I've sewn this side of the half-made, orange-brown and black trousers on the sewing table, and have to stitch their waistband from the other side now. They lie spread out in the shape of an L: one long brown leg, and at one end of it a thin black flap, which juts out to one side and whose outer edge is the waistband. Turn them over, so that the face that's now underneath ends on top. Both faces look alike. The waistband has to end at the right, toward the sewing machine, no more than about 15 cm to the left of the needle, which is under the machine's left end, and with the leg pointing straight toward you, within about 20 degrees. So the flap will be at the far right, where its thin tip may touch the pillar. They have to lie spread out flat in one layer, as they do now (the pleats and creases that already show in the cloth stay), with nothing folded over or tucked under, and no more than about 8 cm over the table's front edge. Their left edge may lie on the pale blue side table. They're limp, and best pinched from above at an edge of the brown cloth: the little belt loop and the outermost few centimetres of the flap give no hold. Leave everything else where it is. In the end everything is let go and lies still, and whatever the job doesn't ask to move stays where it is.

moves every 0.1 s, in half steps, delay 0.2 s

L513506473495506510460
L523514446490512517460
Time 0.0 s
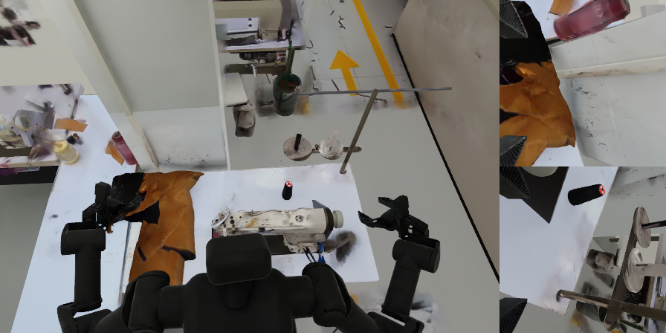C560 R614792372455557569584501554108e596763255 L371792387525559577594504467109e375763257

L523514444490512517460
L523518442488510519460
L528518436488512521463
L527516442490512517474
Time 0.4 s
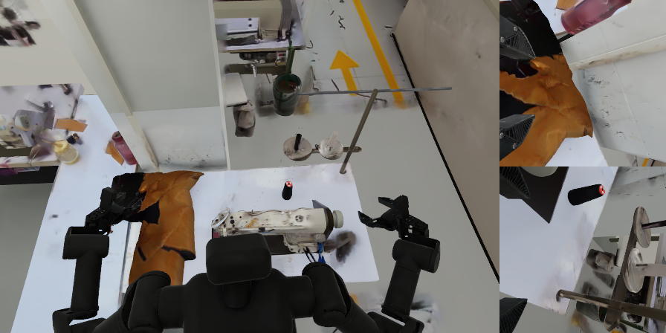C560 R614792372455557569584501554108e596763255 L375795378523565572591511461065e374760251

L525518442490512517487
L526520436488512521500
L528520440488512519500
L530520440488512517500
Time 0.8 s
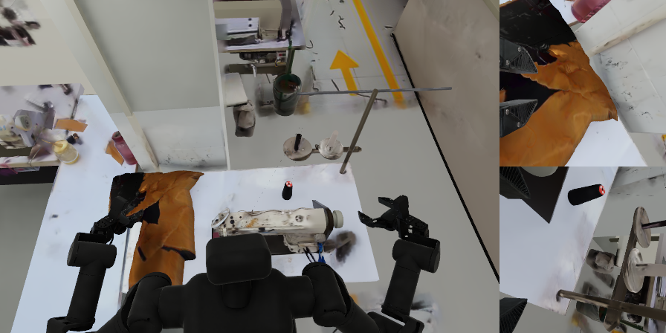C560 R614792372455557569584501554108e596763255 L381798364518574564584522451034e373755242

L528522436488512519500
L527520442490512517500
L530520440490512517500
L530522437488514519500
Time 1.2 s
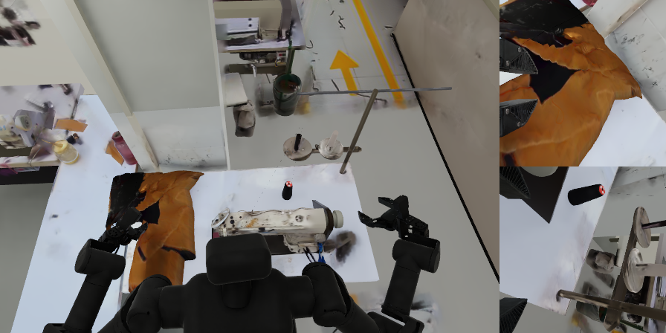C560 R614792372455557569584501554108e596763255 L386802354514580558578528443034e373749236

L532522439488514517500
L530522438488512519500
L532524437488512519500
L536524439488512517500
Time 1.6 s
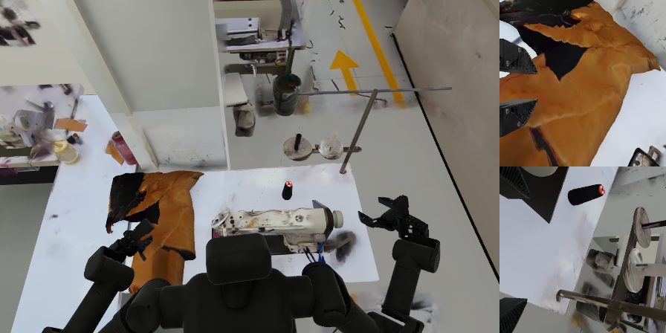C560 R614792372455557569584501554108e596763255 L391806341506586551567534434034e371741231

L534526437489514515500
L538526433489516515500
L534526433489514513500
L538526435491520507500
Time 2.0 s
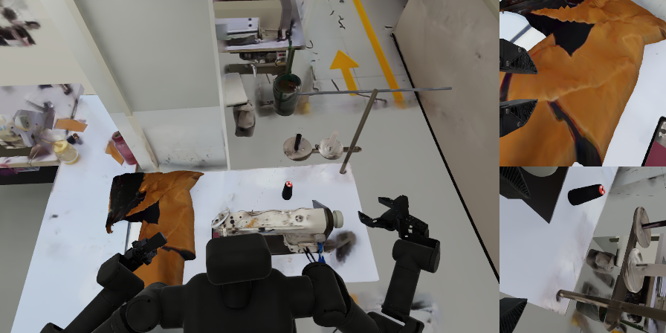C560 R614792372455557569584501554108e596763255 L396810331499589545557538427034e369735230

L536528433492524503500
L535530429492524501500
L533530431494522501500
L531532431492520503500
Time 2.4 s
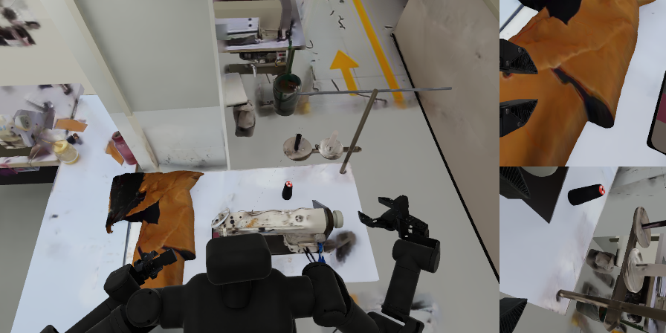C560 R614792372455557569584501554108e596763255 L404815319501591542543537418034e367725228

L528532432492520503500
L522522456494514501500
L516518461494510499500
L515514469498510502500e503490494
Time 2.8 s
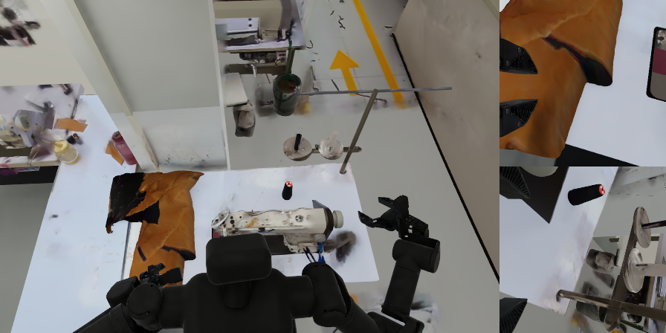C560 R614792372455557569584501554108e596763255 L410820307505592538530535411034e367716227

L513516467496510502500e502494496
L515516469496508500500
L510512477498506500500
L510508481496504500500
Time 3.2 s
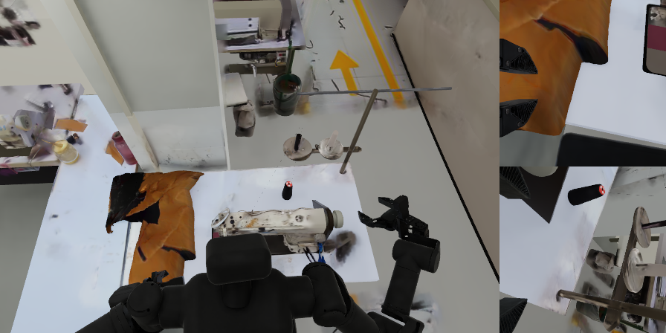C560 R614792372455557569584501554108e596763255 L413823301507593536522534409034e367714227

L507506485498504502500
L507506487500506500500
L509506485498506500500e507498491
L501508486e507502491
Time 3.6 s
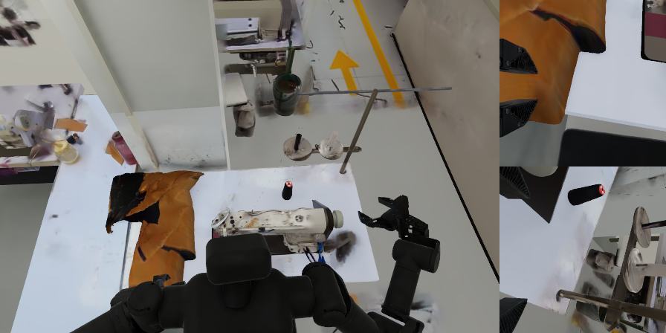C560 R614792372455557569584501554108e596763255 L415824299508593535519533408034e366713228

L503506492
L500502498
hold
hold
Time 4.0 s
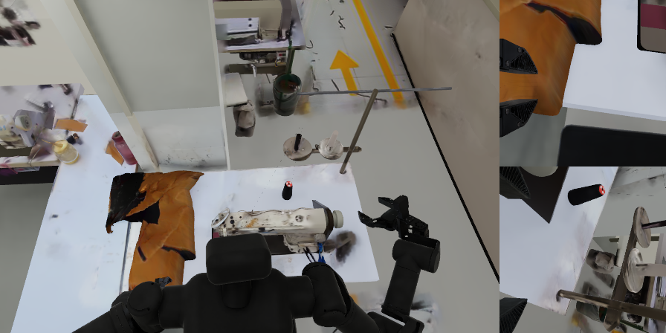C560 R614792372455557569584501554108e596763255 L415825297508594534517532407034e367713227

hold
L502504498
L504510496
L502512496
L502512496
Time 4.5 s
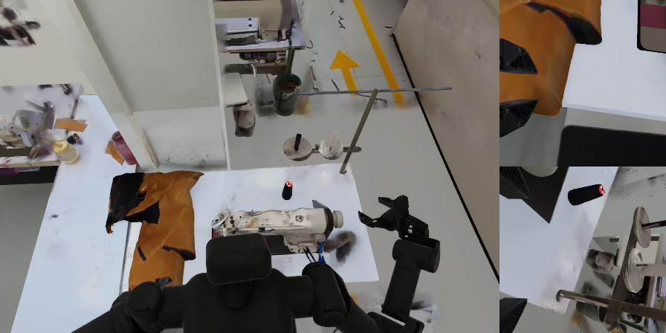C560 R614792372455557569584501554108e596763255 L416825296508594534517533407034e367714227

L503514494e505510492
L503512494e507508489
L502512496
L502514498500502500500
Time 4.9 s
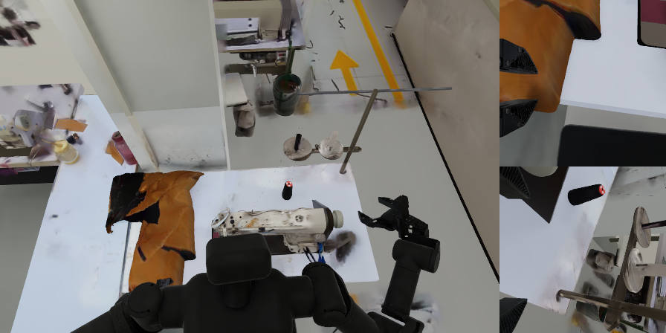C560 R614792372455557569584501554108e596763255 L416828296508594534517533407034e366716228

L500512500
L502512500
L504514500e505514492
L502512498e507512489
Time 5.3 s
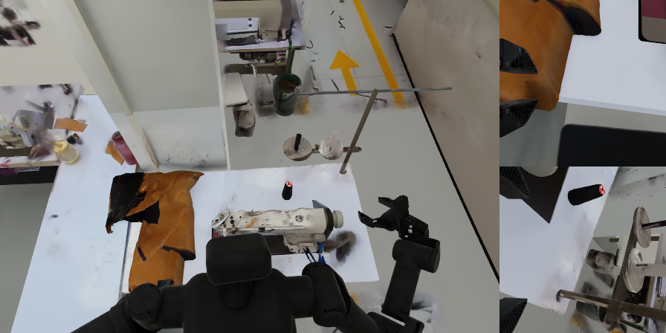C560 R614792372455557569584501554108e596763255 L417830296508594534516533407034e366718228

L500512498
L500514500
L502512500
L502512500
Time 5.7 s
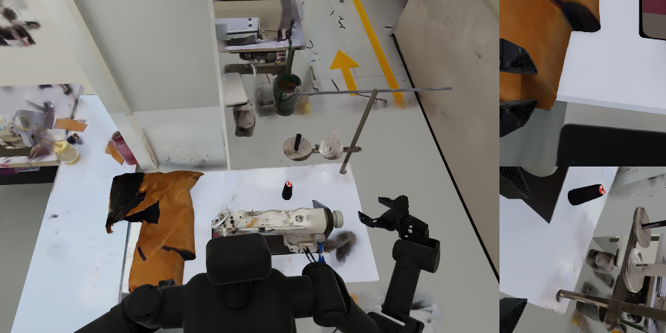C560 R614792372455557569584501554108e596763255 L417832296508594534516533407034e367721228

L500514500
L500514500e507510491
L500514500e509512489
L500514500
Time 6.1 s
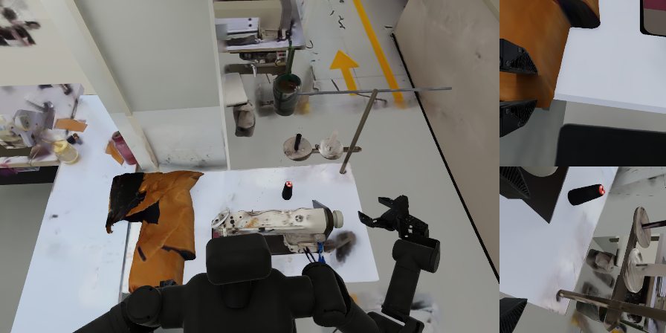C560 R614792372455557569584501554108e596763255 L418835296509594534516533407034e367723229

L500500500
L500500500
hold
hold
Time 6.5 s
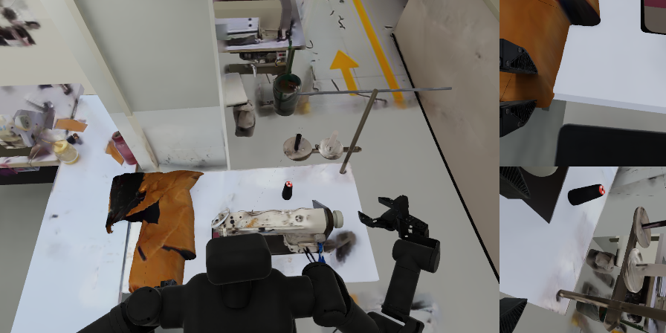C560 R614792372455557569584501554108e596763255 L418836296509594534516533407034e368725228

hold
L498502498500500500467
L498502498500500500467
L499504494498500500478
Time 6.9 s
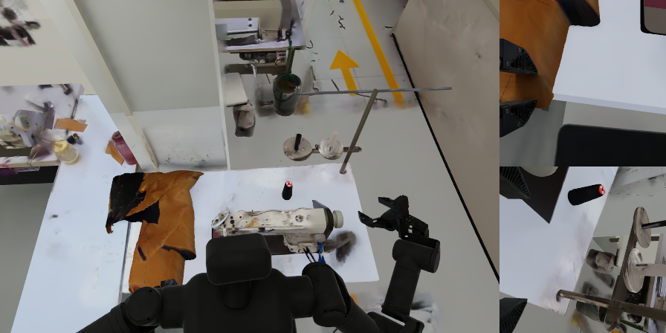C560 R614792372455557569584501554108e596763255 L418836297509593535516533407028e368725228

L497506494498500500483
L497506494498500500483
L497504494498498500483
L497498492
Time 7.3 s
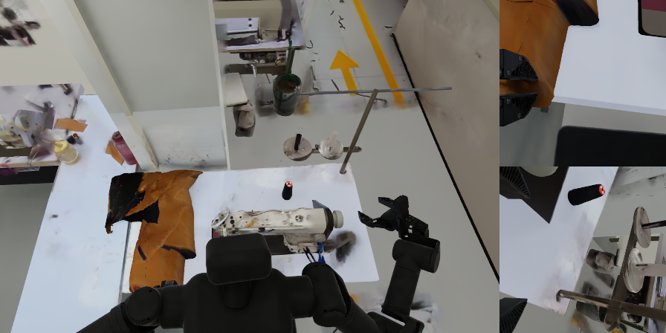C560 R614792372455557569584501554108e596763255 L418836297509593535516534407017e368725227

L495496489
L497498492
L498500496498500500485
L500502496498500500487
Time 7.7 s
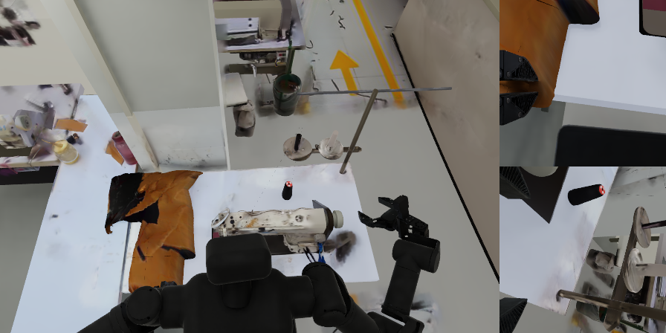C560 R614792372455557569584501554108e596763255 L418835296509593535516533407014e368724227

L500502496500500500487
L500502498500500500487
hold
L500500500
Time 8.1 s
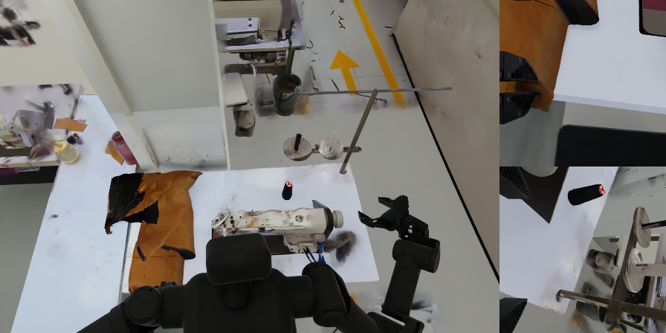C560 R614792372455557569584501554108e596763255 L418835296509593535516533407014e368724227

hold
hold
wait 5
L485464511491492491490
L468428519480484482490
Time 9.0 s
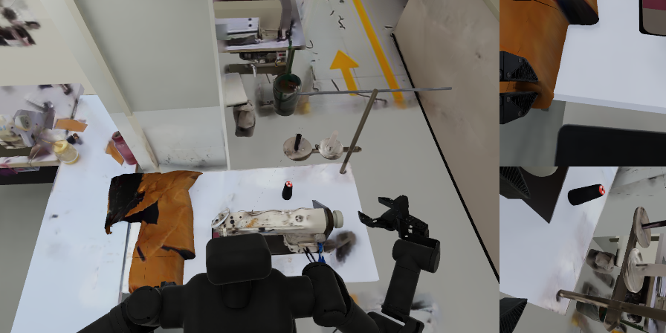C560 R614792372455557569584501554108e596763255 L418835296509593535516533407014e368723226

L456404540481482484490
L451402548485482487490
L463400555487482485490
L469398557485480485490
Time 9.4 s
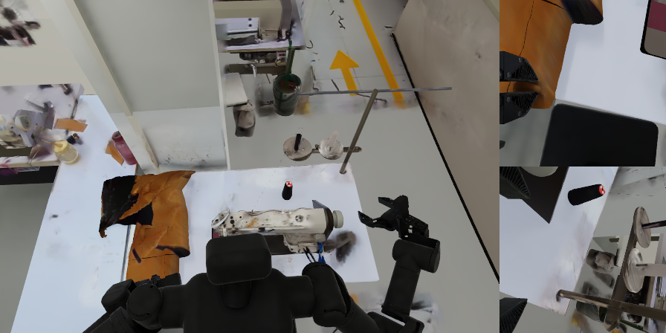C560 R614792372455557569584501554108e596763255 L414820297521596517531510406014e372719220

L474392560495478487490
L480388562507476493490
L485390557507474493490
L487390557507476491490
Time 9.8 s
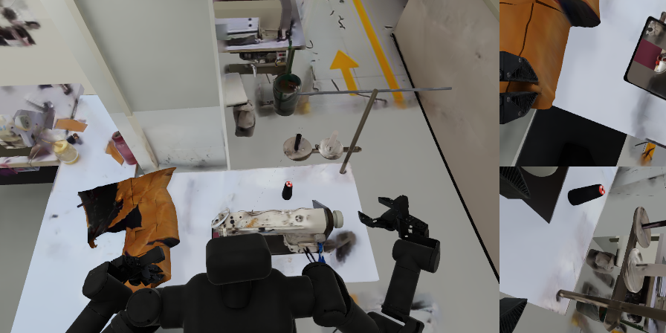C560 R614792372455557569584501554108e596763255 L410802304530595511545496411014e374725219

L488398565507474493490
L490406567505470492490
L492416566507472489490
L496448546506482499490
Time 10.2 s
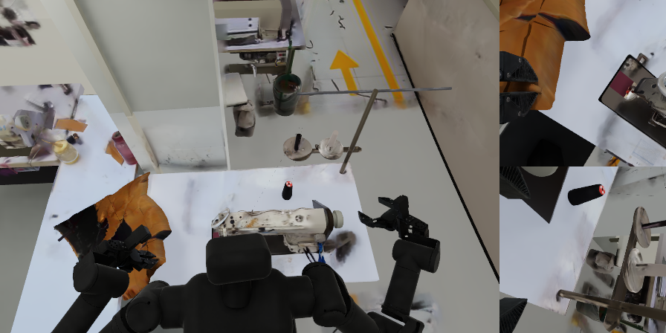C560 R614792372455557569584501554108e596763255 L409782314535592517562491422014e369735229

L494452544502476502490e451370552
L499436552498464498489e450346566
L508410569497454492490e454346580
L522388584497446488490e461354591
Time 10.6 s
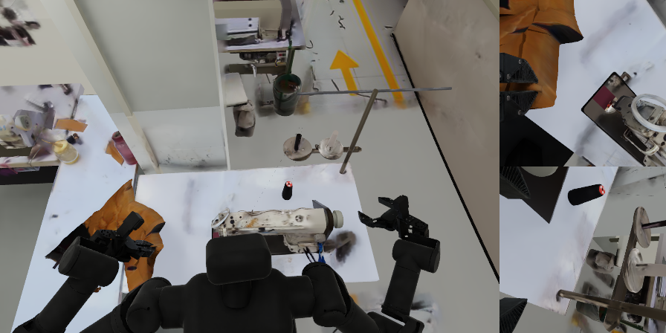C560 R614792372455557569584501554108e596763255 L408775321536591522570489430011e362730241

L535370598498440482490e469370598
L538380586499450484490e476400586
L541378596498444480490e482422589
L541384604496440480490e486444587
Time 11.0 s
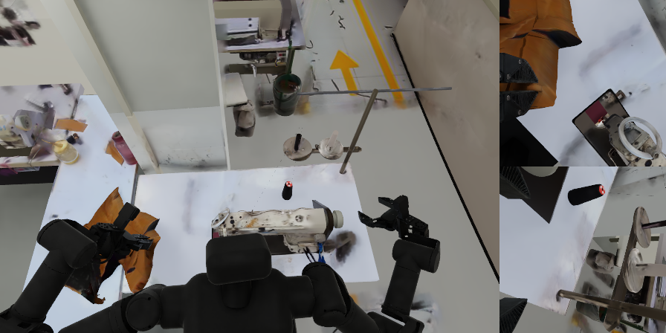C560 R614792372455557569584501554108e596763255 L406770327533591526581487443011e358716247

L533404601494442479490e489466577
L524428591494446481490e492484566
L514456568491460487491e496496548
L505486531496484496491
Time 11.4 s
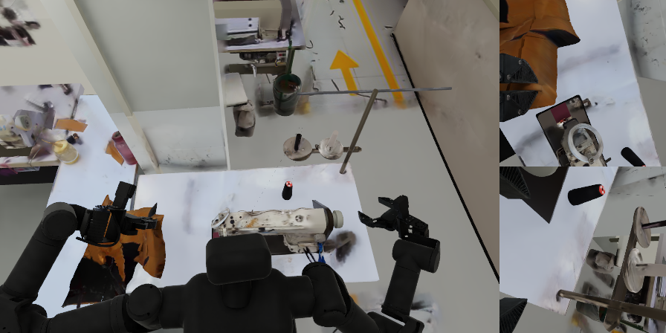C560 R614792372455557569584501554108e596763255 L413753343532588536593477473010e356708258

L506494521500490496491
L506492525500488496491
L508492523500488496491
L506492521500490498491
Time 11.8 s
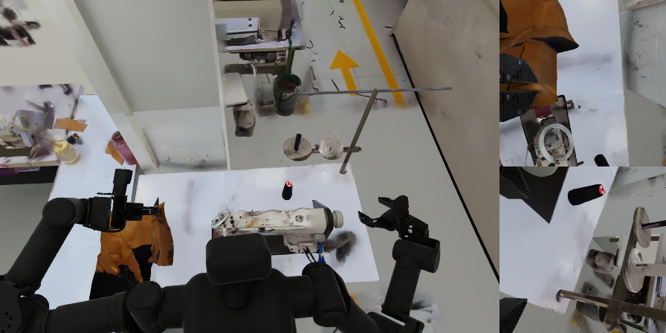C560 R614792372455557569584501554108e596763255 L414751348531588537595473483010e356707263

L506494517500492498491
L506494517500492498491
L504494516500492498491
L506492517500492496491
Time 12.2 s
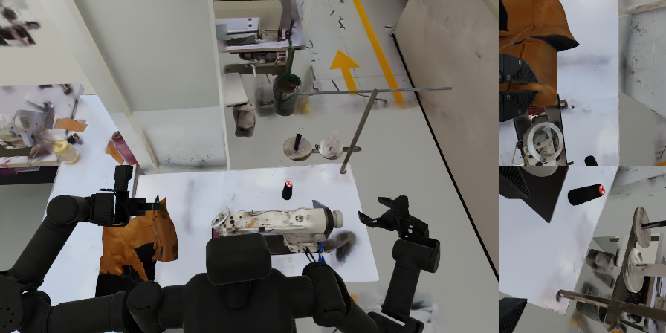C560 R614792372455557569584501554108e596763255 L415751351530587538595472489010e356708265

L503494512
L501496506
L500496504
L500496504
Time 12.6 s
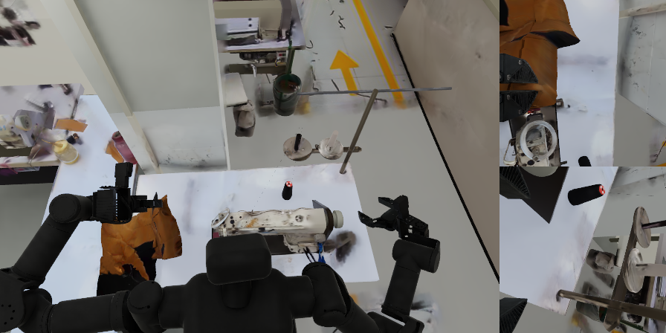C560 R614792372455557569584501554108e596763255 L416750353530587538595470493010e356709267

L500496504
L500496504
L500496504
hold
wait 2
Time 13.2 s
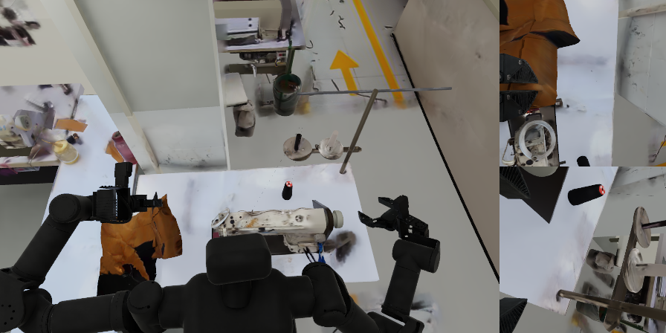C560 R614792372455557569584501554108e596763255 L416750354530587539595470493010e356709267

hold
L495496530500502498491
L488494559501504494491
L485494571499504490491
L490496543499502494491
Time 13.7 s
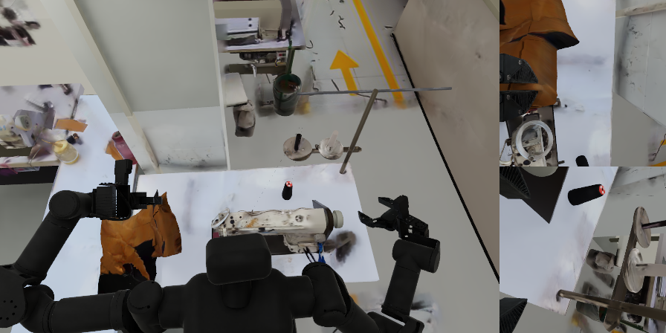C560 R614792372455557569584501554108e596763255 L416750358531587539595469492010e356710271

L492494543499502494491
L489490557499506492491
L487488571499506488491
L494490544499502492491
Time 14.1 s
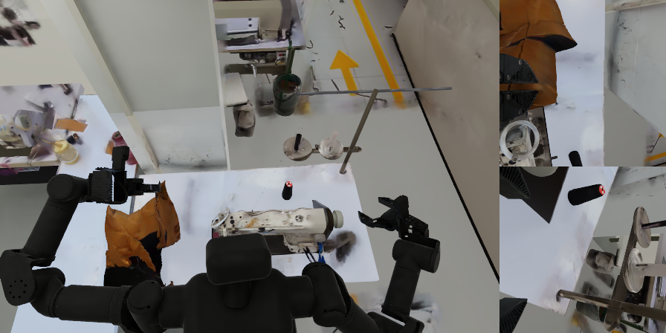C560 R614792372455557569584501554108e596763255 L413749369537585537593464490010e357714282

L492488541499502492491e512486539
L489484555499506488491e523480556
L481480571499504488491
L486472567503490484491
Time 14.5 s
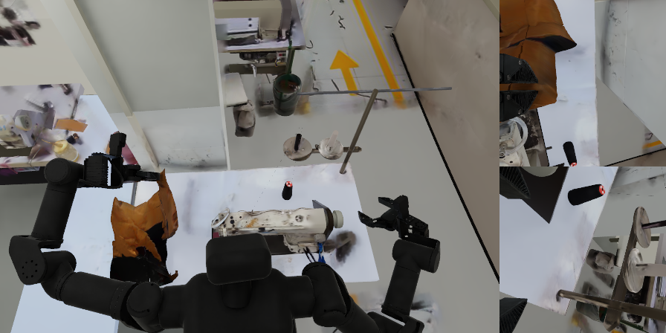C560 R614792372455557569584501554108e596763255 L412747380544583535590458487010e361715294

L488468561506474480491
L487462553508470479491e488490477
L490462545508472481491e486486473
L488456541508470483491
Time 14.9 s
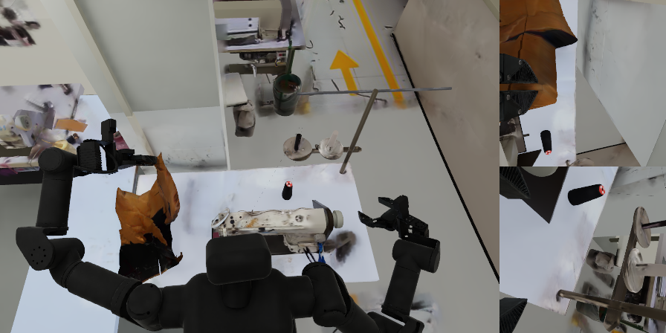C560 R614792372455557569584501554108e596763255 L409741395551574544583445497010e363714300

L494454538506472480491
L495454532506472480491
L493452528508472479491
L492450523512472481491
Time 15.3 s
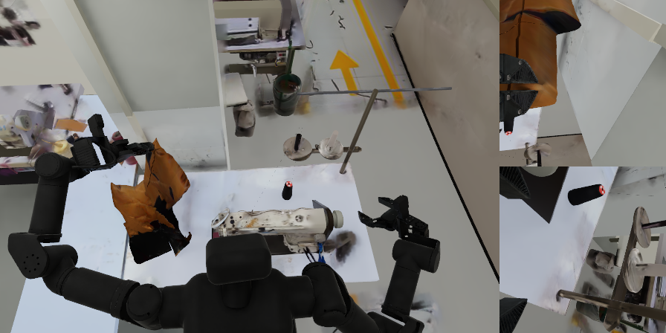C560 R614792372455557569584501554108e596763255 L407733403549567556576436510010e361713295

L490452521514474483491
L486450519519476486491
L478450518521476490491
L474450516523474490491
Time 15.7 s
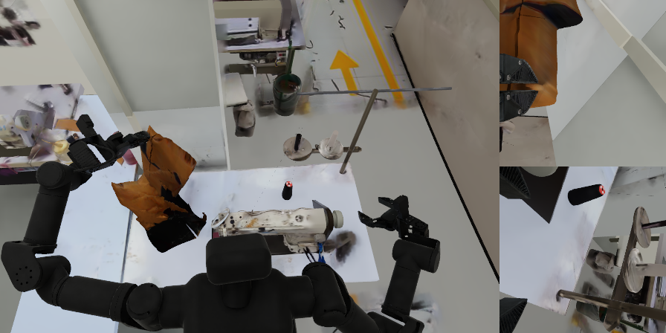C560 R614792372455557569584501554108e596763255 L404723409544555572563425519010e358713288

L474448516525474490491
L477446510523476492491
L481440506523476490491
L498422502521476490491
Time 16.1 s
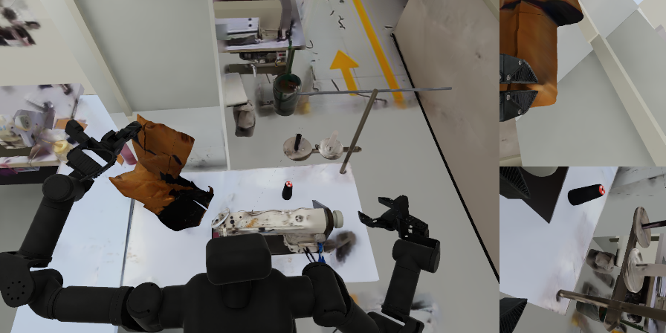C560 R614792372455557569584501554108e596763255 L398712413530537588553417517010e356712279

L514408497517478490491
L543394494515484487491
L559392491513488489491
L571394491513490491491
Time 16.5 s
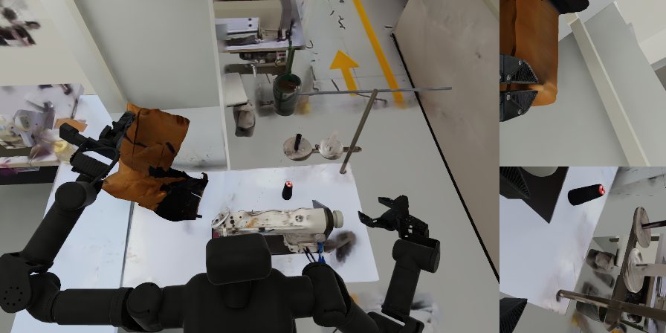C560 R614792372455557569584501554108e596763255 L397698414517526595543411516010e356711279

L571394489513490491491
L576396485511492491491e525472573
L576396483511492493491e533462575
L547430488510496499491
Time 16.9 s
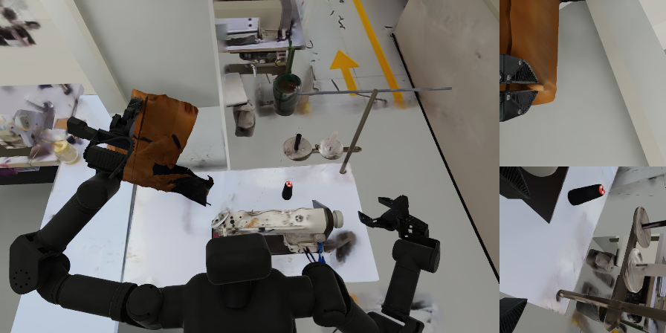C560 R614792372455557569584501554108e596763255 L410680413510520597534407516010e359710291

L518468496508500501491
L496492500
L496488500
L498488498
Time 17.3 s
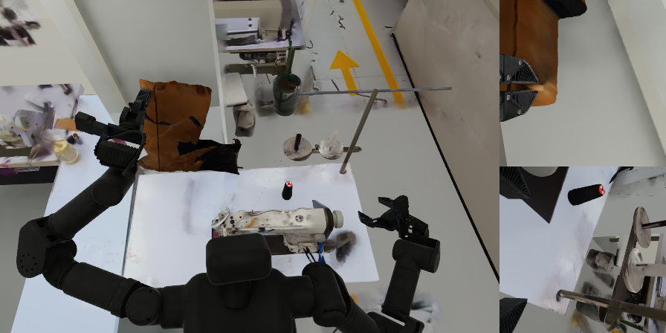C560 R614792372455557569584501554108e596763255 L418671411507517598532406514010e363706299

L498490498
L498492498
L500494500
L500494500
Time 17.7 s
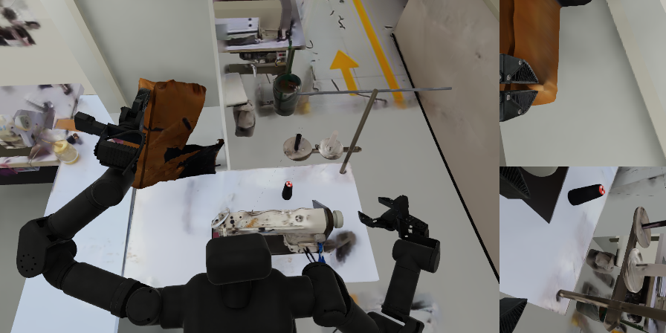C560 R614792372455557569584501554108e596763255 L418670411507516598532406513010e363706299

hold
hold
hold
hold
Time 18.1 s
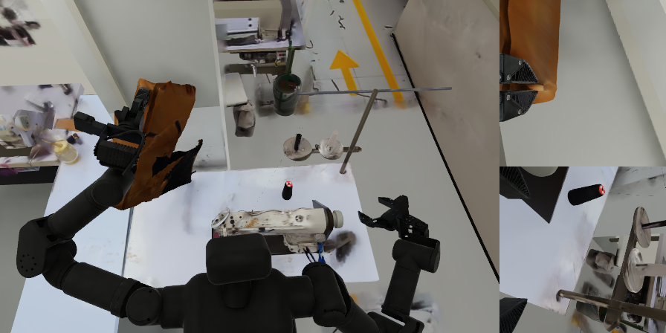C560 R614792372455557569584501554108e596763255 L418670411507516599532406513010e363706299

hold
hold
hold
hold
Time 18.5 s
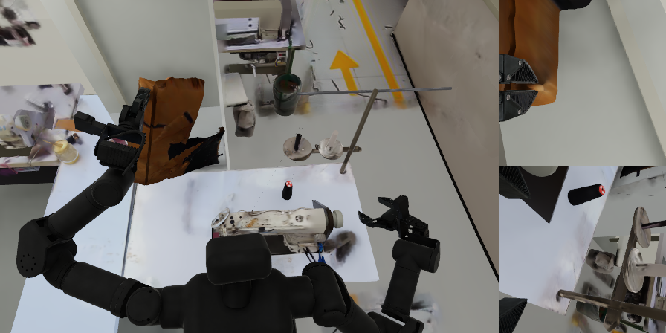C560 R614792372455557569584501554108e596763255 L418670411507516599532406512010e363706299

hold
hold
hold
hold
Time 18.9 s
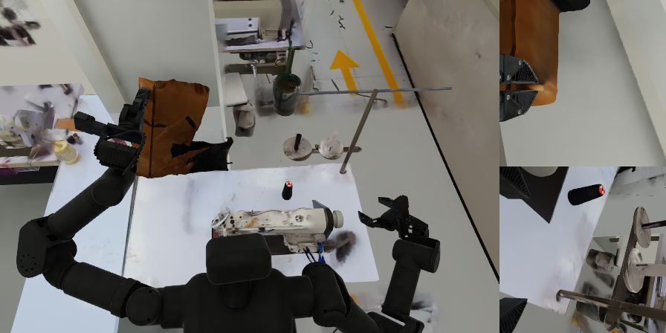C560 R614792372455557569584501554108e596763255 L418670411507515599532406512010e363706299

hold
hold
hold
hold
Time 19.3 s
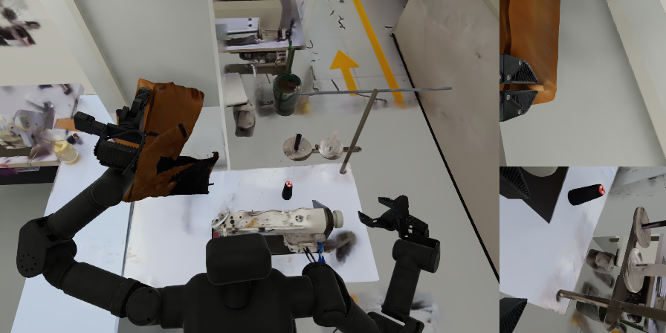C560 R614792372455557569584501554108e596763255 L418669411507515599532406512010e363706299

hold
hold
hold
hold
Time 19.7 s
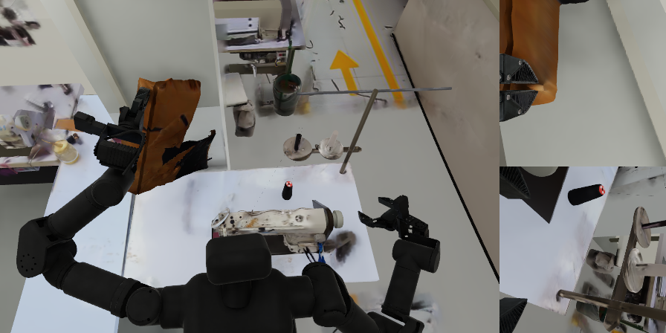C560 R614792372455557569584501554108e596763255 L418669411507515599532406512010e363706299

hold
hold
hold
hold
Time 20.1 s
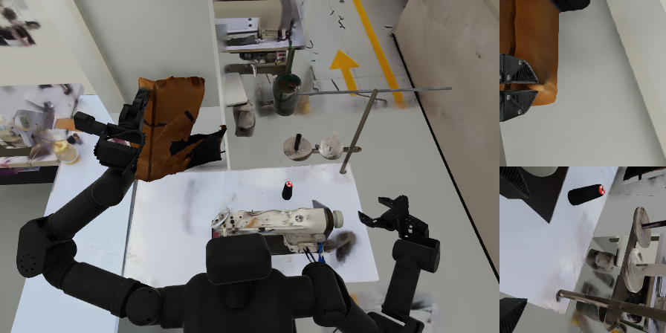C560 R614792372455557569584501554108e596763255 L418669411507515599532406512010e363706299

hold
hold
hold
hold
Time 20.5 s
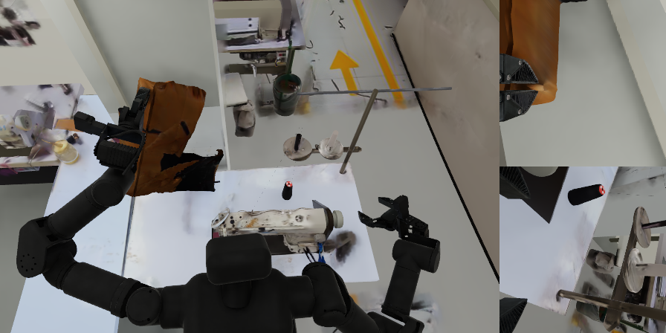C560 R614792372455557569584501554108e596763255 L418669411507515599532406512010e363706299

hold
hold
hold
hold
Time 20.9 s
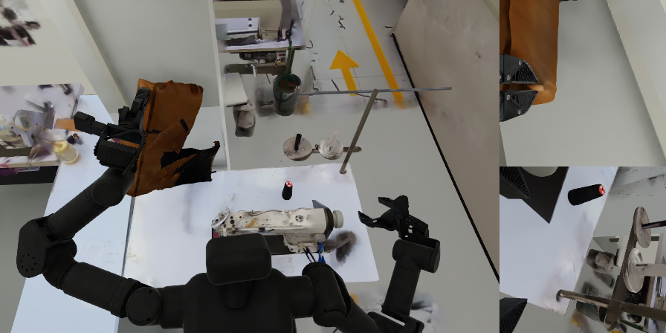C560 R614792372455557569584501554108e596763255 L418669411507515599532406512010e362706297

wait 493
L477514486503504494491
L456530474503510488491
L439538468503508488491
L462522480503504494491
L464522479501504494491
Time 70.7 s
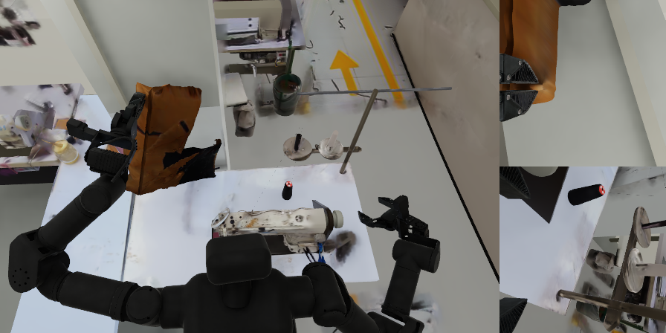C560 R614792372455557569584501554108e596763255 L413673408513513598528404509010e359708289

L459528470503510490491
L437534466503508488491
L462524480503504492491
L460520480503502492491
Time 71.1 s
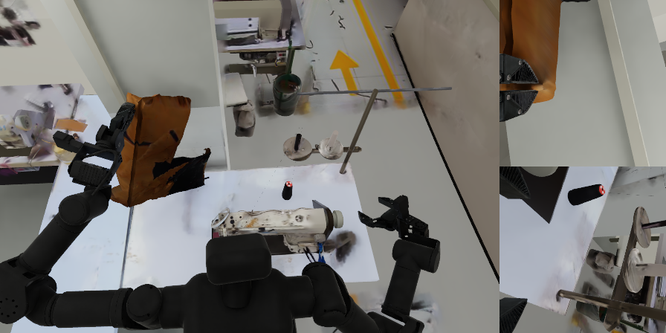C560 R614792372455557569584501554108e596763255 L403679401520509597522402504010e356710271

L456522472507508491491
L437526464509508489491
L456512478507502491491
L462516480507500495491
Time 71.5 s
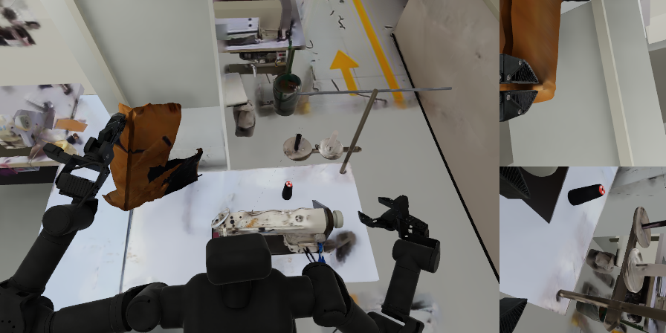C560 R614792372455557569584501554108e596763255 L394684396525504597517401500010e356715259

L454524474511504495491
L435536470511502493491
L459528484505502494491
L466528481503502494491e510534479
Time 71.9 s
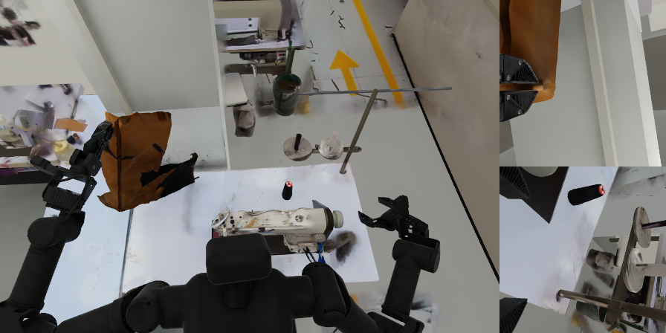C560 R614792372455557569584501554108e596763255 L387686391526496596514401492010e358720251

L463530466509506495491e515544471
L444530459513504491491
L450524451509498493491
L459522444505492494491
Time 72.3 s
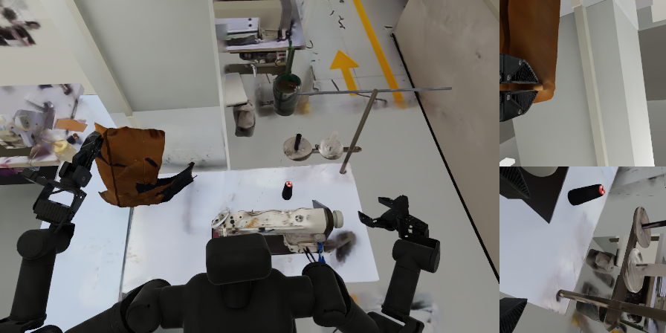C560 R614792372455557569584501554108e596763255 L379691385529489595511402485010e360727244

L468514437506492497491
L476510433504492496491e541552452
L478508432502490496491e546556454
L484504432506490497491
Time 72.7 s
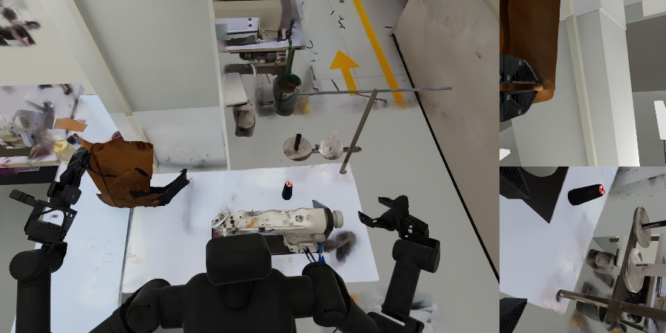C560 R614792372455557569584501554108e596763255 L370696374523484596510402481010e366734234

L492502459504496498491
L500506458502496498491
L499510442502494496491
L496516431500492496491e562542458
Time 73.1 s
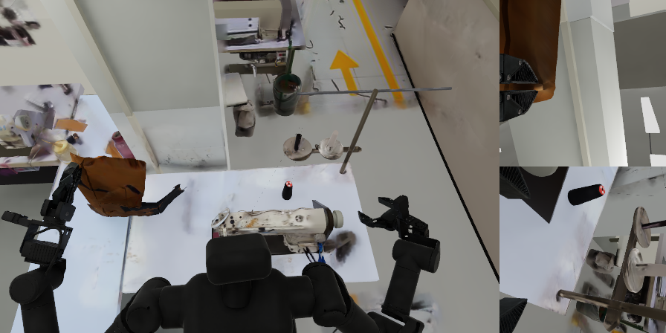C560 R614792372455557569584501554108e596763255 L366697362517481597510403479010e375742226

L502526434496496498491e562536462
L508528434496500496491
L508532436494500495491
L507540442494500495491
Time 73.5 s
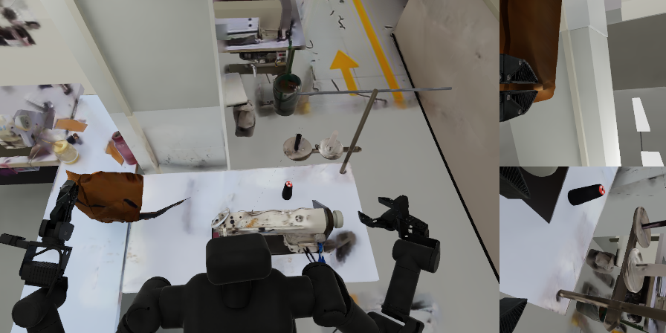C560 R614792372455557569584501554108e596763255 L365701349513482598510402481010e386749218

L507546444494500495491
L507546450494500495491
L503528468
L504524476496502498491e520480478
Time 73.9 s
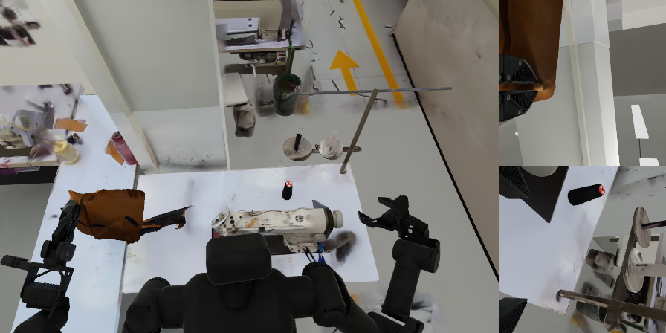C560 R614792372455557569584501554108e596763255 L366710337512486598509402485010e397750210

L506526476e520474476
L502530478494500495491
L504522482496500496491
L507518487
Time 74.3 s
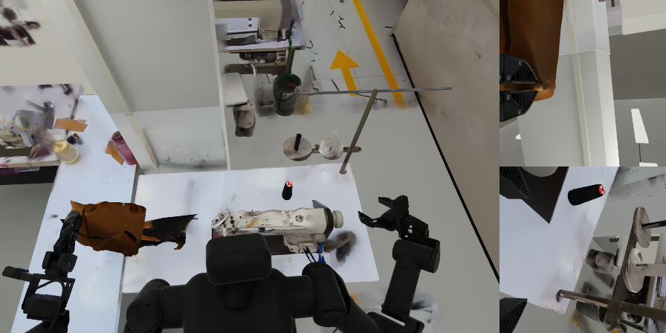C560 R614792372455557569584501554108e596763255 L366715332511488599509401487010e402748206

L507514489e509478485
L505510490498502496491e506470482
L505516490494502495491
L505512490
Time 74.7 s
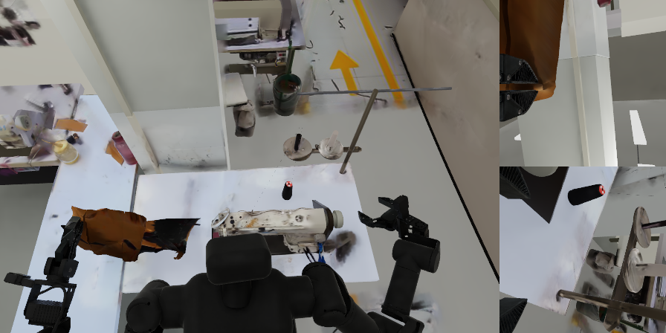C560 R614792372455557569584501554108e596763255 L367718329511488599508401488010e405746204

L505510490
L507506495e503482490
L504502498e501480490
L506504501
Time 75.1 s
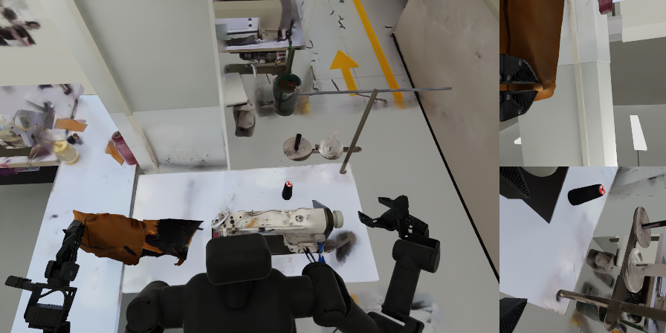C560 R614792372455557569584501554108e596763255 L367720327511490599508401489010e407744202

L506500503
L506500503
L506500501
L506498501
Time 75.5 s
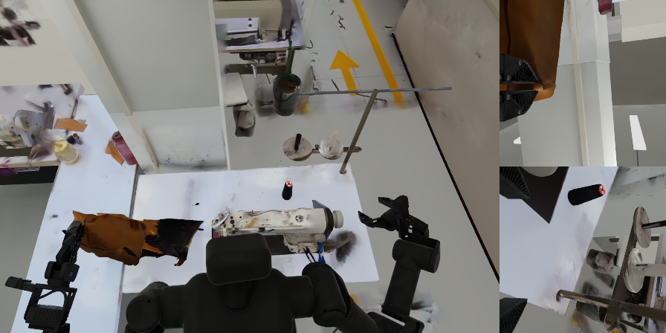C560 R614792372455557569584501554108e596763255 L367721327511490599507401490010e407742201

L504498500
hold
hold
hold
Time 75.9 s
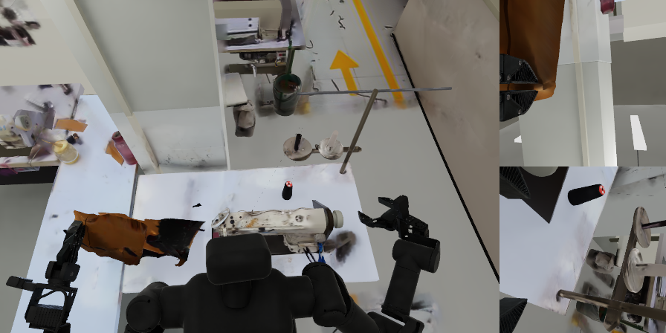C560 R614792372455557569584501554108e596763255 L367721327511490599507401489010e407742201

hold
hold
L499502530500496502491
L498504560498492502491
L503500571500494502491
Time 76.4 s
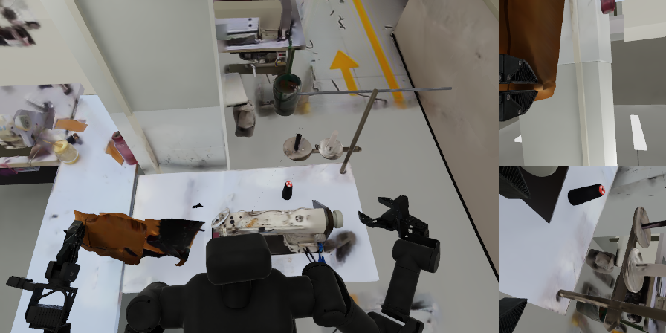C560 R614792372455557569584501554108e596763255 L367721328510490599507401489010e406742202

L504500569500494502491
L501498570500494502491e458506524
L502498568500494502491e455506528
L502498568
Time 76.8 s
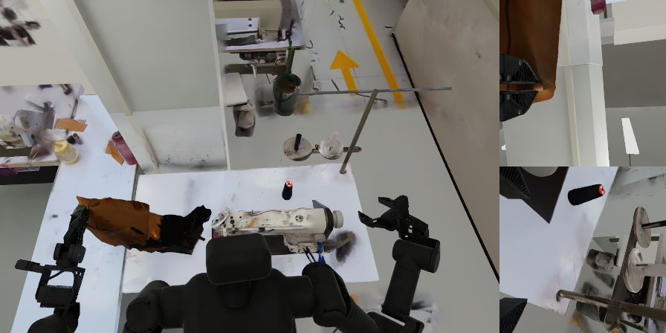C560 R614792372455557569584501554108e596763255 L366722344504492600508401491010e398745207

L499496572
L499496570504500502491
L496498568
L494496570
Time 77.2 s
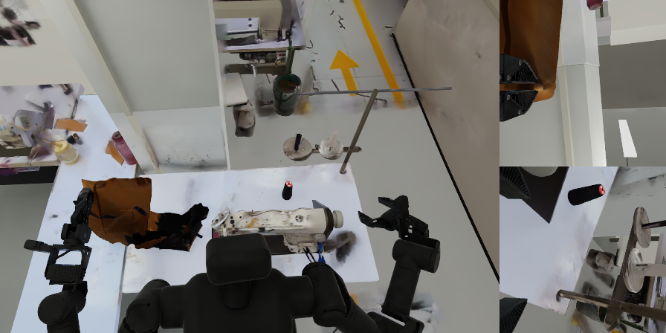C560 R614792372455557569584501554108e596763255 L366722356503492600509401492010e389746214

L494494570
L494494570
L492494570504498500491e456504562
L492494568e460502563
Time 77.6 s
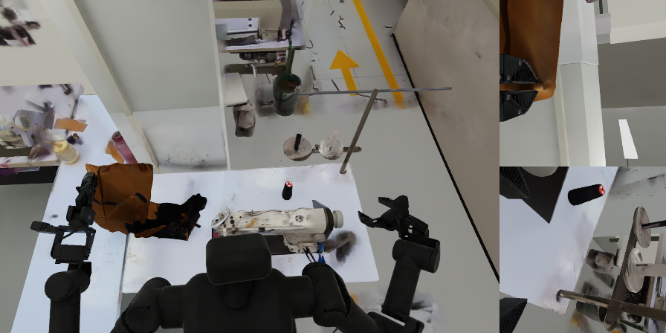C560 R614792372455557569584501554108e596763255 L365722371503491600509401491010e378746225

L492492570
L490492569
L490492563
L492492539
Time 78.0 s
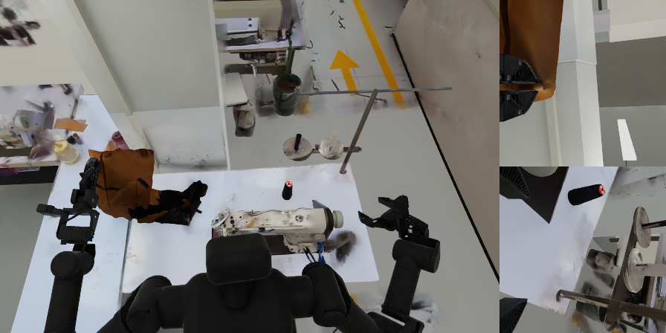C560 R614792372455557569584501554108e596763255 L364722385502490600508401490010e370745237

L493492531504498502491
L491492533
L493492531
L494490526
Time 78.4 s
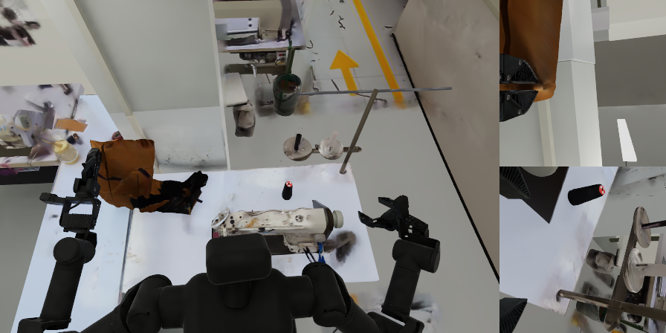C560 R614792372455557569584501554108e596763255 L363722394502490599508401490010e365741245

L494490520
L494490518
L493490515
L493488513
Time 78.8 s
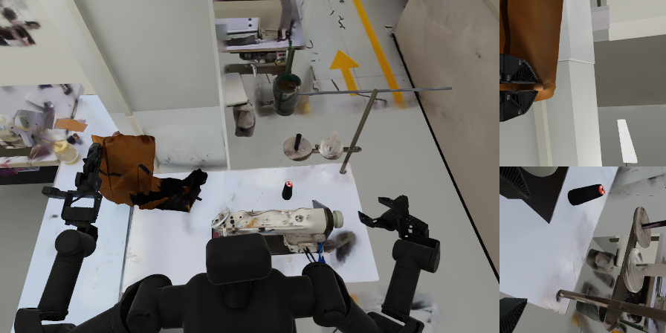C560 R614792372455557569584501554108e596763255 L362723399502490599508401490010e362738250

L493488513
L495488514
L495490508
L496490502e502508504
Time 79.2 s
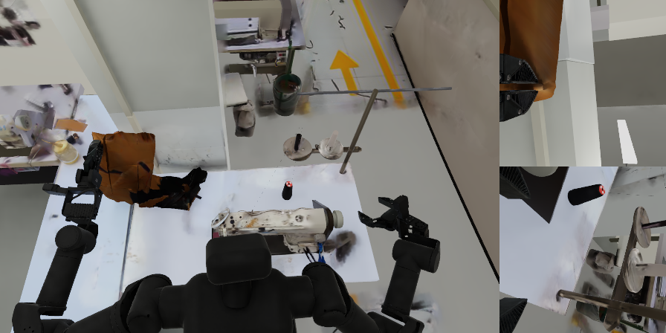C560 R614792372455557569584501554108e596763255 L362723402502490599508401490010e361737252

L494488499e504510502
L494488499
L496490500
L496490500
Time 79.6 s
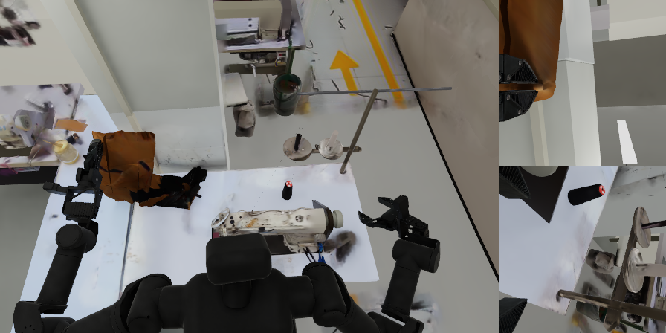C560 R614792372455557569584501554108e596763255 L362722403502490599508401490010e361737253

L496492500
L496492500
L498494500
L498496500
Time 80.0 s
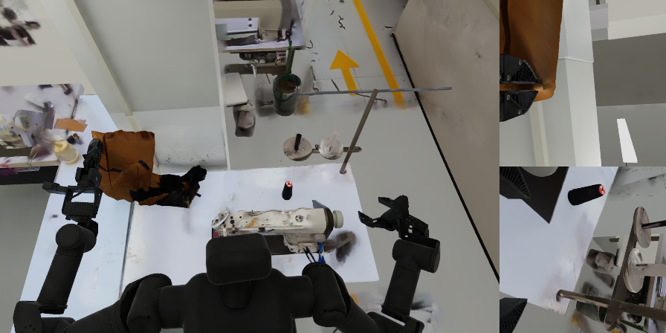C560 R614792372455557569584501554108e596763255 L361722403502489599509401489010e361737253

hold
hold
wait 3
L501502470502498500491
L500504440
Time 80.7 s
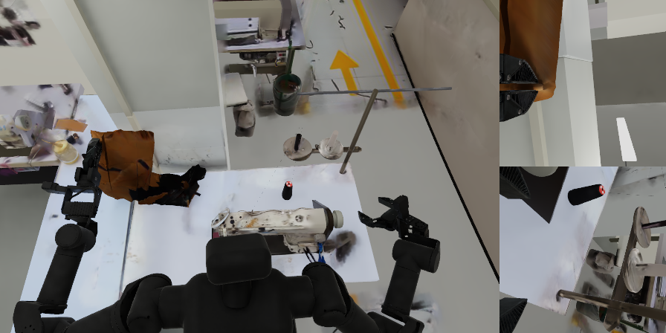C560 R614792372455557569584501554108e596763255 L361721403502489599509401489010e362739251

L501508428
L502504456
L504506456500498498491
L506510440
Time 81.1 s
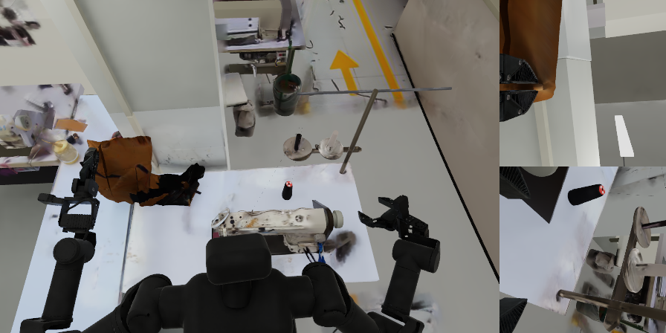C560 R614792372455557569584501554108e596763255 L360722392500488599509401488010e366744243

L503514428
L504508456
L504510458498498498491e533520465
L508514440e549524450
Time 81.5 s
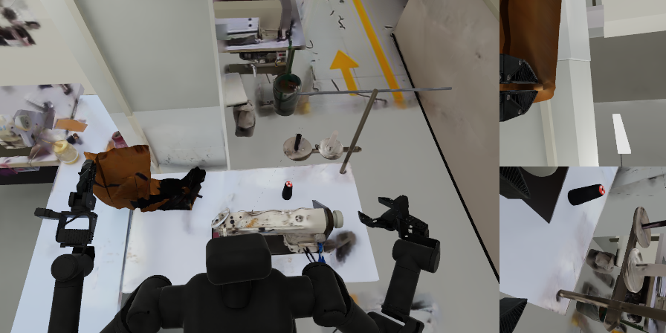C560 R614792372455557569584501554108e596763255 L360723381499487599509401487010e373748233

L504518430500498498491
L506512458
L508522463498498498491
L509534449
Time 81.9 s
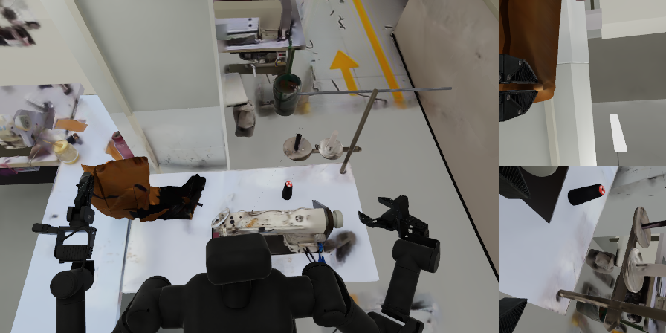C560 R614792372455557569584501554108e596763255 L361725370497487599508401487010e382752224

L506544438494500495491
L507552444494498495491
L511560451
L512570455492500497491
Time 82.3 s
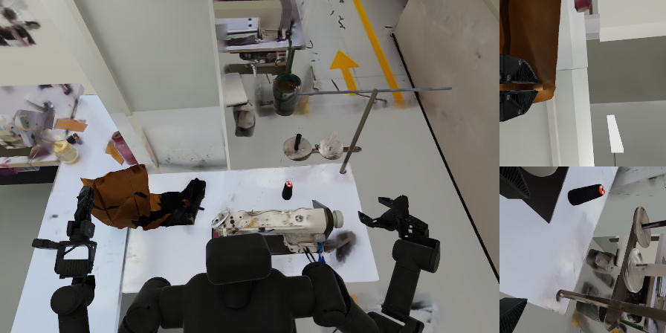C560 R614792372455557569584501554108e596763255 L361730359495487599508401488010e391752216

L510554475490502495491
L510560479490502495491
L509568471494500495491
L506584462490500495491
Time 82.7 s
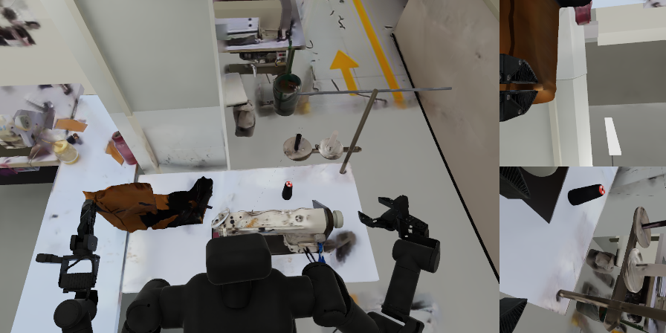C560 R614792372455557569584501554108e596763255 L362739351495488599508401488010e400751210

L510552479494502495491
L506550478494500495491
L509562469494500495491e516478479
L508576463495498493491e516474477
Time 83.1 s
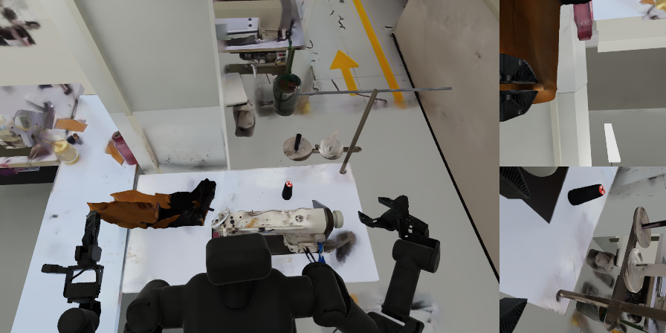C560 R614792372455557569584501554108e596763255 L362749346494491599507401492010e404750207

L508552479494500495491
L507542469494500495491
L509542451
L506554438496500496491e514458475
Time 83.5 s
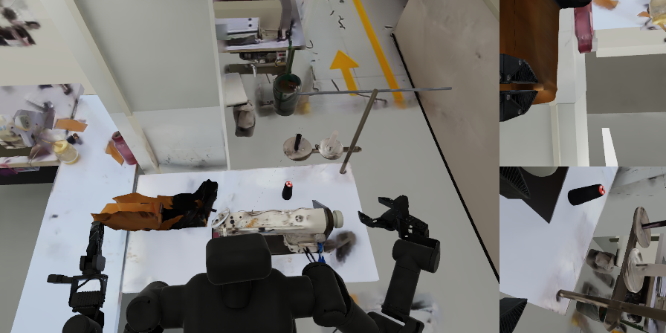C560 R614792372455557569584501554108e596763255 L362759340493493599506400493010e407746204

L506538462496500496491e496458482
L508542463494502495491
L509542449
L506552434497500494491
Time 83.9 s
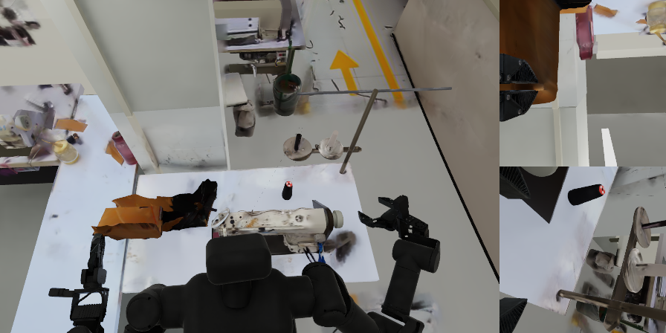C560 R614792372455557569584501554108e596763255 L363765330494492599505400492010e410740200

L506534460497498494491e495460487
L505542466e485462493
L510554459
L505568446498500496491
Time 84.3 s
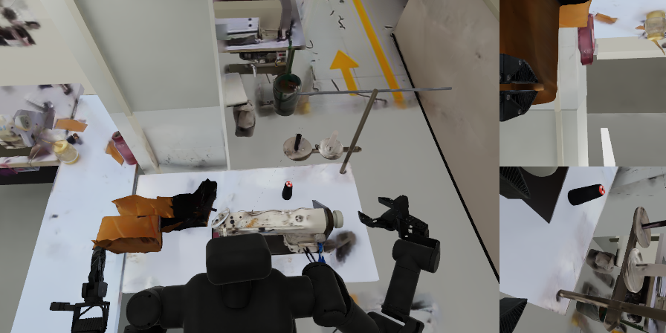C560 R614792372455557569584501554108e596763255 L364771320493491599504400492010e411736198

L503542466
L503544470e482486502
L506552460500500496491e478488504
L507570450
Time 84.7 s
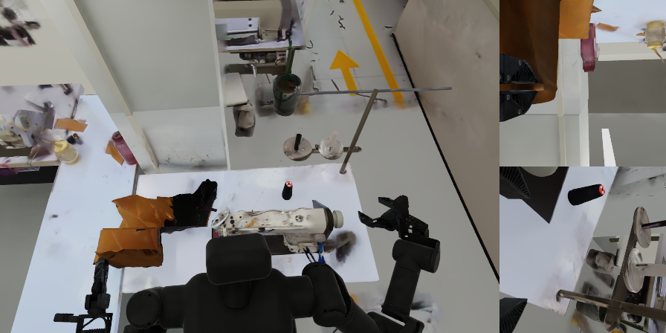C560 R614792372455557569584501554108e596763255 L364779313493491599503400491010e410735197

L505546470
L503536466
L505540450e486490503
L506554438e484488502
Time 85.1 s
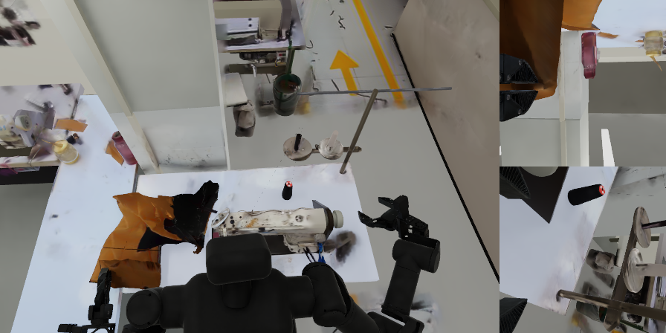C560 R614792372455557569584501554108e596763255 L365788305494490599503401490010e408734198

L508538463494500495491
L506536460492500495491
L509538445494500497491
L510548433490500497491
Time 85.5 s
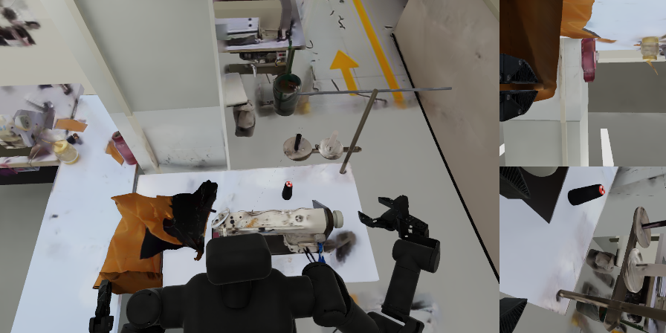C560 R614792372455557569584501554108e596763255 L364795296493491599502400491010e406733198

L508532459492500495491e490488499
L506538462486500495491e488482501
L508552453480500496491
L510564441474500496491
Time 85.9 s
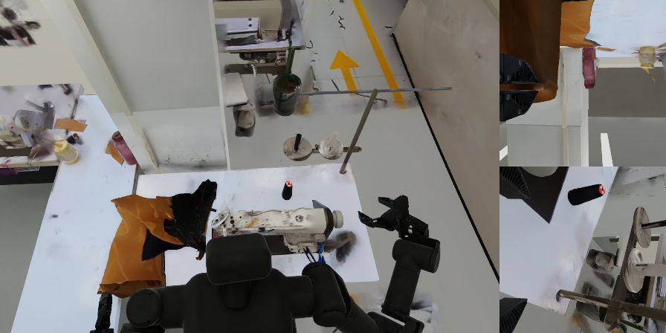C560 R614792372455557569584501554108e596763255 L365800287493494600502400495010e406732198

L510544461482500496491
L516558461476502496491
L518576457469502493491
L521584452467502493491
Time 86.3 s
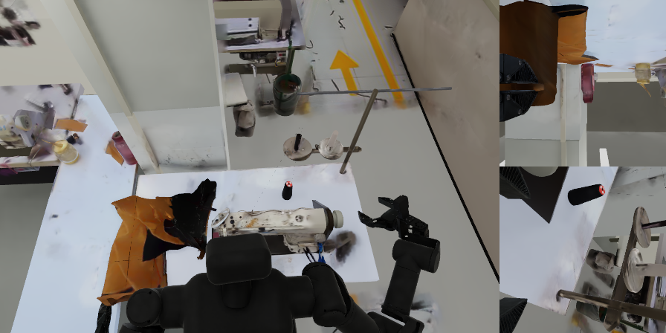C560 R614792372455557569584501554108e596763255 L364806280492503600502400504010e405730198

L523602452459502492491
L500500500500500500490
L500500500500500500490
L503506490
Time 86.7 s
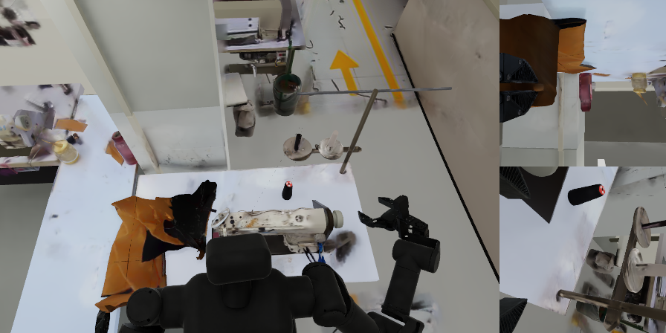C560 R614792372455557569584501554108e596763255 L362807277491506599502400507010e405727198

L503508488
L505508492
L505508494
L505510494
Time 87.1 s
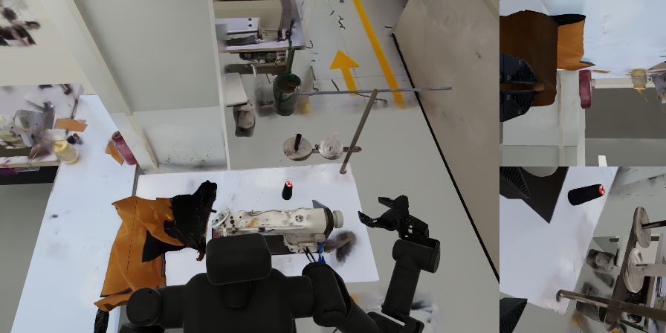C560 R614792372455557569584501554108e596763255 L362807277491507599503400507010e404728198

L507512489
L508512483494500495491
L510512483494502495491
L510514483
L509514485
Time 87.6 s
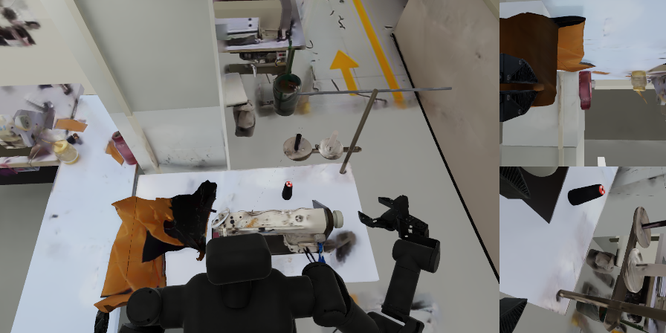C560 R614792372455557569584501554108e596763255 L362807275491508599501400508010e404727198

L507514487496502498491
L509514487494502495490e490492503
L509514485494502495490
L511512487
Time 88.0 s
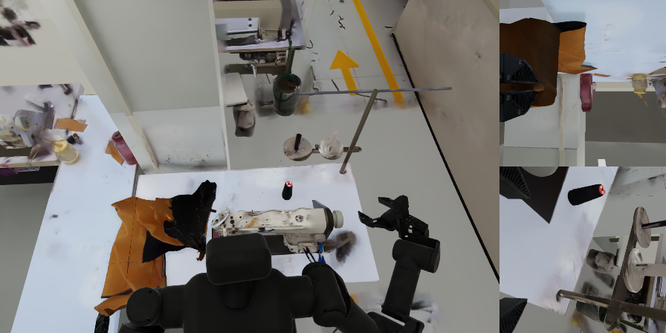C560 R614792372455557569584501554108e596763255 L363808273491509599501400509011e404727198

L511514489
L513514487496502498490
L511514489494502497490
L511514489494502497490
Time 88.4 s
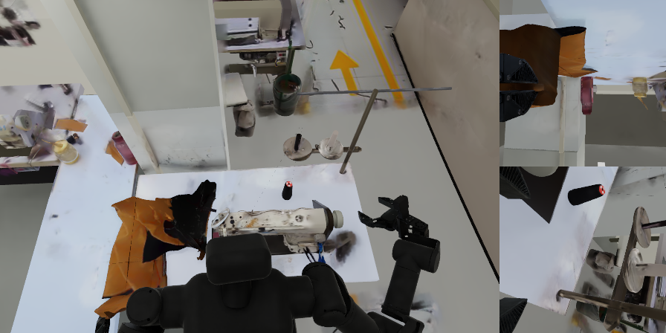C560 R614792372455557569584501554108e596763255 L363810271492510599500401510010e403726198

L511516487494502497490
L511514487494502497490
L511514487494502497490
L513514487494502497491
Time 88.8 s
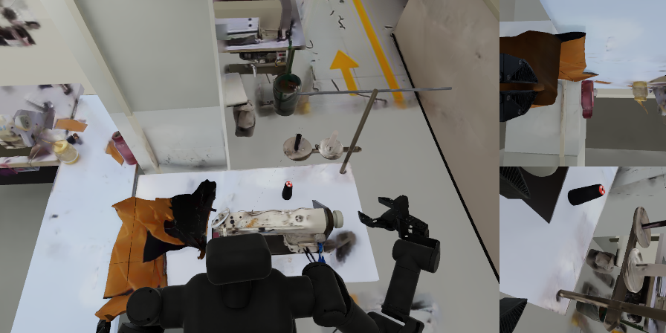C560 R614792372455557569584501554108e596763255 L364811269492513599500401513010e403726198

L511514489
L511514489
L511516489496502498491
L511514493
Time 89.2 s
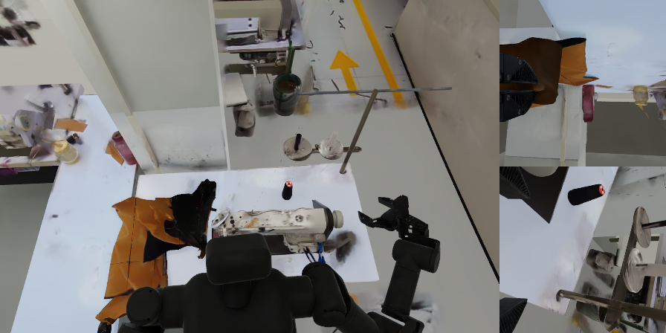C560 R614792372455557569584501554108e596763255 L365813266492515599499401515010e403726198

L511514493494502497491
L511518493494502497491
L511516493494502497491
L513518495492502497491
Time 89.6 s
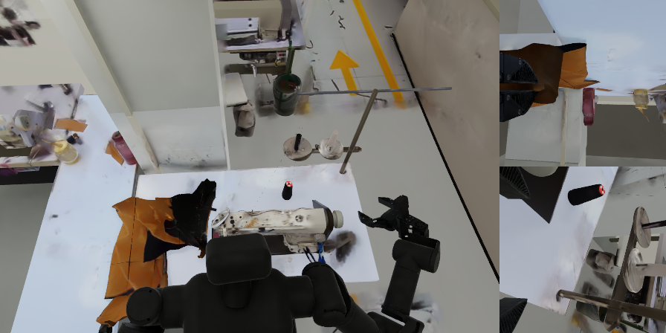C560 R614792372455557569584501554108e596763255 L365814265492517598499401517010e403726198

L513520495492502499491
L512516497494502497491
L512518497494504497491e490496503
L512520497492504497491
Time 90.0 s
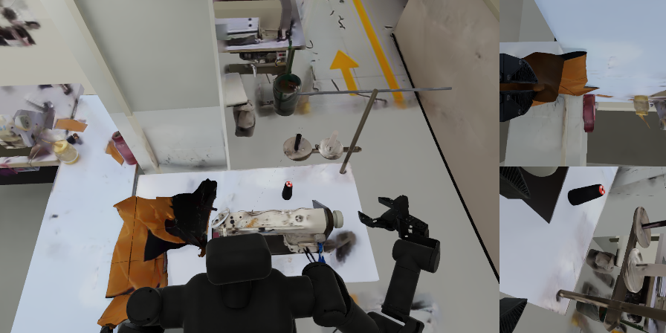C560 R614792372455557569584501554108e596763255 L366817263493521598499402521010e403726198

L510518497492502497491
L508516497494502497491
L508516499494502497491
L508516499494502499491
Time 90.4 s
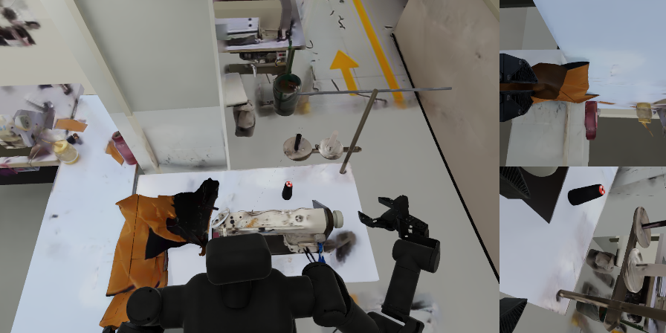C560 R614792372455557569584501554108e596763255 L367820263494525597499403525010e402725198

L508510501
L508506503
L508504501
L506504501
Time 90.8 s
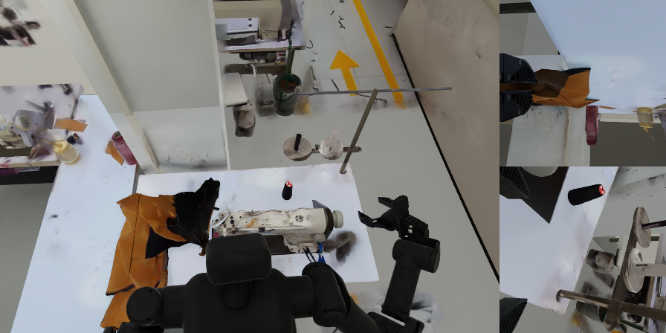C560 R614792372455557569584501554108e596763255 L367821262494527596499404527010e402725198

L504502500
hold
hold
hold
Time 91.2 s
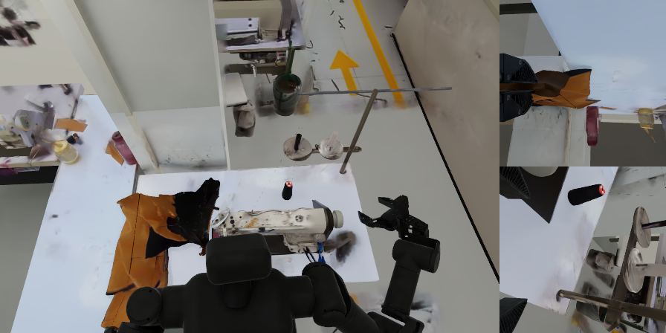C560 R614792372455557569584501554108e596763255 L367822262495527596499404527010e402726198

L502518524492500499491
L502534548486502499491
L498526564490502499491
L496524566488500501490
L494518560490500501490
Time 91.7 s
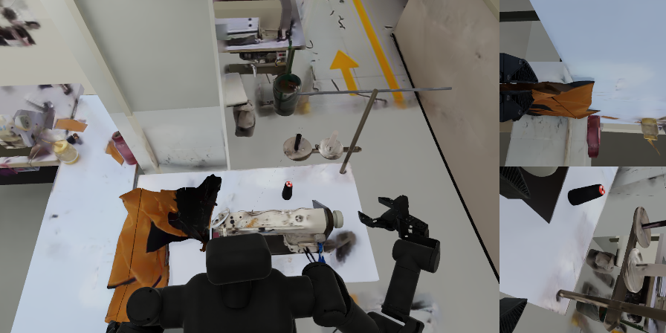C560 R614792372455557569584501554108e596763255 L368827270496534594498406534011e401726199

L495514550492500501490
L494510540494500501490
L496506522
L494504518496500502491
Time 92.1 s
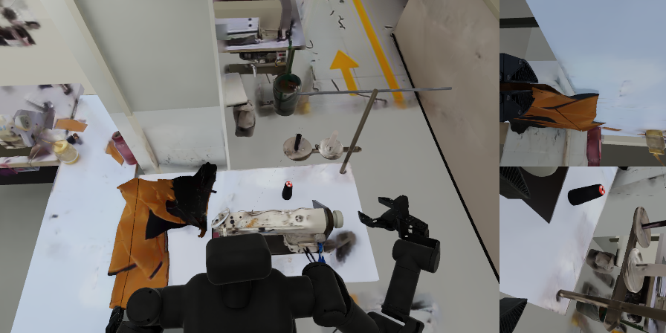C560 R614792372455557569584501554108e596763255 L368830280496539592498408539011e400728200

L496504518
L496504518e506506499
L495506514496498500491
L495504514
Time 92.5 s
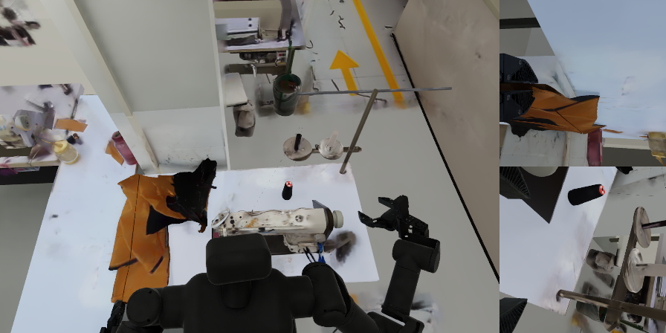C560 R614792372455557569584501554108e596763255 L368830285497541591498409541010e399728200

L497504512496500502491
L495504510
L495504510496498502491
L495504506
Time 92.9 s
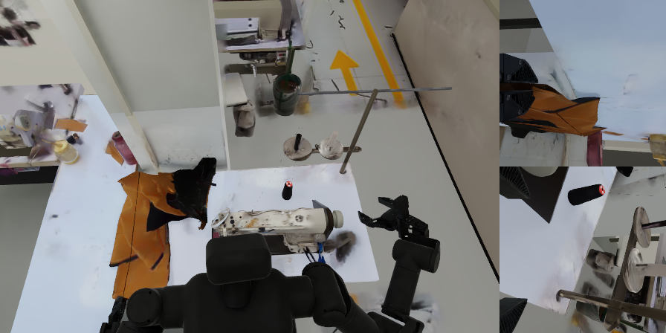C560 R614792372455557569584501554108e596763255 L369831288497542591498409542010e400729200

L494504499
L494504495
L494504495
L494504495
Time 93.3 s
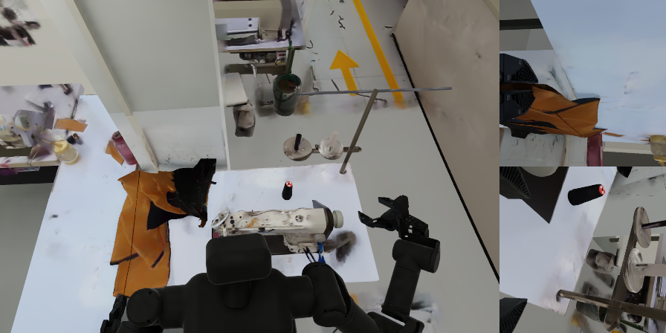C560 R614792372455557569584501554108e596763255 L369831290496543590498410543010e400730200

L494502495
L494502495
L494502495
L494502495498500500526
L494502495498500500526
L492498497500498500520
L494498499502498500507
L496500498
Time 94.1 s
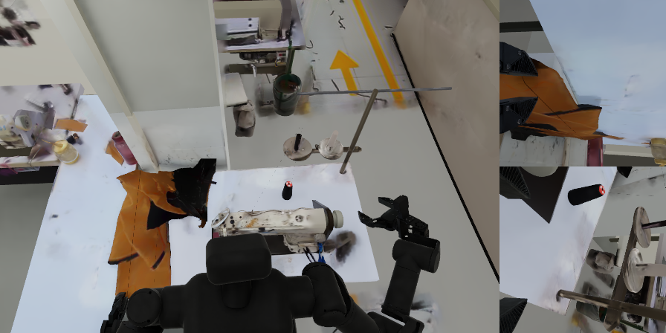C560 R614792372455557569584501554108e596763255 L369831289497544590498410544031e400730200

L498500500
hold
hold
hold
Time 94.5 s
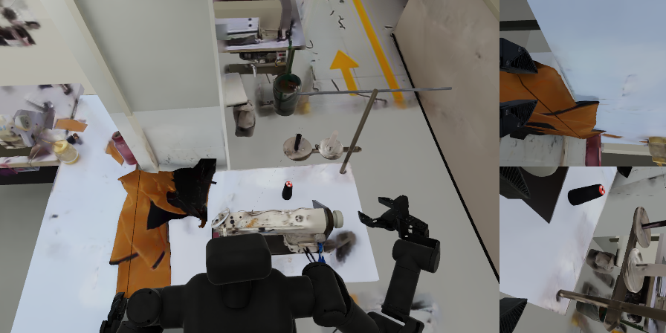C560 R614792372455557569584501554108e596763255 L368831289496544590498410544035e400730200

hold
L501496472
L503492442
L501488426
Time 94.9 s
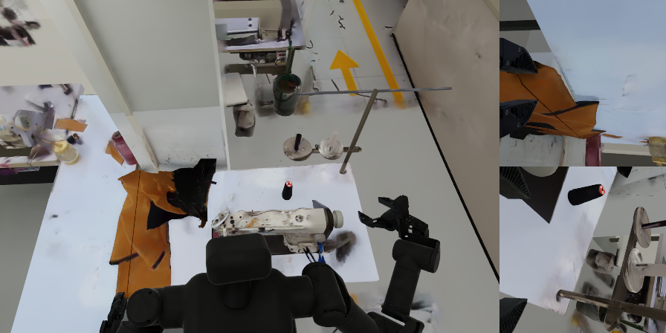C560 R614792372455557569584501554108e596763255 L368831289496543590498410543035e400729200

L501480430
L500466438
L501458442
L502446452
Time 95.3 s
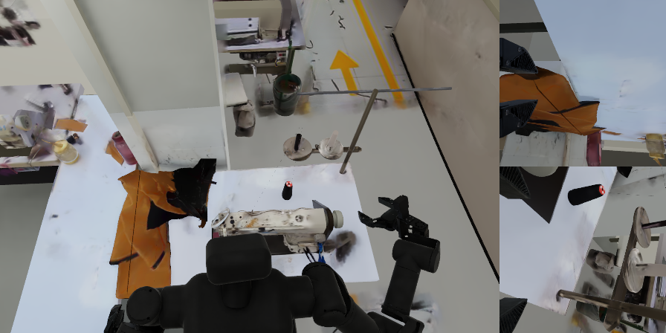C560 R614792372455557569584501554108e596763255 L369827276496543590497410543035e402723198

L502442460
L500464478
L499488492
hold
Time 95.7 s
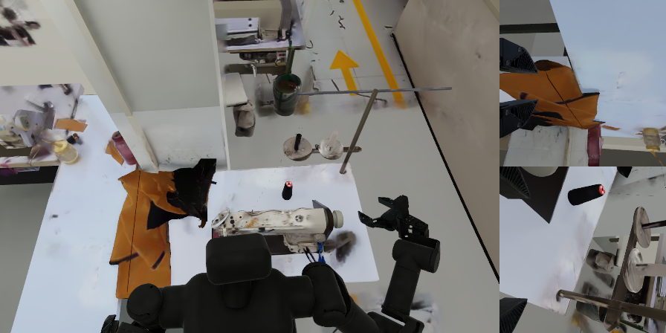C560 R614792372455557569584501554108e596763255 L369817267496544590498410543035e404713196

hold
hold
hold
hold
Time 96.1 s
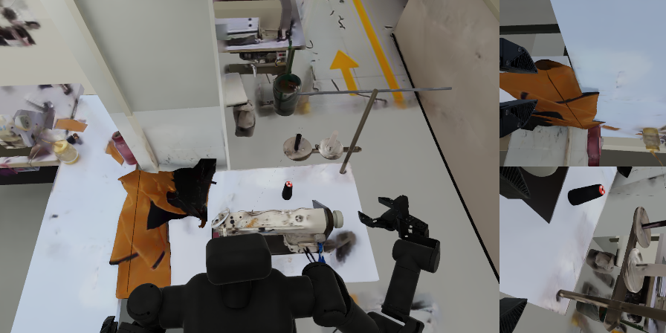C560 R614792372455557569584501554108e596763255 L369816267496544590498410544035e405712196

hold
hold
hold
hold
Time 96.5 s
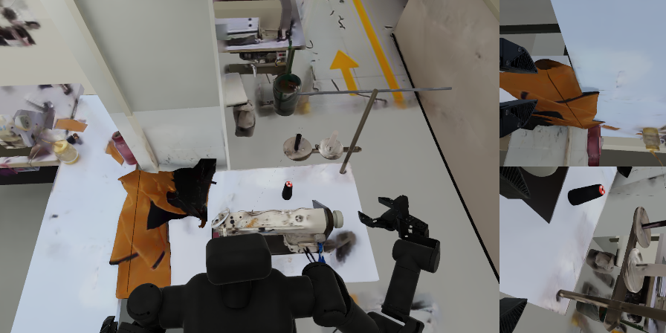C560 R614792372455557569584501554108e596763255 L369816267496544590498410544035e405712196

hold
hold
hold
hold
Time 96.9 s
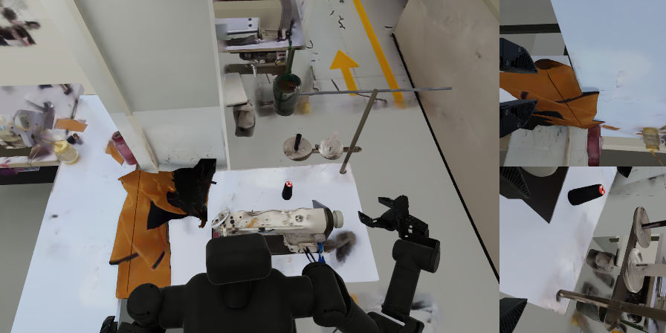C560 R614792372455557569584501554108e596763255 L369816267496544590498410544035e405711196

done
